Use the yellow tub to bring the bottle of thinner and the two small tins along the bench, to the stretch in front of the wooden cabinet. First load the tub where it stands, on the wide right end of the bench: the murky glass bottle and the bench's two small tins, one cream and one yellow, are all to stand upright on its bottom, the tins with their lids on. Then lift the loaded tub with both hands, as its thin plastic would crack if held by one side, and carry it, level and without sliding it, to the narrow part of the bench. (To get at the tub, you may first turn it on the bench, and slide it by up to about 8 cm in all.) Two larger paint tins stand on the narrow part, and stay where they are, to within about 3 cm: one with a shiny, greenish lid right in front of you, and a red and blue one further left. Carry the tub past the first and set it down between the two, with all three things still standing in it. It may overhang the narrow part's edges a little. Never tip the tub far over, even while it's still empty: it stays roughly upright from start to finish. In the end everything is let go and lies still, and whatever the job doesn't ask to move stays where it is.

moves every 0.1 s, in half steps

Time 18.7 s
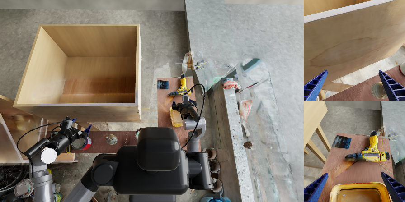C570 R559766352488559580599498517104e570760248 L400734303531558576592501462103e401695189

R502506492490492510460
R501512486480482521460
R509510494475484516460e578472550
R506508499469486510460e584462563
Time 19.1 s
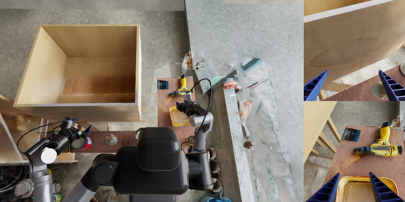C570 R558768350473567570596512526058e578758253 L400734303531558576592501462103e401695189

R491518494465486500466
R478528490464490495482
R461538478474496489495e520478536
R462546472485504481500e519488508
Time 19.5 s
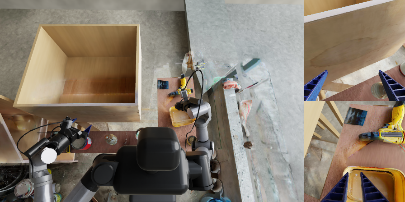C570 R553775346474583550595514527025e585751265 L400734303531558576592501462103e401695189

R461548468490502480500
R470534476492500486500
R475526481494502489500e511492506
R477526481496504489500e519488510
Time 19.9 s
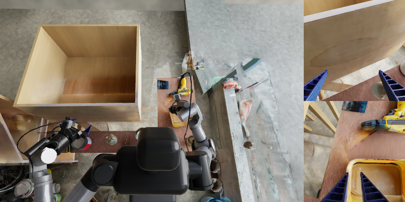C570 R547783341484588545597505523025e585751266 L400734303531558576592501462103e401695189

R481524484498502489500
R484518489498502491500
R486514489499502494500
R487512491499502496500e518486512
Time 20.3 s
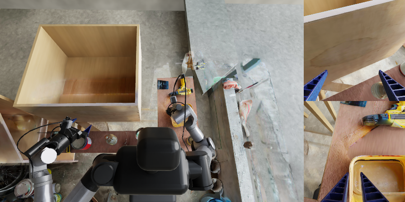C570 R544786339490589545598500521025e585751267 L400734303531558576592501462103e401695189

R489512492499502496500e525480517
R497508495
R495508495499500496500
R495506495e512486514
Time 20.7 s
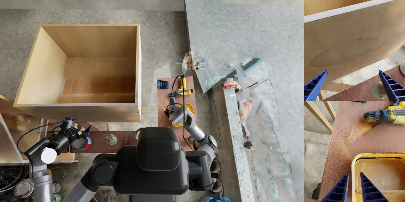C570 R543788337493590544598498520025e588749269 L400734303531558576592501462103e401695189

R493508495498502498500e515482517
R498506498
R496502499
hold
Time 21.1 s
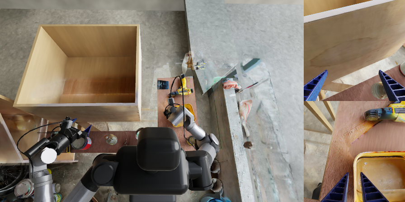C570 R542789337494590544598497520025e589747270 L400734303531558576592501462103e401695189

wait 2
R503518507500502498500
R504536511500504498500
R501542504
R500536500e511496498
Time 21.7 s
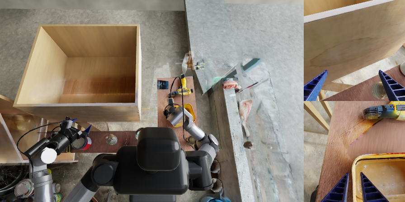C570 R542795339495590544598496518025e589748269 L400734303531558576592501462103e401695189

R498530498e514492501
R502522498
R502518500
R504516501
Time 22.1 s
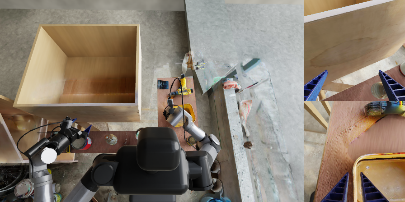C570 R542800339495590544598496518025e591747269 L400734303531558576592501462103e401695189

R502514498
R500512498
R500512498e507494503
R500512500e507494503
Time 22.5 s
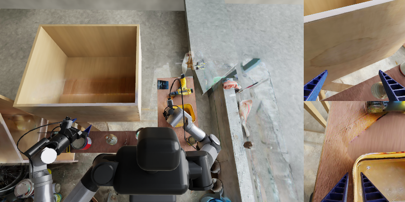C570 R542802338496590544598496518025e591747269 L400734303531558576592501462103e401695189

R502508500
hold
hold
hold
hold
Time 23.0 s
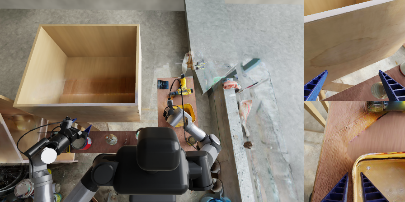C570 R542803338496590544598496518025e592746269 L400734303531558576592501462103e401695189

R502502500500500500475
R502502500500500500475
R502500500500502500489
R500500500500500500493
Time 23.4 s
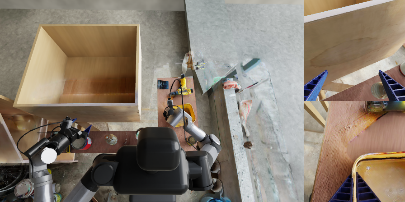C570 R542803338496590544598496518008e592746268 L400734303531558576592501462103e401695189

R500500500500500500493
R500500500500500500493
R499500473500484500493
R500500447500468500493
R503500433498464502494
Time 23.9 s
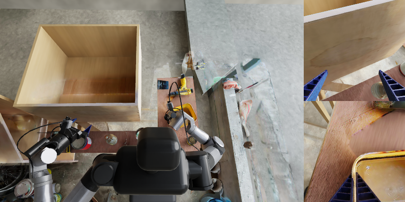C570 R543803332490590543595495532007e597745264 L400734303531558576592501462103e401695189

R500500437498466502494
R500500459500480502495
R500502467500484502495
R502502466500480502495
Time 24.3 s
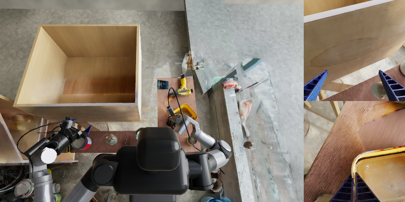C570 R544803324482590541588496548006e605741258 L400734303531558576592501462103e401695189

R506502467498482500495
R506502471498488500495
R502502478498490502496
R502502480498492502496
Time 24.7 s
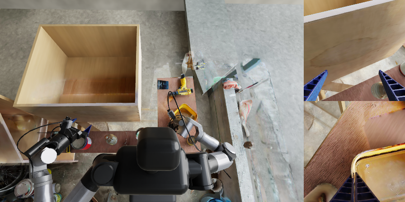C570 R545803319479590539583496556005e609738255 L400734303531558576592501462103e401695189

R501502482498494500496
R501502484498492500496
R501502484498492502496
R499502482498494502497
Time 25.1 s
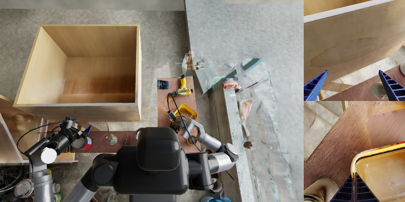C570 R546803317477590538580495560005e611736253 L400734303531558576592501462103e401695189

R499502482498494502496
R498502487
R498502491
R497502493
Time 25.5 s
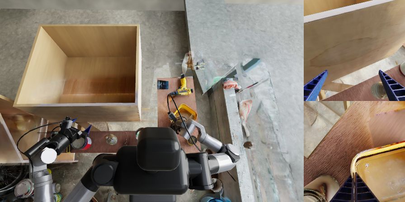C570 R547803316476590537579496561004e612735252 L400734303531558576592501462103e401695189

R497502493
R497502493
R497502493
R497502493
R497502495
R499502496
R499500496500500500519
R499500496500500500519
R498490500500500500513
R499478504
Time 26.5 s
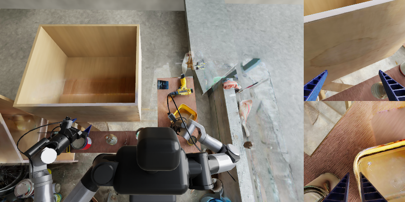C570 R546803314476590536579497561022e612735252 L400734303531558576592501462103e401695189

R503456507
R503440505
R513450498499496496500
R522464490496494491500
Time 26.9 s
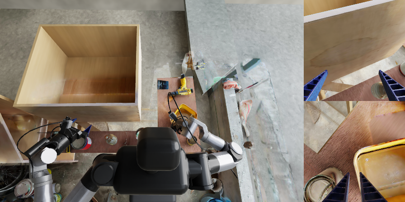C570 R548794313477592533578497563022e614731255 L400734303531558576592501462103e401695189

R539478475491492484500
R550486463485490481500
R544492472489492484500
R544494472491492482500
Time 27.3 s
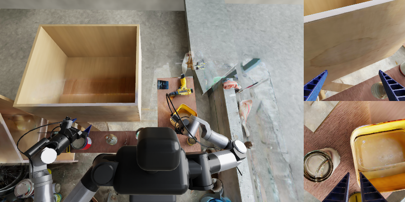C570 R557792305487597522573494568022e617725258 L400734303531558576592501462103e401695189

R550496461486490479500
R544498464487490483500
R545496466487490485500
R551496455483490482500e516456513
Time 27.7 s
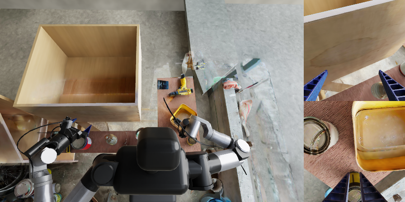C570 R567791296498600509567494574022e619720259 L400734303531558576592501462103e401695189

R546496464485492483500e513454517
R541494467487492485500
R538492471488492488500
R534494474490494490500
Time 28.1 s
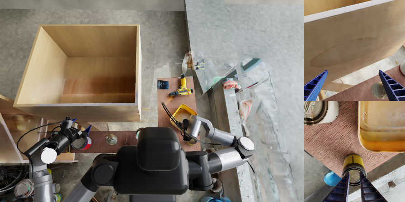C570 R575790288508600499562496578022e622713261 L400734303531558576592501462103e401695189

R526494481491496492500e509464508
R523496484493496495500e508462510
R515498495
R511498494498498498500
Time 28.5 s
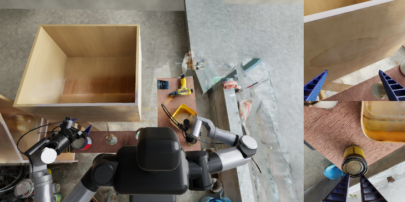C570 R579790284511599494560498580022e623708261 L400734303531558576592501462103e401695189

R511496494497498495500
R511496494e502478511
R507498495498498498500e502474509
R511496496
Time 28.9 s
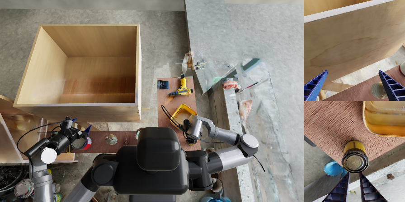C570 R581789282513599491559499581022e623705262 L400734303531558576592501462103e401695189

R507498495498498498500
R509498496
R504498499
hold
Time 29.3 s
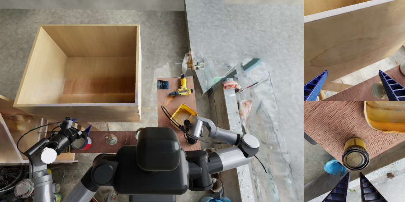C570 R582789281514598490559500581022e623704262 L400734303531558576592501462103e401695189

Re498490508
Re498490508
R501498504
hold
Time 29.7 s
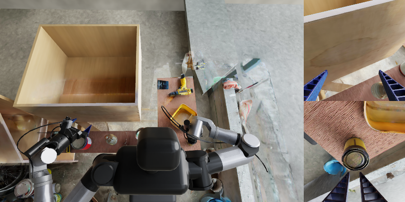C570 R582789281514599490559499581022e623703263 L400734303531558576592501462103e401695189

hold
hold
R500506502498500500540
R499512504498500500540
R497514504500500500540
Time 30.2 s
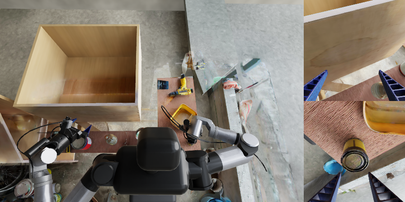C570 R582790282514598490559499581061e623704263 L400734303531558576592501462103e401695189

R500514502500500500540
R498514500498500500536
R498514500500500500520e497498507
R500514500500500500506e498494508
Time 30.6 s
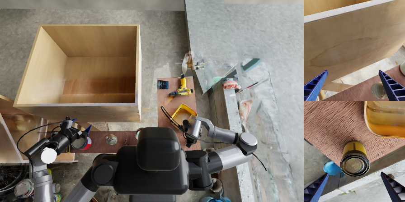C570 R582793282514598490559500581102e622705264 L400734303531558576592501462103e401695189

R502514500
R500522500
R498526500
R499526496
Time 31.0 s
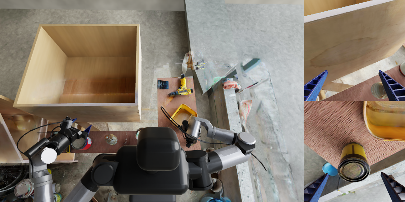C570 R582797283515598490559499581103e622707264 L400734303531558576592501462103e401695189

R498522498
R498516498
R500514498
R498514498
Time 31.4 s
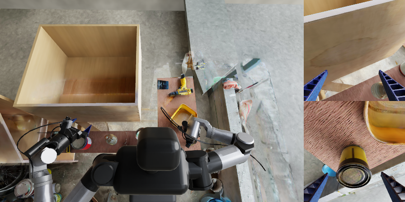C570 R582800283515598490559499581103e622709264 L400734303531558576592501462103e401695189

R498512498
R498512500
R498512500
R498508498
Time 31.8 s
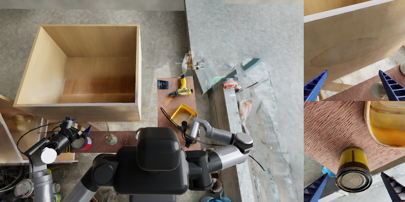C570 R582802283515598490559499581103e621710264 L400734303531558576592501462103e401695189

R498504498
hold
hold
R500500498500500500460
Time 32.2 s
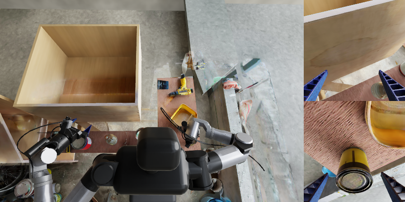C570 R582802282515598490559499581096e621711264 L400734303531558576592501462103e401695189

R500500498500500500460
R500500500500500500460
R500500500500500500460
R500500500500500500460
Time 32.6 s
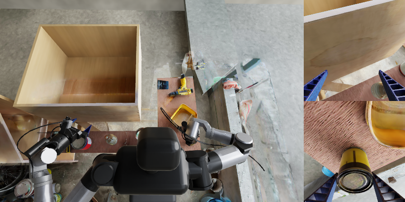C570 R582803282515598490559499581065e621711264 L400734303531558576592501462103e401695189

R500500500500500500460
R500500500500500500460
R500490500
R500480500
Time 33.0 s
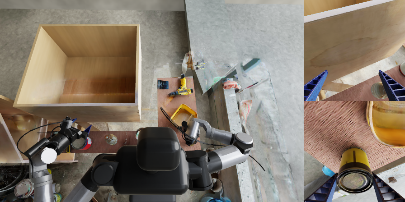C570 R582802282515598490559500581065e621709264 L400734303531558576592501462103e401695189

R503462505
R504450509500496500490
R517438530502486500490
R527430548502476500490
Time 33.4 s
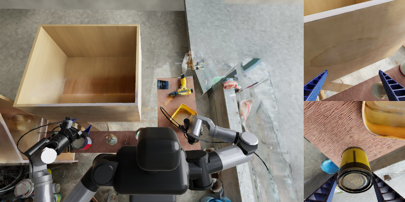C570 R584791285515598490552501585065e623702265 L400734303531558576592501462103e401695189

R533434563502472498490
R534440570502472498490
R521456569502474500490
R511468569502478500490
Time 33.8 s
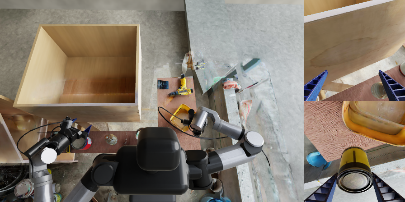C570 R590780298517598494533501594065e623695267 L400734303531558576592501462103e401695189

R495484570502478500490
R488492575502478500490
R484496572502478500490
R491496549502488500490e484498532
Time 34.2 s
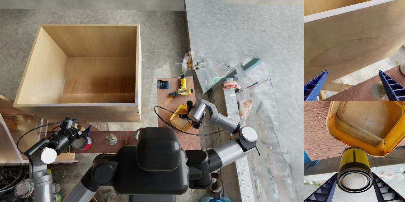C570 R587779312517599497518500598065e619699274 L400734303531558576592501462103e401695189

R492498543500488500490e484492530
R495496548500484498490
R493496548500486500490
R495496536500488500490
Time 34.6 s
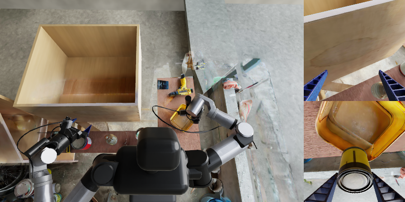C570 R586778321517599499507500600065e616699279 L400734303531558576592501462103e401695189

R496498530500492500490
R497498524500492500490
R499498518e493484513
R497498514500496498490e494480511
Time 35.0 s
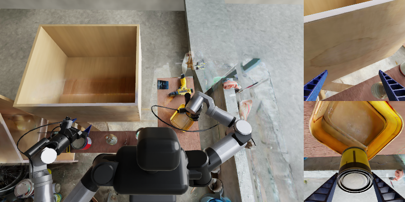C570 R585779325517598500502500600065e614698281 L400734303531558576592501462103e401695189

R501496515
R497498514500496500490
R496498511
R498498512502496500490
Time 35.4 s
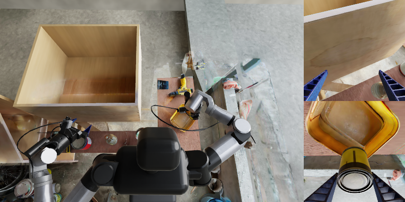C570 R585778328518598500500500600065e613697283 L400734303531558576592501462103e401695189

R498498512502494500490
R498498508e497486506
R499498506e497486506
R502496502
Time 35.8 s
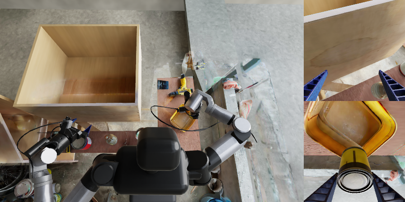C570 R585778329518598501498499600065e613696284 L400734303531558576592501462103e401695189

hold
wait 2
R496512499
R490524498
R491550496
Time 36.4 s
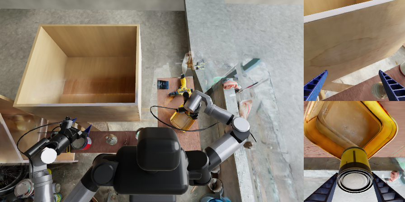C570 R584782329518598502498499600065e612698284 L400734303531558576592501462103e401695189

R496564499
R501562496
R500550498
R500540498
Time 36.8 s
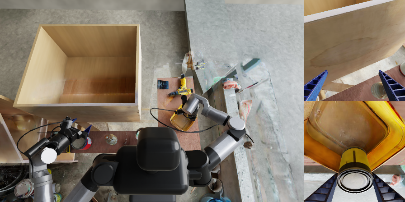C570 R583793329518598501498499600065e611703285 L400734303531558576592501462103e401695189

R498534498
R500528498
R500522498
R500518500
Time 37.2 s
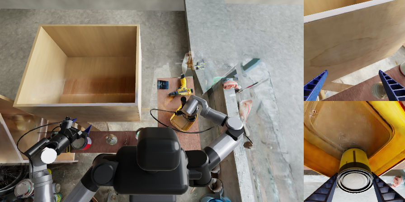C570 R584797329518598501498499600065e610705285 L400734303531558576592501462103e401695189

R498516500
R498514500
R498514500
R500512500
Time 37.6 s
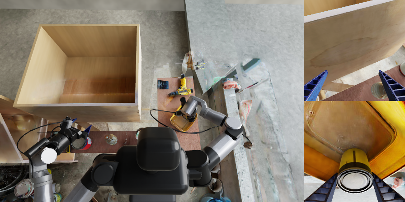C570 R583800329518598501498499600065e609707285 L400734303531558576592501462103e401695189

R500512500
R500508500
R498506498
hold
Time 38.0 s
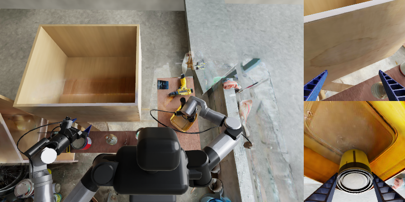C570 R583801329518598501498499600065e609708285 L400734303531558576592501462103e401695189

hold
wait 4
R500500500500500500514
R500500500500500500511
R500490500500500500509
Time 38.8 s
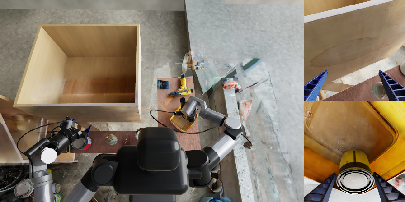C570 R583802329518598501498499600074e609707285 L400734303531558576592501462103e401695189

R500480500
R500456502
R498440500
R483450491501508504500
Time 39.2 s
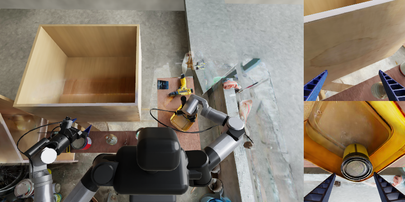C570 R583793328517598500499500600075e610704285 L400734303531558576592501462103e401695189

R469468480501514506500
R457482467501516506500
R449490460501520506500
R444496453500522508500
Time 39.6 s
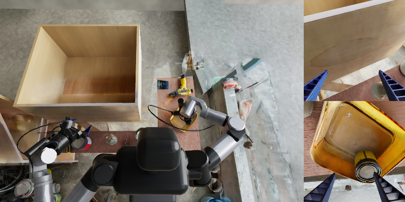C570 R574790321513599499515499599075e611703285 L400734303531558576592501462103e401695189

R463498471501512506500
R465498471501510506500
R451498460503520507500
R442500452502520509500
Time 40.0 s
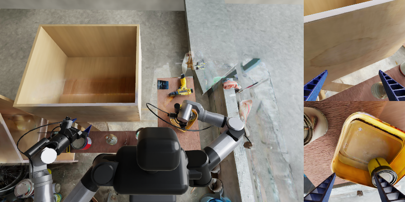C570 R565790313508600499528499596075e610705285 L400734303531558576592501462103e401695189

R464500473501510504500
R464496473501512504500
R452492464503520507500
R441492456503520507500
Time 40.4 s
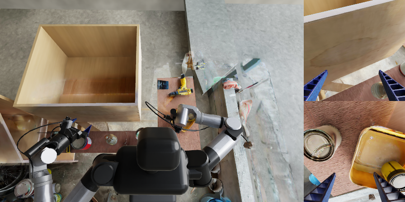C570 R556790306504600500541498591075e608708286 L400734303531558576592501462103e401695189

R464494473501512504500
R468496476501508506500
R463496471503516507500
R461496470503512505500e487500514
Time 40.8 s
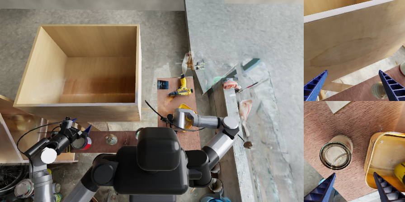C570 R549789301501600501550499587075e606711287 L400734303531558576592501462103e401695189

R470496476501510504500e487494514
R477496481501508504500
R484498487
R486498489502502502500
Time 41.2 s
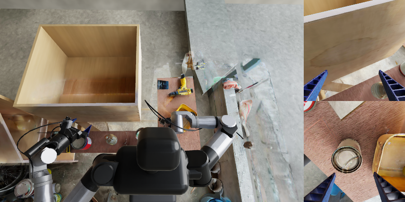C570 R544789296498600502555499583075e604711289 L400734303531558576592501462103e401695189

R488498490502504502500
R490500490
R491500492500504500500e492490509
R491500492e494488511
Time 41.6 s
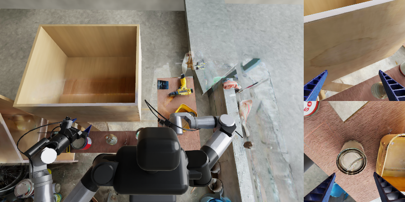C570 R542789295498600503558499581075e603711290 L400734303531558576592501462103e401695189

R491498492500502502500
R489498492
R493498495
R496498497
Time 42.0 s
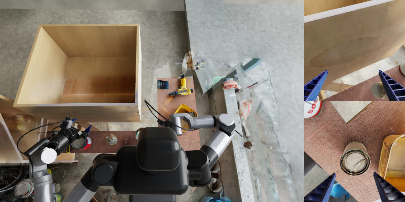C570 R540789293497600502559500581075e602711291 L400734303531558576592501462103e401695189

hold
hold
hold
R498518502502502500529
R495536505500502500529
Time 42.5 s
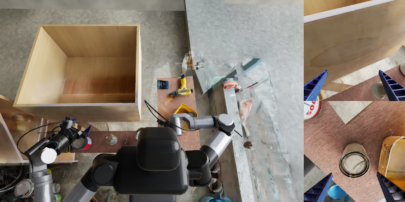C570 R539791294496600503559499581094e602712291 L400734303531558576592501462103e401695189

R498526500498500500516
R502524502
R500528500
R500528498
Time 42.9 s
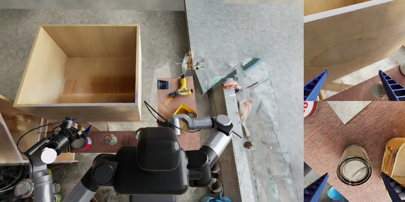C570 R539796294497600503559500581103e601715290 L400734303531558576592501462103e401695189

R500522498
R502518498
R500516500
R500514500
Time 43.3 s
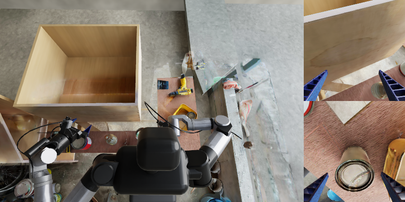C570 R539799294497600503559500581103e601716290 L400734303531558576592501462103e401695189

R500512500
R500512500
R500514500
R500510498
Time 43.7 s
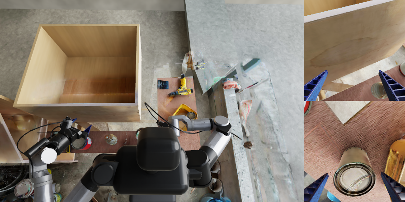C570 R539802294497600503559500581103e601718289 L400734303531558576592501462103e401695189

R500504498
hold
hold
hold
R500502500500500500460
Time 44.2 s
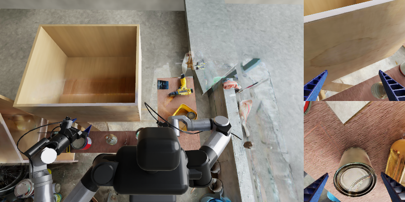C570 R539802294497600503559500581096e601718289 L400734303531558576592501462103e401695189

R500500500500500500460
R500500500500500500460
R500500500500500500460
R500500500500500500460
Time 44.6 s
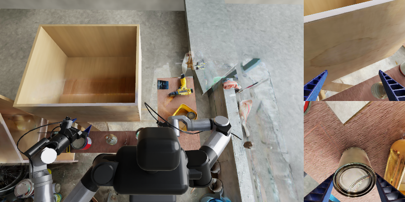C570 R539802294497600503559500581074e601718289 L400734303531558576592501462103e401695189

R500500500500500500460
R500490500
R500480500
R500454508500502500490
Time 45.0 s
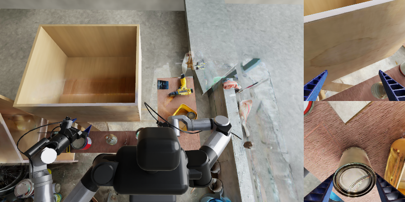C570 R539799293497600502559501580074e601716290 L400734303531558576592501462103e401695189

R504434513502504500490
R505418536504514501490
R511412549502524500490
R515426562504526501490
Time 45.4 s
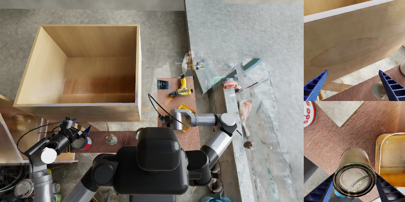C570 R541784300497600502569501573074e603707291 L400734303531558576592501462103e401695189

R521444563504526499490
R531466563502524498490
R537480564502522500490
R541492561502522500490
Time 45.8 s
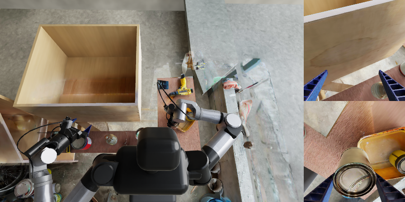C570 R547777312498600504580500561074e606702290 L400734303531558576592501462103e401695189

R544496559500524500490
R544500557500524500490
R531498542502516500490
R531498541500516500490
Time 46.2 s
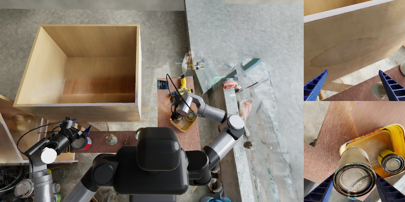C570 R555778322498600504587500549074e608701289 L400734303531558576592501462103e401695189

R539498550500522500490
R544498555502526498490
R531498541502518500490
R524496535500514500490
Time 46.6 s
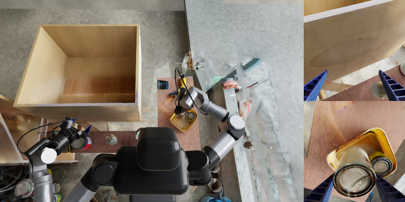C570 R562778331499600504593500536074e608700289 L400734303531558576592501462103e401695189

R524496533500514500490
R521496528502512500490
R516496523502510500490
R513496519500508500490
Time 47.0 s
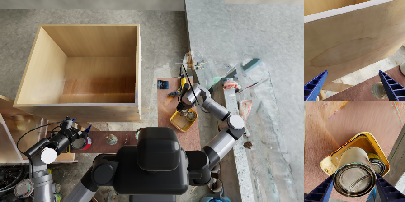C570 R566778336499600504596499528074e607700289 L400734303531558576592501462103e401695189

R509496516500506500490
R508496514
R506496511500504500490
R504496511500506500490
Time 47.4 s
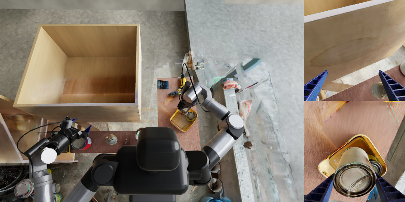C570 R568778338500600504597499525074e607700290 L400734303531558576592501462103e401695189

R504496511
R506496511502504500490
R505496507
R501496504
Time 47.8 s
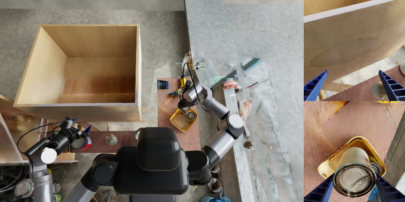C570 R569778339500600504597499523074e606700290 L400734303531558576592501462103e401695189

R503496505
R503496505
R502496502
R502496502
hold
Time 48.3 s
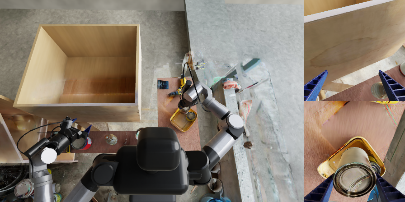C570 R569778340500600504597499523074e606701290 L400734303531558576592501462103e401695189

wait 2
R496520499
R494540499500498500490
R495562493
R501564494
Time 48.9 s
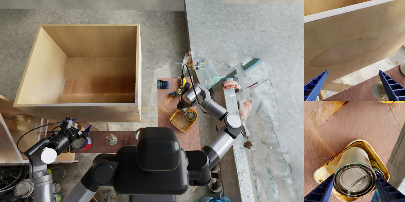C570 R568786340499600505597499524074e606704290 L400734303531558576592501462103e401695189

R502558492
R501548494
R499534496
R501528496
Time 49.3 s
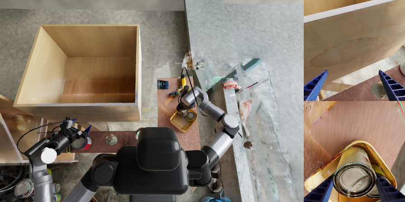C570 R569794339500600505597499524074e605708290 L400734303531558576592501462103e401695189

R500526498
R501524496
R498518498
R498516498
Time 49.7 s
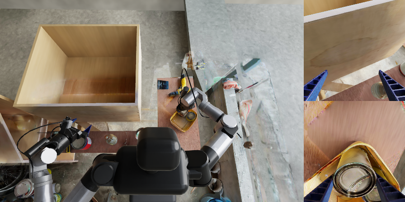C570 R569798339500600505597499524074e604710290 L400734303531558576592501462103e401695189

R499516496
R499514496
R498514498
R498514498
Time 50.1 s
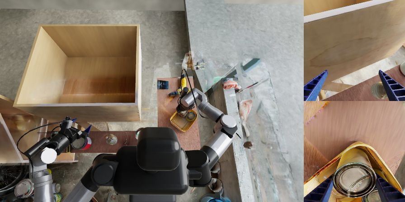C570 R569800339500600505597499523074e604711290 L400734303531558576592501462103e401695189

R496510497
R498506498
R498504498
R498502498
R498502500
R498502498
R498502498
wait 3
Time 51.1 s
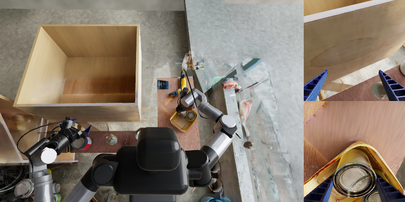C570 R569801339500600505597499524074e604711290 L400734303531558576592501462103e401695189

R498500500500500500514
R498500500500500500508
R500490500500500500505
R500480500
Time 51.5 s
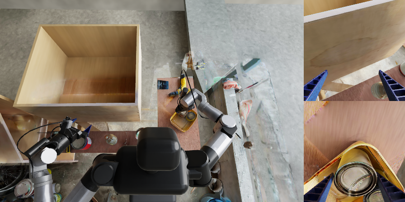C570 R569800339500600504597499524082e604711290 L400734303531558576592501462103e401695189

R502456500
R504436499498502502500
R511446494493510503500
R517466487487516502500
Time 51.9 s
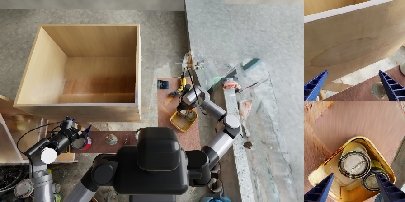C570 R570790337498600500598502520081e606706289 L400734303531558576592501462103e401695189

R528484473481522504500
R532490470478528506500
R537496464476530508500
R533496464476530508500
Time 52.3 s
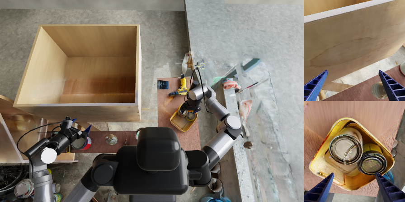C570 R575788330492598485600508500081e607706288 L400734303531558576592501462103e401695189

R531498463476532508500
R525498464476532510500
R526500462476530510500
R526502462478530510500
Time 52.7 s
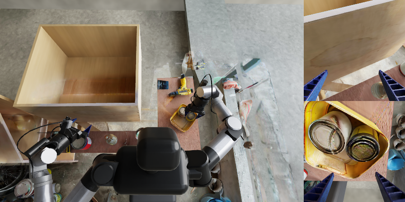C570 R580788322480593471596513476081e608707287 L400734303531558576592501462103e401695189

R517502477487518506500
R516504483491516506500
R512504480488518508500
R519506477487518506500
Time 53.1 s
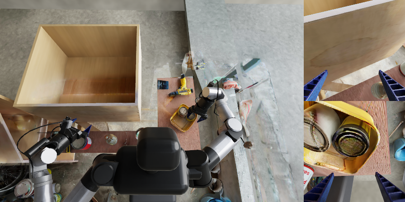C570 R583789318471589466592515463081e609709285 L400734303531558576592501462103e401695189

R511504486493512505500
R506504489495510505500e504492499
R508504489495510505500e502490500
R514504490494508501500
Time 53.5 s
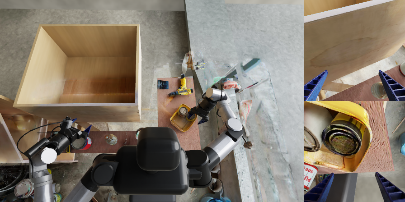C570 R584790315466587464588517456081e610708285 L400734303531558576592501462103e401695189

R510502492495508503500
R506502491495508503500
R508504489495508503500
R505502493495506503500
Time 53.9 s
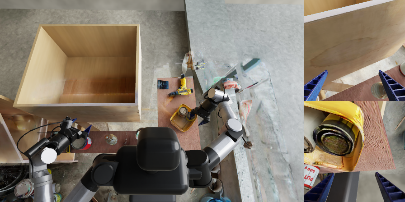C570 R586791313462585463586517451081e610709284 L400734303531558576592501462103e401695189

R503500496
hold
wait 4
Le500500500
L500502498499498496500e500502500
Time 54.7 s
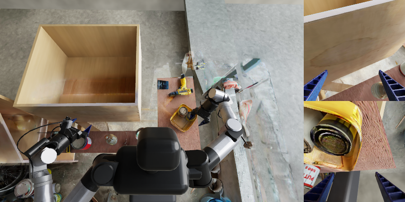C570 R586791313461584463585517450081e609709284 L401735303531558575592500462103e401695189

L503504496496494491500e500504500
L503508496494492487500e500506500
L505510495493490484500e500508500
L505510493490488480500e500510500
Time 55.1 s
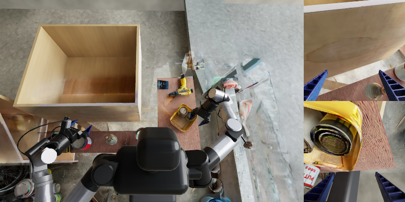C570 R586791313461584463585517450081e609709284 L401736302532558575594489468103e401696189

L507512493488486475500e500512502
L507514493487484473500e500512500
L510516490485482471500e502514500
L510518490484480468500e502516498
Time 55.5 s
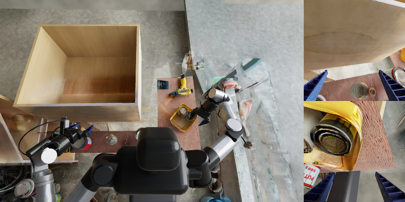C570 R586791313461584463585517450081e609709284 L404739300535559573593467483103e401699190

L510518490482478466500e502516500
L512518490480478466500e502518500
L514520488480478464500e502520502
L514520488479476461500e502520500
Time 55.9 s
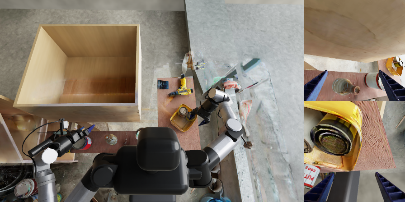C570 R586791313461584463585517450081e609709284 L406743298539560570581442505103e401703190

L517520487475474461500e502520502
L517522487475474461500e501520504
L519522487473476460500e501520504
L519522487471476460500e499522506
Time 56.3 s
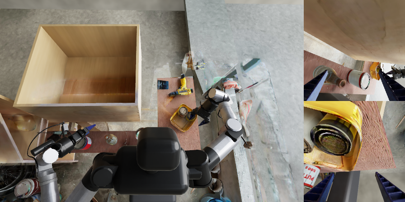C570 R586791313461584463585517450081e609709284 L410747295544562565557425533103e402707191

L521520488471474460500e501522504
L521520488471474460500e504522503
L523520488469476461500e501522504
L523520488469476461500e501522506
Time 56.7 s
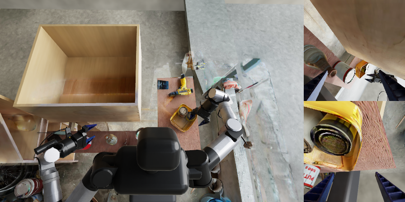C570 R586791313461584463585517450081e609709284 L415751292550562560525423559103e402711192

L523520488468476463500e503522505
L523520486466476465500e503520505
L523516488468478465500e503520507
L523516488468478467500e503520507
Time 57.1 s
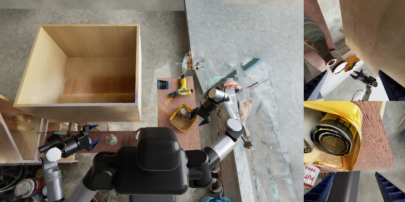C570 R586791313461584463585517450081e609709284 L420755290557563554494438578103e402715193

L523516488467480469500e503520507
L523514488469482470500e502518509
L520514490469482472500e503518507
L520514490470484474500e503516507
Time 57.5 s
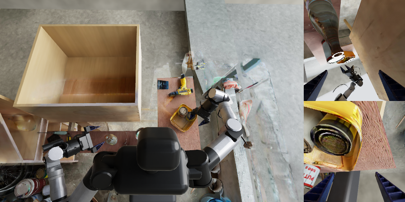C570 R586791313461584463585517450081e609709284 L424758287563562547471462588103e403719195

L520512492474486477500e503514507
L518510491474486479500e503514505
L516510491475488481500e503514505
L514508492479490484500e503512505
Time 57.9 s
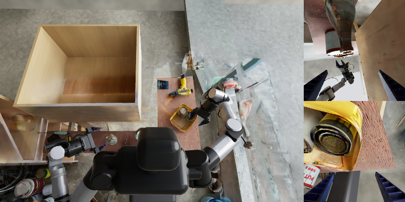C570 R586791313461584463585517450081e609709284 L428760285568561542458485590103e403721196

L513508494480490486500e503510505
L511506494484492489500e502508502
L509504494487496491500e502506502
L507504497491496492500e502506502
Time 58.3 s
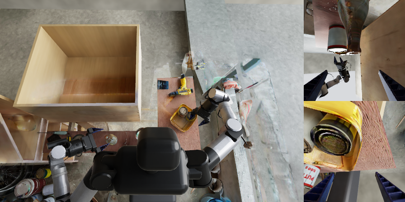C570 R586791313461584463585517450081e609709284 L430761284570560539453498588103e403723197

L504502499495498495500e502504500
Le502502500
hold
hold
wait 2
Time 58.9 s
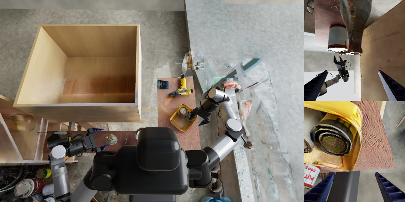C570 R586791313461584463585517450081e609709284 L430761284571559538453500588103e403723197

L500512502500500500467
L499522504500500500467
L499522506500498500480
L499520506
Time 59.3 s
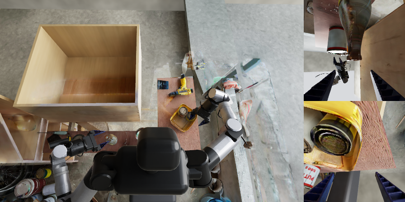C570 R586791313461584463585517450081e609709284 L430765285571560538452500588070e403725198

L499518504
L499512504
L499512504
L500514502
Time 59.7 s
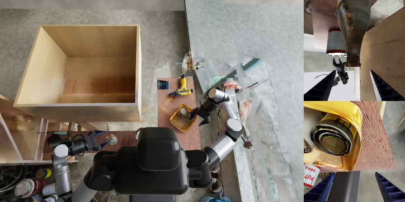C570 R586791313461584463585517450081e609709284 L430768285571560538452500588070e404726198

L500514500
L498512502
L498510502
L500510502
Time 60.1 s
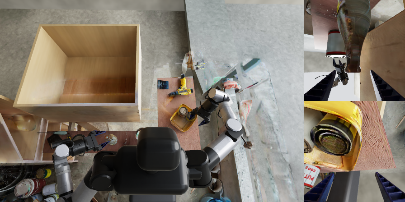C570 R586791313461584463585517450081e609709284 L430770285571560538452500588070e404727198

L500510500
L500508500
L500508502
L500508502
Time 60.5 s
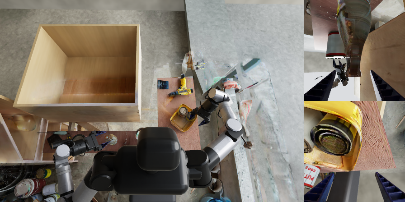C570 R586791313461584463585517450081e609709284 L430772285571560538452500588070e405727199

L498508502
L498508502
L500508502
L500508500
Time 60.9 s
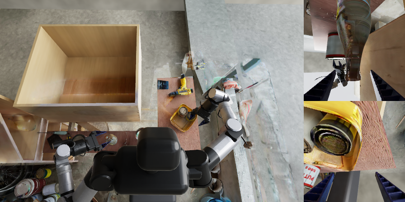C570 R586791313461584463585517450081e609709284 L430773285571559538452500588070e405728199

L500506500
L500506502
L500508502
L498508502
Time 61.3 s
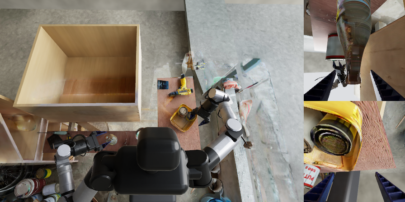C570 R586791313461584463585517450081e609709284 L430775285571559538452500588070e405728199

L498504500
hold
hold
hold
L500502500500500500460
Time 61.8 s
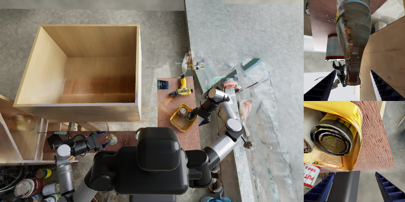C570 R586791313461584463585517450081e609709284 L430775285571559538452500588063e405729199

L500502500500500500460
L500500500500500500460
L500500500500500500463
L500500502500500500473
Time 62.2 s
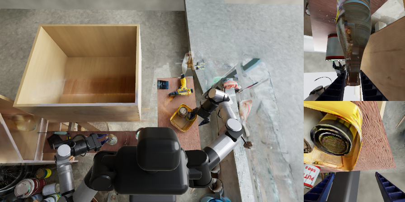C570 R586791313461584463585517450081e609709284 L430775285571559538452500588028e405729199

L500500502500500500473
L500500500500500500473
L500488500
L500474500
L503454505
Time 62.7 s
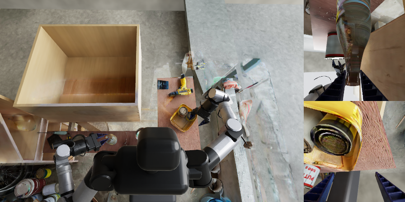C570 R586791313461584463585517450081e609709284 L430772286571559539452501587028e405728199

L507444507
L505462507
L504482503
L502492500
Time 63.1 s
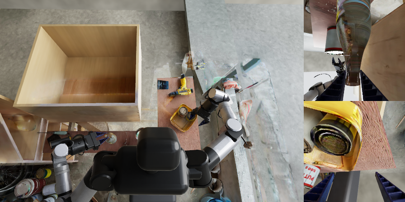C570 R586791313461584463585517450081e609709284 L431766287571559539452500588028e403726199

L502494500
hold
hold
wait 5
L512492510502504500490e494504509
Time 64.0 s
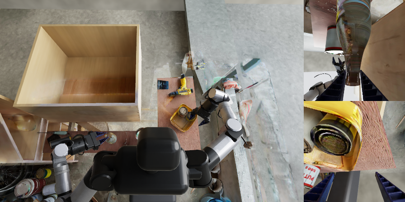C570 R586791313461584463585517450081e609709284 L431765287571559538452500588028e403725199

L544468535505510497490e481512533
L586436559509520494490e468522563
L620410564514530492490e458524590
L637398549515534495490e455520606
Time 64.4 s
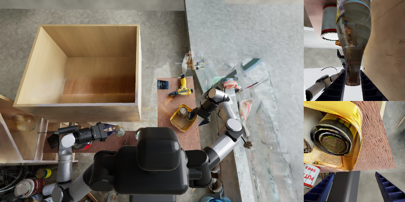C570 R586791313461584463585517450081e609709284 L450751298578554530466497594028e396729213

L636400522513534498490e461510609
L621412497512532500490e469500600
L593434483510526502490e477492579
L556462484506516503490e487492548
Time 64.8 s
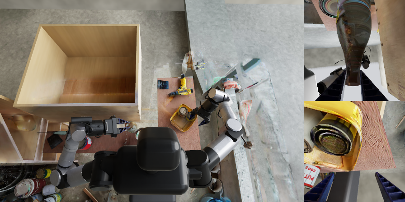C570 R586791313461584463585517450081e609709284 L472735297583553518485491598028e390729231

L522486494504506501490e496498520
L506498501
hold
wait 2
L504500503e501502504
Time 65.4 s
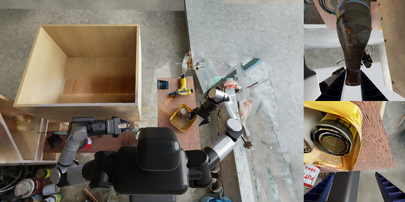C570 R586791313461584463585517450081e609709284 L474734297583553517486490599028e389729233

L513502507e503508517
L528504512498502500490e508516534
L544506516496504497490e511522551
L555506519496504497490e515524560
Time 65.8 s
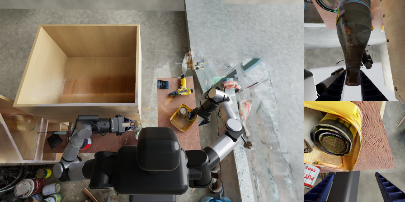C570 R586791313461584463585517450081e609709284 L480735300583553515487492599028e391732241

L568504519494504499490e521524571
L579502515496506499490e527522583
L588502509500510502490e532518588
L593502502501510504490e537510595
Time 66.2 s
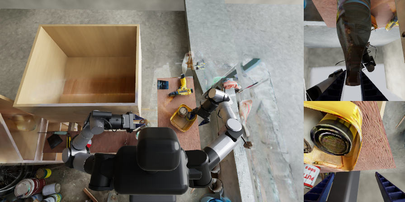C570 R586791313461584463585517450081e609709284 L497737303583555511490495599028e397736258

L594498496503512505490e539500593
L594498487505512505490e544492592
L589500484507510507490e544486588
L582502477506512509490e545478582
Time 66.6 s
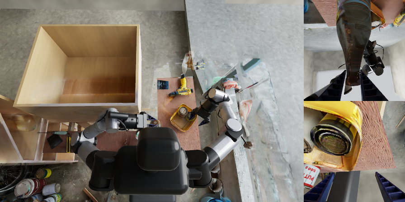C570 R586791313461584463585517450081e609709284 L515737301581558507497492600028e406734276

L570504477509512508490e543474573
L559504479509508508490e538474558
L547506480507506507490e534476547
L532504484507506505490e526482534
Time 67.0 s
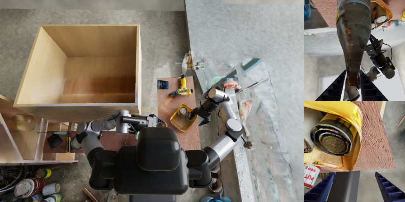C570 R586791313461584463585517450081e609709284 L526738297578562506503487599028e413730287

L518502491506504503490e515488519
L509500498e507494507
hold
hold
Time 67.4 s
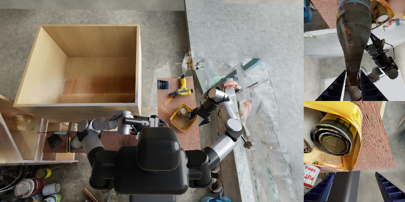C570 R586791313461584463585517450081e609709284 L528739296577563506505485599028e415729289

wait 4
L503500505498498500490e504502501
L513504517496492499490e514510503
L529512532494484497490e529518506
L541518542493480497490e545524509
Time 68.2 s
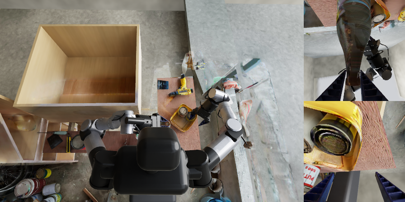C570 R586791313461584463585517450081e609709284 L531739300578562510498487599028e418731290

L552522547490476498490e559528509
L562528550490472498490e571528510
L567532545490472498490e576528506
L570534540490472500490e581526503
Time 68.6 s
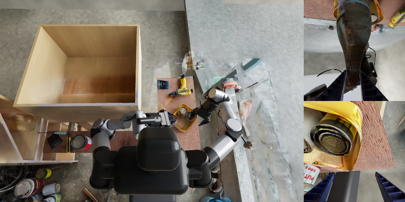C570 R586791313461584463585517450081e609709284 L546745312576561523475495597028e434737292

L571530534492472498490e586522500
L569526523494472499490e581520493
L564524514494474499490e577514490
L560516507498480498490e567510490
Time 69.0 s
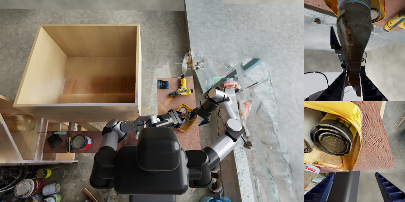C570 R586791313461584463585517450081e609709284 L560749318571560536455499589028e451741291

L546512505500484498490e553506490
L535508500500488498490e540504491
L518504499500492500490e523502494
L506502499e509500498
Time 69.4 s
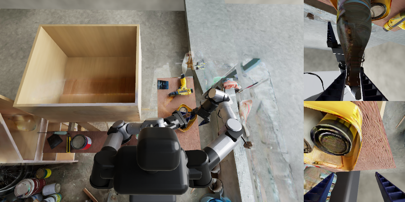C570 R586791313461584463585517450081e609709284 L566750318569560541449500586028e458742289

hold
hold
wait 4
L500512500
L500524500
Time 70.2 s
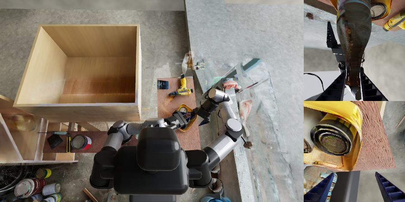C570 R586791313461584463585517450081e609709284 L567752318569559542448500586028e458742289

L500532500e477490514
L497534504e475482522
L497530504
L500530502
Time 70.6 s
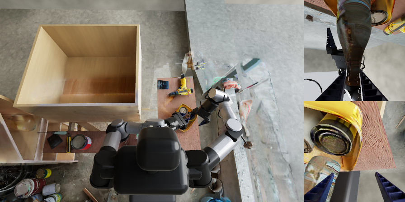C570 R586791313461584463585517450081e609709284 L567758318569559542449499586028e455740291

L500532502
L498532502e484490511
L496522501e484482519
L497516504
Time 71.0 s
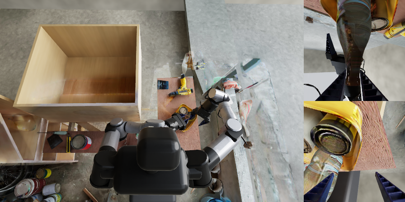C570 R586791313461584463585517450081e609709284 L567763318569560542448500586028e453740292

L500520502
L497522504
L496522501
L495518503e491496504
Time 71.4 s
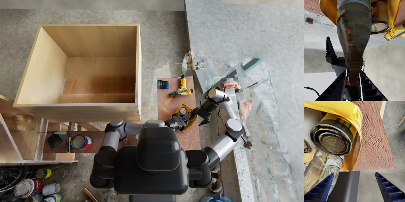C570 R586791313461584463585517450081e609709284 L567766318569560541448500586028e453740291

L496518501e491496504
L497514504
L500514502
L498514502
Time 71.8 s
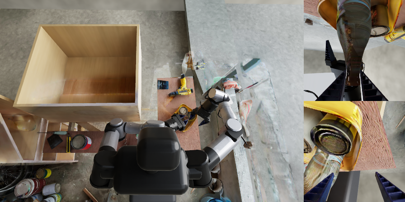C570 R586791313461584463585517450081e609709284 L567769318569560542448499586028e452740291

L498512502
L498510502
L498510502
L498510502
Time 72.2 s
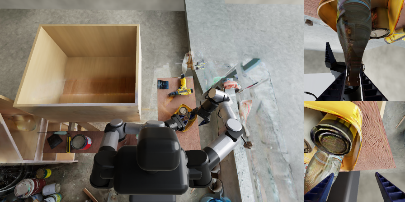C570 R586791313461584463585517450081e609709284 L567771318569560542449499586028e452741291

L498510502
L498510502
L498510502
L498510502
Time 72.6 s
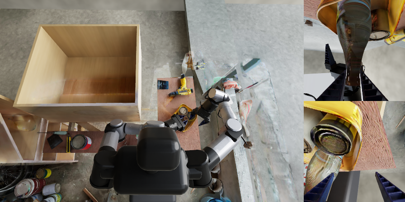C570 R586791313461584463585517450081e609709284 L567772318569560542448499586028e452741290

L498508502
L498508502
L498510500
L498510500
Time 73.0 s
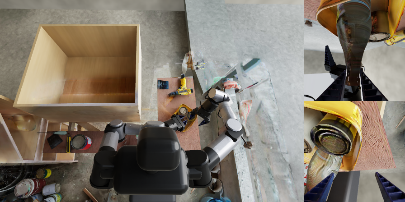C570 R586791313461584463585517450081e609709284 L567774318569560542448499586028e452742290

L498508500
L500504502
hold
hold
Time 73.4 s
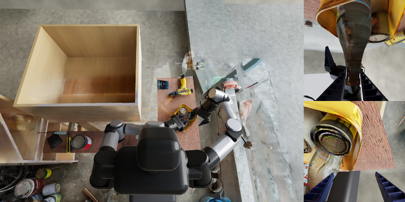C570 R586791313461584463585517450081e609709284 L567774318569560542448499586028e452742290

hold
R500500500500500500460 L498502500500500500521
R500500500500500500460 L498502500500500500521
R500500500500500500460 L498498500500500500516
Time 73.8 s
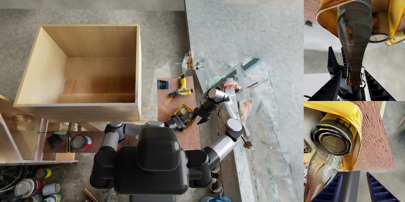C570 R586791313461584463585517450042e609709284 L567774318569559542448500586046e452742290

R500500500500500500474 L498492500
R500500500500500500487 L498488502
L500486502
L498482502
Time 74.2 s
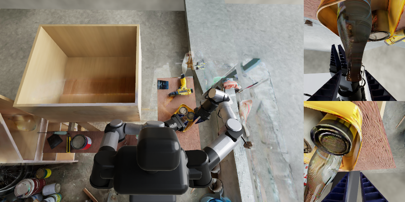C570 R586791313461584463585517450023e609709284 L567772318569560542448500586047e452741290

Re502486502 L498476500
Re501486504 L500474502
R508500500 L500474502
L497474504
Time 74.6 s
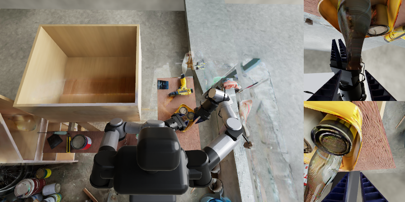C570 R586791313462584463585517451023e609708285 L567768318569560542448500586047e452740292

L497474504498498500500
L496480511
L495482515496496497500
L492490523494492499500
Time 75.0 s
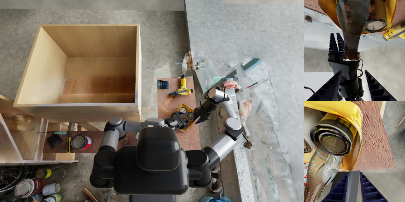C570 R586791313461584463585517450023e609708285 L566763320568560542446503584047e452738293

L488498528494492499500
L490500531494492499500
L488502532494490499500
Re502488502 L488500530494490499500
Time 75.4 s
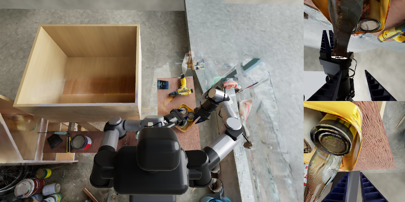C570 R586791313461584463585517450023e609708285 L565763326566561543441507581047e452738294

Re502486502 L487506528492490500500
L487512528492490500500
L487514528492492500500
L487514526492492500500
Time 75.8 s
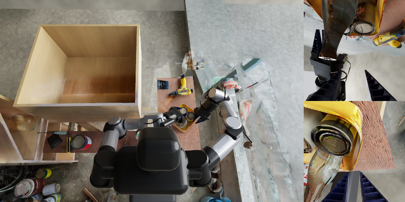C570 R586791313461584463585517450023e609707286 L562765331564564543437512576047e452737294

L487512526494492501500
L486516518494492501500
L485522515494492501500
L485526515493492503500
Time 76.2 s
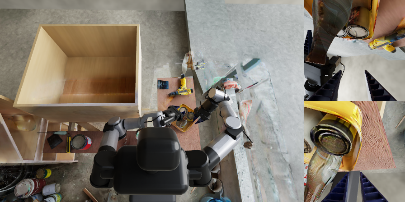C570 R586791313461584463585517450023e609706286 L560769334561566543433515572047e452738294

L485524515493492503500
L488522512491494502500
R496500497498502502500 L488526508491496504500
R493498493 L490528508493496505500
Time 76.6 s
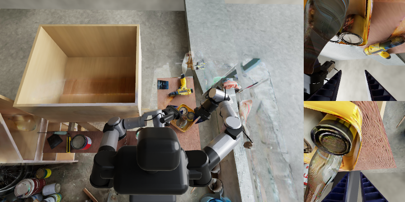C570 R585791313461584463585517450023e609706286 L557774337558570542429517569047e452738293

R492498490495502503500e500494502 L491526504495496505500
R492498490495504503500 L493524503495496505500
R497500493496504501500 L491526502493496505500
R495500493 L491524502493496503500
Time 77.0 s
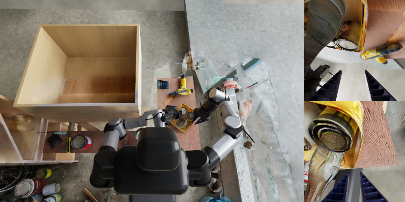C570 R584790312458582461583518447023e609706286 L556779338555573541427518566047e453738293

R493500493496502501500 L493522503495496503500
R493500493 L496520499495498503500
R495500493496500501500 L496518499495498503500
R495500493495500503500 L496516501
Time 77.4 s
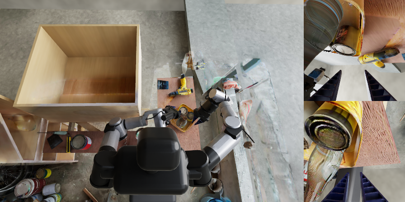C570 R583790311457581460582517446023e609706286 L555782338553575540425519564047e453739293

R493500495 L496514499497498504500
R496500497 L496510499
R495500495496502501500 L498508498
R493500493495504503500 L500510500498500502500
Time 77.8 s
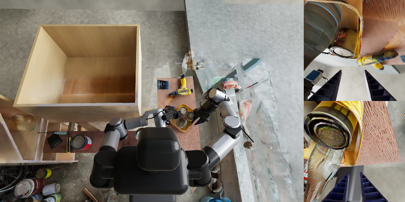C570 R583790310456580459582517445023e609706286 L555784339551577539424519563047e454739293

R490500490495504503500 L500512500
R492498490495502503500e497494506 L500510500498500502500
R493498493495502503500e495494507 L500508500
R501500494 L502506500499500504500
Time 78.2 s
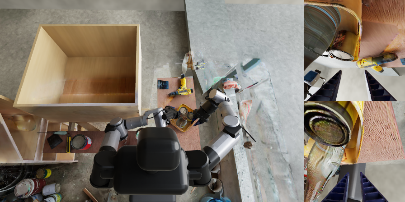C570 R581789308453577458580517443023e608706287 L554786339550578538424519562047e454739292

R495500495496502501500 L502506500
R493498495 L500508498498500502500
R493500493496502501500 L498510500
R495500493495502503500 L500508500498498502500
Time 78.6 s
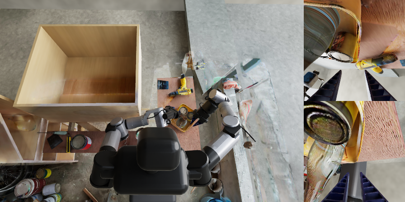C570 R580789308452576457579517441023e608706287 L555787339549579537423519562047e455738293

R495500493493502503500 L500508498
R493500493 L500508500
R493500493496502501500 L500508502500500502500
R493500493 L500508500
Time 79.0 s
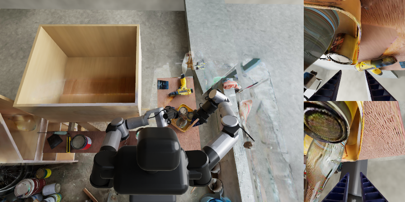C570 R579789307450574455578516440023e608707287 L555788339548579537423519561047e456739292

R497500493496502501500 L500506498500500502500
R499500496
hold
R496502497
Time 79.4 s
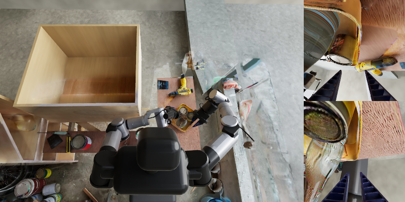C570 R579789306450574455577515439023e608708287 L555789339548580537423518561047e456739292

R496502497
hold
hold
hold
R500510500 L500510500500500502475
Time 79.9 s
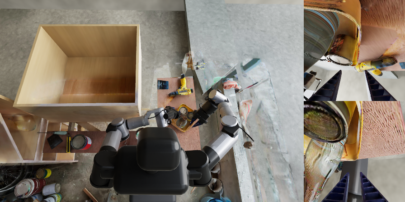C570 R579789306449573454577515439023e607708287 L555789339547580537423518561042e457739292

R500520500496500497500 L500520500500500502475
R500524500497500495500 L502524500500500500486
R502522500497498495500 L500524500
R504520501 L498522500
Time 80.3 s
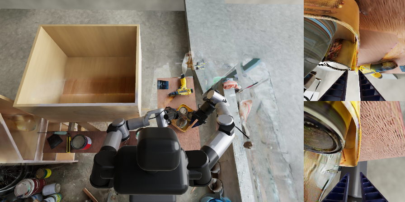C570 R579794306451573452578512439023e604712289 L555793339547580537422518561022e457740291

R502516502499500496500 L498518500
R504514503 L500516498
R502514502499500496500 L500516498
R502514500 L500514498
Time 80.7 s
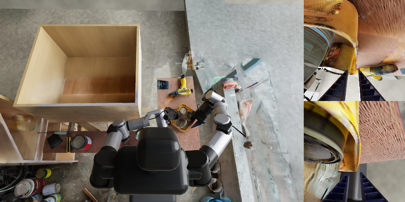C570 R579796306453574452578510439023e601714291 L555797339547580537422518561022e457740291

R502512500496500497500 L500514498e499496504
R502510500e481508513 L500512498e499494504
R502510502 L497510504
R506508501 L497508504
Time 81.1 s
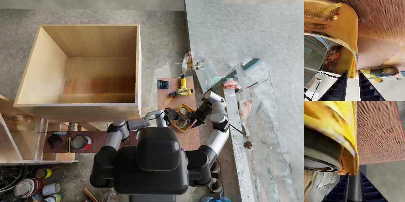C570 R579799306453573450578508438023e597716293 L555799339547580537422518561022e457740291

R502506502498500498500 L498508502
R502508500 L500508500
R502508502 L498508498
R504506501 L500508498
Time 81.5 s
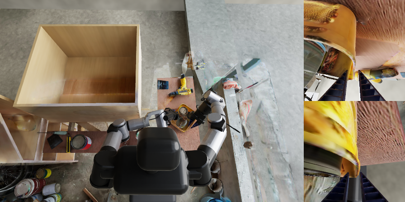C570 R579800306454573450578507438023e595718294 L555800339547580537422517561022e457740291

R502508500498500498500 L500508498
R502508498 L500508500
R502506500e495500503 L500508498
R504506501e496500501 L500508498
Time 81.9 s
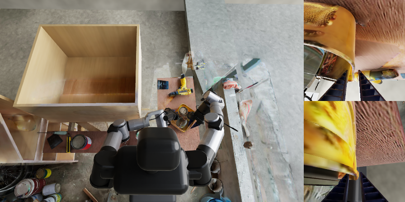C570 R579801306454573449578506438023e592720294 L555801340547580537422517561022e458741290

R502508500 L500508498
R502506502e496502501 L500508498
R502504502 L500506498
Re504496499 L500504498
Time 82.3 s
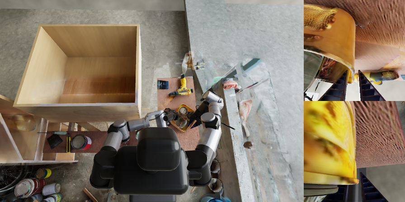C570 R579802306454573450578506438023e589722295 L555802340547580537422517561022e458741290

Re513492498
Re513490498
Re513490498
Re513490498
Re513490498
R500500500500500500477 L500500500500500502478
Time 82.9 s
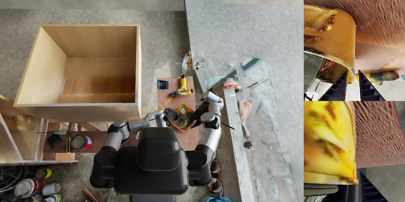C570 R579802306455573450578506438017e589722295 L555803339547580537422518561015e458741290

R500500500500500500477 L500500500500500502478
R500500500500500500491 L500500502500500500491
R498500500500500500496e508494500
R498500500500500500495e508494500
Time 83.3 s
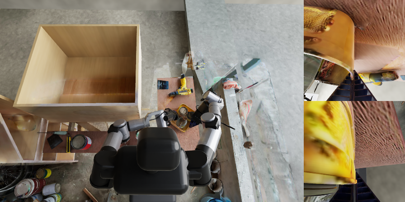C570 R579802306455573450578506438006e589722295 L554803339546580537422517561003e458741290

R498500500500500500495
R498490500 L502488498
R498478500 L502478498
R496472497 L504468499
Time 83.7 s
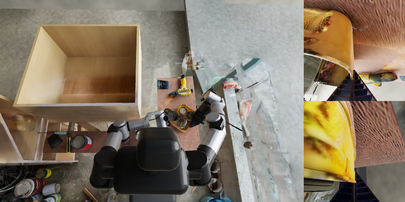C570 R579800306455574450578505438004e595717294 L554802338545581536422517560003e458741290

R496472497 L506460503
R495466495 L506454501
R495460493 L508448500503504496498
R492450486500502500497 L507438495503506496498
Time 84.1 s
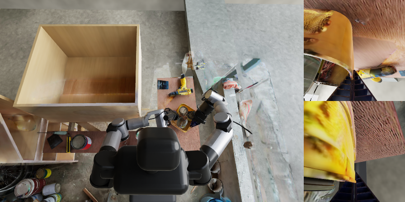C570 R579793305455574450578505437004e603708291 L553795337546582535423517561003e456739292

R489442482 L504430491503506496498
R487440473502504502497 L503426482503506496498
R482442466502506502497 L502428478503506496498
R482446458500506502497 L503432472503508496498
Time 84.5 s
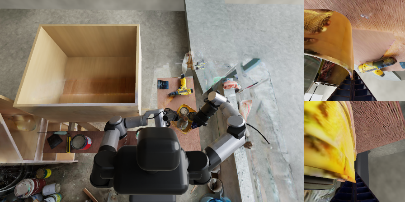C570 R576782299452574453574505433004e613696283 L552784332547582533425517564003e453736295

R478450457500506502497 L500436469503510496498
R477458459500504502497 L499444473503510496498
R480466466500504502497 L500452478503508496498
R488482479 L504468489503504496498e498504498
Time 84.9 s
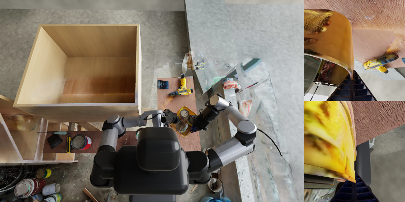C570 R573775292450574455571506430004e618689275 L550777326548582531429517568003e451735296

R493492493 L506478499503502494498e501506494
R496496497 L507482503
R498496498 L509482504
L509482504
L509482504
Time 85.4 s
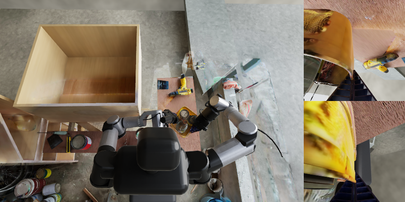C570 R572774291450574455571506430004e619688275 L550776326549582531429517568003e451736295

L509486504
L507490503
L506492501
L504492501
R491494492 L499488496
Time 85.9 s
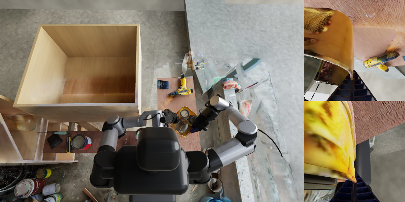C570 R572774291450574455571506430005e619688275 L551776326550581531429517568003e451735295

R483488484502502500496 L494482489502504498498
R479488480502504500496 L491482484
R479488480500504502496 L489484482500504500498
R479486480 L489484484
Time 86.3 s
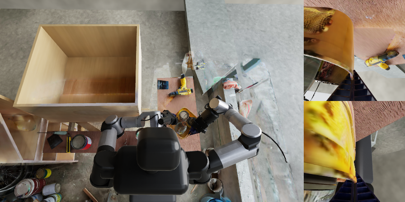C570 R569772287448574456569506428005e621685270 L548772323551581530431517571003e448735296

R484490487502502502496 L494486489500504498498
R482492488502502502496 L490490490
R476492489502504502496 L483490491498502500498e485510491
R474492487 L482490488498504500498e485512491
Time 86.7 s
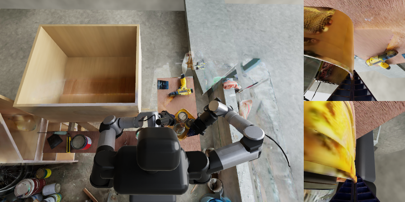C570 R565770285447573458568507427005e622683268 L545771321551581529433516572003e445736295

R474492487502504500496 L482492488
R474492487 L480490488500502498498
R474492489502502502496 L480490488500502500498
R474492489 L480492488500504500498
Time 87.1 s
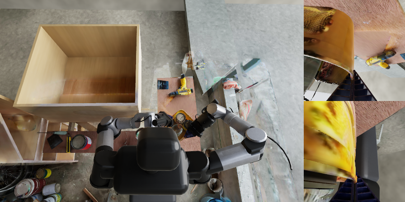C570 R559769282445573460566508425005e622681266 L541769319552581528435516574003e441736294

R480494490502502502496 L485494491
R479494494502504502496 L483494493
R475496493 L479494492498502500498e484512487
R471496492502502500496 L477494492e482512486
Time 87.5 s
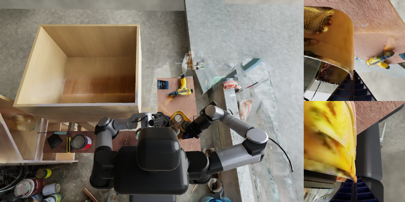C570 R555768280444573461564509424005e623681265 L537768317552581527436516575003e438737293

R473496491502502500496 L477496492498502498498
R473496493502502502496 L477494492
R473496493502502502496 L479494492500502500498
R473496493502504500496 L479494492
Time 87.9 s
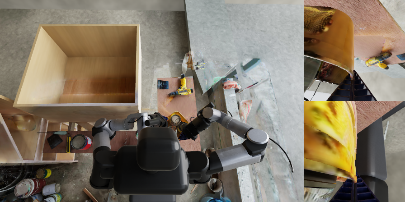C570 R549767278442573463563511423005e623680264 L532767316553581526437516576003e433737292

R471496490 L477494492498504498498
R481496494 L485496493
R482498497502500500496 L485498495
R476500495 L481498494
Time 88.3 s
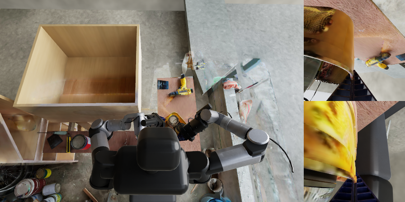C570 R544766277442573464562511422005e623680264 L528767315554581525439517577003e428737290

R471498494502502500496 L476496495500502500498
R471498494 L476496495
R471498494 L477498494
R471498494500502502496 L475498493498502500498
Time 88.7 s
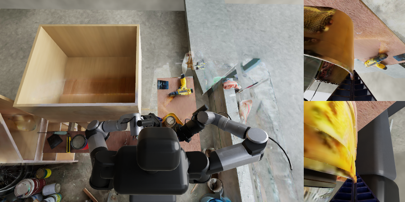C570 R539766276441573466561511421005e622680266 L523766314554581524440517578003e423736288

R471498494 L475496493
R471498494 L476496495500502498498
R480500496 L487498495
R480500496502502500497 L487498495
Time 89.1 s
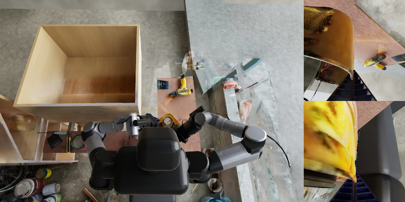C570 R534765275441573466559512420004e621681268 L518766313554581524441517579003e418735286

R474500495e499512506 L480498496500502500498
R471500494 L476498495
R469500494 L474498495
R469498494500502500497 L474498495498502498498
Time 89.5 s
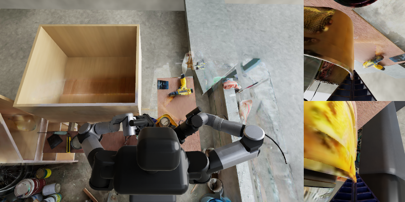C570 R528765274440573467558512420004e621683270 L513766312554581523442516580003e413734284

R471498494 L476498495
R471500494 L476498495
R471500494500502500497 L476498495498502500498
R480500496 L486498497
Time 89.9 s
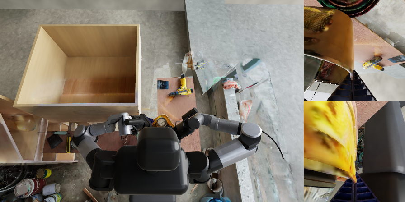C570 R522765273440574468557511419004e619684273 L508766312555581522443517580003e407732280

R480500496 L484498497
R474500495 L478500496
R471500494500502502497 L476500495500502498498
R471500494 L476498495
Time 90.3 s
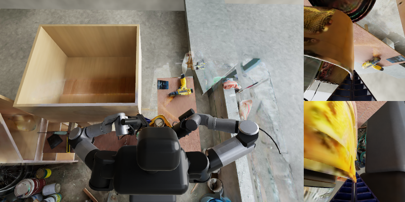C570 R517765272439573469556512418004e617685276 L504766311555581522444517581003e403730277

R471500494 L474498495
R471500494 L476498495498502500498
R471500494500502500497 L476500495
R471502494 L476500495
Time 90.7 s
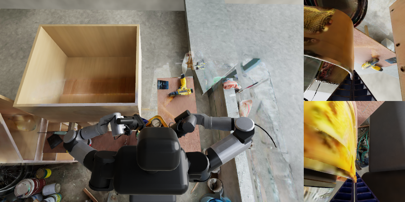C570 R511765271439573470555511417005e615686281 L498766310555581521445517582003e398727273

R480500496 L484500497
R480500496 L484498497500502500498
R474500497502502500496e489514516 L478498496
R471500494e486514520 L476500495
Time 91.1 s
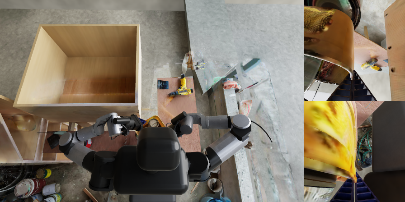C570 R507765271439574471554512417005e612688285 L494765310555581521446516583003e394724269

R471500494 L474502495
R470500496 L474500497498500498498
R468500496500502502496 L474500497
R470500496 L474500497498502500498
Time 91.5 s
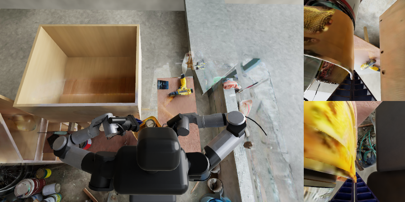C570 R501765270439573471553512416005e608689289 L488765309556581520447516583003e389720264

R470500496 L476500495
R480500498 L484500499
R480500498500502500496 L484502499
R474500499 L478500498
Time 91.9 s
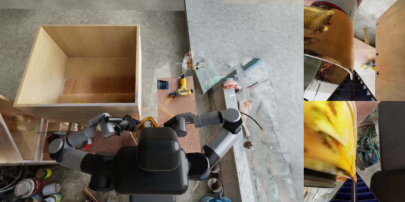C570 R496765269439574472552511415005e603689293 L484765309556581519448516584003e386716261

R470500496 L474502497496500497498
R468500498 L474502497
R468500498502502502496 L472500497498500500498
R470500498 L474500497
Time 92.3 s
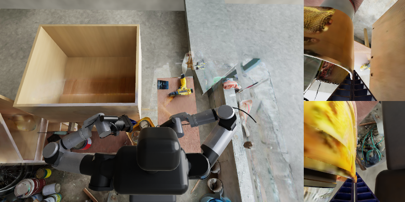C570 R490765268438573472551511415005e597690298 L479765308556581518449516585003e383712256

R470500496 L474502497e490488476
R470500498500502500496 L474502497498500500498
R478498498e486516510 L482500499
R480498498e488520508 L482500499
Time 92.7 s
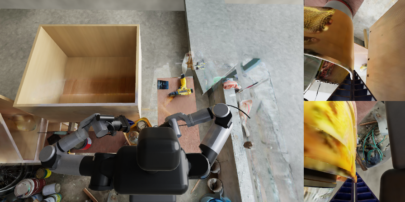C570 R485765268438574473551511414005e593692301 L475765307556581518450516585003e382709251

R472500497 L476502497
R468500498500502502496 L472502497496500497498
R468498498 L472500497
R468498498 L472500499
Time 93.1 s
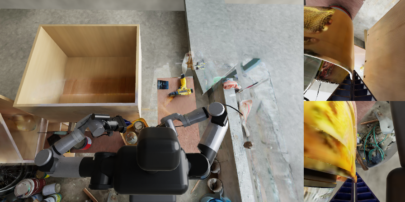C570 R480765267438574473550511414005e588695303 L469766307557580517452516586003e381705247

R468500498502502502496 L472502499498500500498
R468500498 L474502497
R468498496 L472502495
R478498498 L480500496
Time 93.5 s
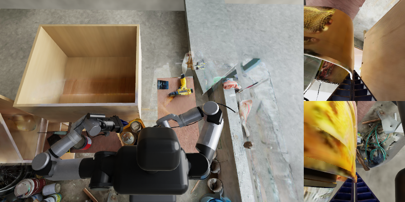C570 R474766267437574475549512414005e582698305 L464766306557580517452516586003e380703243

R478498498500502502496e485520503 L482500497
R472498497e479524504 L476500495496500499498
R468498496 L472502495
R468498496500502502496 L472502497498500500498
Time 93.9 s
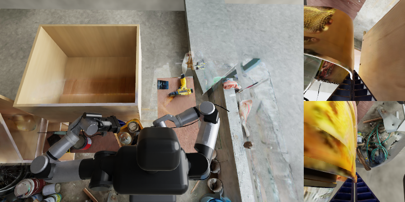C570 R469766266437574475548512413005e578701306 L459765306557581516453516587003e380702240

R468498496 L472502495
R468498496 L472502495
R466498496500502502496 L472502497496500499498
R466498496 L472500495
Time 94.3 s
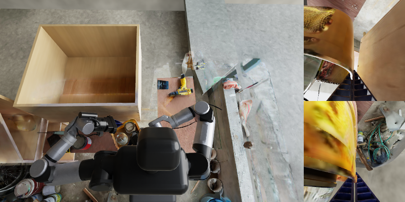C570 R463766266437574476547512412005e572703308 L454766305557581515454515588003e380703236

R478498496 L481500494e502514488
R478498496498502500496 L482500497e502514488
R472498497 L476500495496500497498
R468498496498502500496e472520499 L472500495
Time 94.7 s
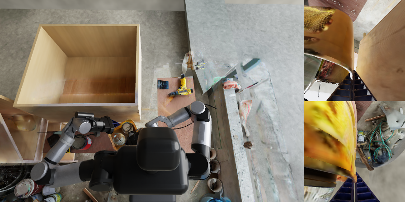C570 R458766265437574477546511412005e567705308 L449766305557581515455516588003e380705234

R469498494e474522499 L472500495
R469498494496502501496 L472500495496500499498
R469498494 L474500495
R469498494496502499496 L474500495
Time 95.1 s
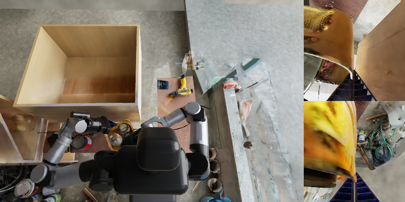C570 R452766264437574477545510411005e561708308 L444766304557581514456516588003e381705232

R469498494 L474500495498500498498
R478498496496500501496 L483498495
R479500494 L483502495
R473504493496502499496 L479504494496502497498
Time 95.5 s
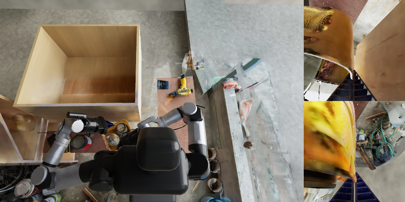C570 R448766264437574476544508411005e557709308 L439766304557581514457515589003e381706230

R469504492496502499496 L477506492
R469506492496502499496e473520493 L477506494
R479504494e483516495 L485504495
R483510493 L491510494496500497498e504516499
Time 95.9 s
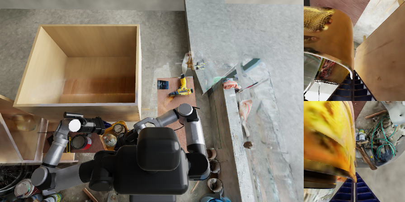C570 R443768263438574476543507410005e552711307 L435768303557581513457516589003e381707229

R483518493498502502496 L493518495498502498498e504520499
R481522490 L493522493
R481522490498504502496 L491522492496502497498
R481522490 L491522492496504497498
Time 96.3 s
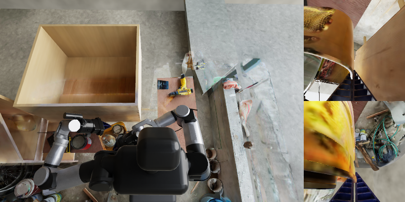C570 R440772263437574477541507409005e549714306 L433772303557581512459515590003e382710229

R487514491 L495516493
R491516492498502502496 L499516494
R489522492 L500522492
R490526490 L500528492496502497498
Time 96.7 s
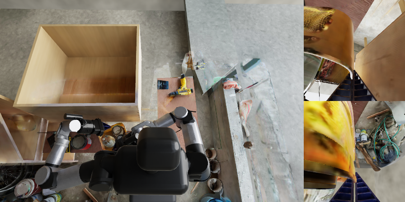C570 R439777262437574478540506409005e548718304 L432777302557581511460516590003e382712229

R489526492498502502496 L499528494
R489526492498504502496 L499526494496504497498
R490526490 L500526492
R490526490498502502496 L500526492
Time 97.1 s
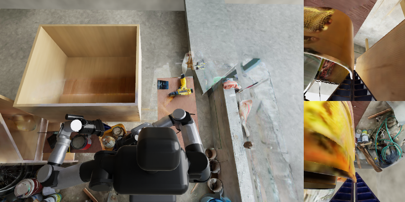C570 R437783261436574479538506408005e547722302 L431783302558581510462516591003e383714231

R490526490 L502526492496502497498
R493516493 L501516494
R495516493500502502496 L505516495e506520501
R495524493 L505522493498502498498e508524502
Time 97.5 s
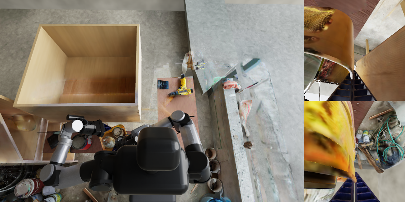C570 R436787261436574480536507407005e546726300 L431787302558581509463516592003e384717231

R496528489498502500496 L508528491496504497498
R496524491 L507524493
R498522491498502502496 L508522491496502497498
R496522491e505528483 L507520493
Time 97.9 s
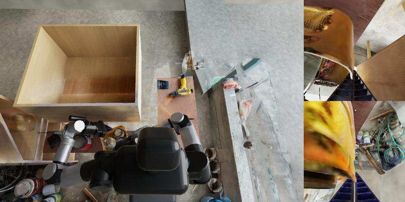C570 R436793261436574481535506406005e546729298 L431793301558581508465516592003e385721232

R496520491 L505518493496502497498
R495516493498502502496 L507516493
R497514493 L507514493499502496498
R497514493 L507512493
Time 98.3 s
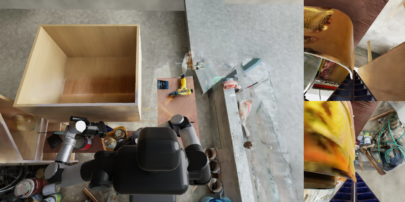C570 R436796260435574481534506406005e547733296 L432796301558581508466516593003e386723232

R495512493500502502496 L505510493496502497498
R495508493 L505506493
R498506491 L505508493
R497508493 L505508493
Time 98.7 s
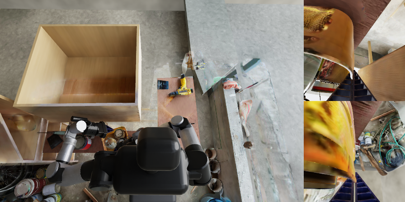C570 R436798260435574482533506406005e547734294 L432798301558581507467516593003e387724233

R497508493 L505508493
R497508493 L505508493
R497506493 L505506493
R497506493 L505506493496502497498
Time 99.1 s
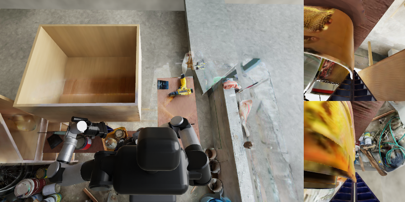C570 R436800260435574482533506406005e547735294 L432800301558581507467516593003e387725233

R497506493500502500496 L507506495
R497506493e502514488 L505504493
R498504491 L504506491
R496504491 L503506493
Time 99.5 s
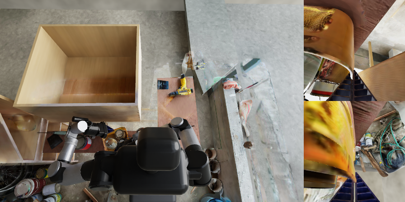C570 R436801260435574484532507405005e547737292 L432801301558581506468516593003e387726234

R495504493 L505506493498502498498
R497506493 L505506493
R497504493 L505506493
R497504493 L505506493
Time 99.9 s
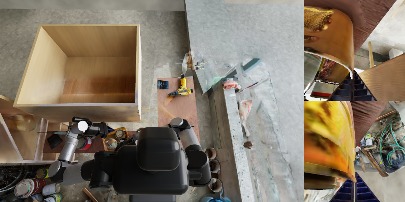C570 R436802260435574484531506405005e547737292 L432802301558581507468515594003e388726234

R498504491 L505506493
R498502491e502510490 L505504493
R498502491 L505502493
R498502491 L505502493
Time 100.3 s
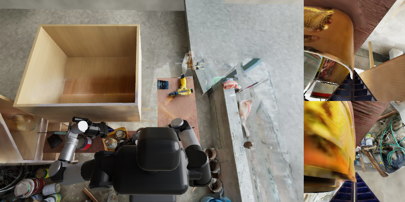C570 R436803260435574484532507405005e547738291 L432803301558581506468515594003e388726234

R498502491 L506502491
R498502491 L506502491
R498502491 L505502493
R498502491 L505502493
R498502491 L506502491
R502500492498500502516 L506502491496500497518
R505500493498500502516 L506502491496500497518
R505492497498500502511 L504494491496502499512
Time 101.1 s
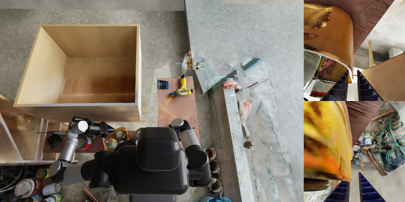C570 R436802259435574482532506405019e548738291 L433802301559580507468516594018e388726234

R501484504 L502486490
R499458506 L499458494
R501440506 L497438493
R499436506500498500500 L497440493
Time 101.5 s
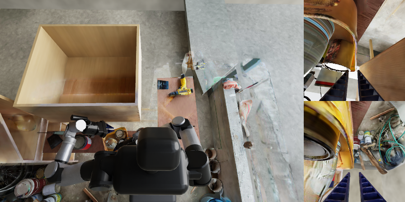C570 R436793259435574482532505405019e548736294 L434793301559580506469516594019e386722233

R499442506 L498446491
R497466507e502496502 L498472491
R497490506e505508495 L497494493
L497502493
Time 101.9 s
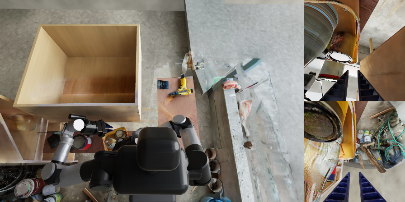C570 R436787260435574482533506406019e548734295 L433787301559580506469516594019e384718233

L497502493
L497502493
L497502493
L497502495
hold
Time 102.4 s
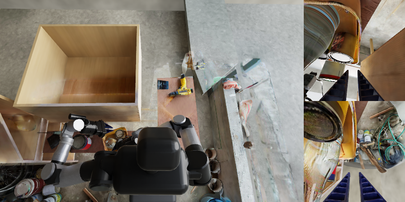C570 R436787260435574482533505406019e548734295 L433787300559580505469516594019e384718232

hold
hold
hold
hold
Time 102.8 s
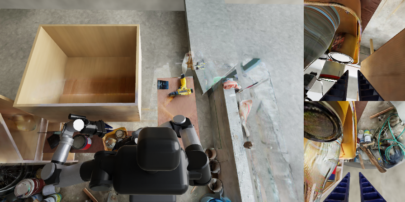C570 R436787260435574482533505406019e548734295 L433787300559580505469517594019e384718232

hold
hold
hold
hold
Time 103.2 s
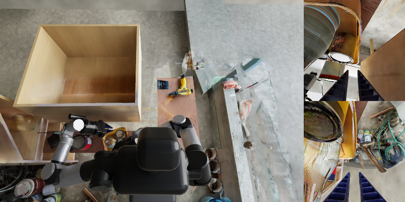C570 R436787260435574482533505406019e548734295 L433787300559580505469517594019e384718232

hold
hold
hold
hold
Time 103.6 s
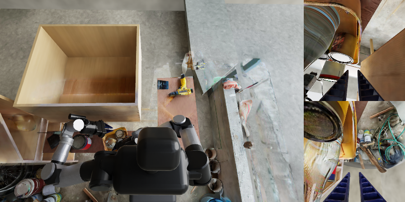C570 R436787260435574482533505406019e548734295 L433787300559580505469517594019e384718232

done
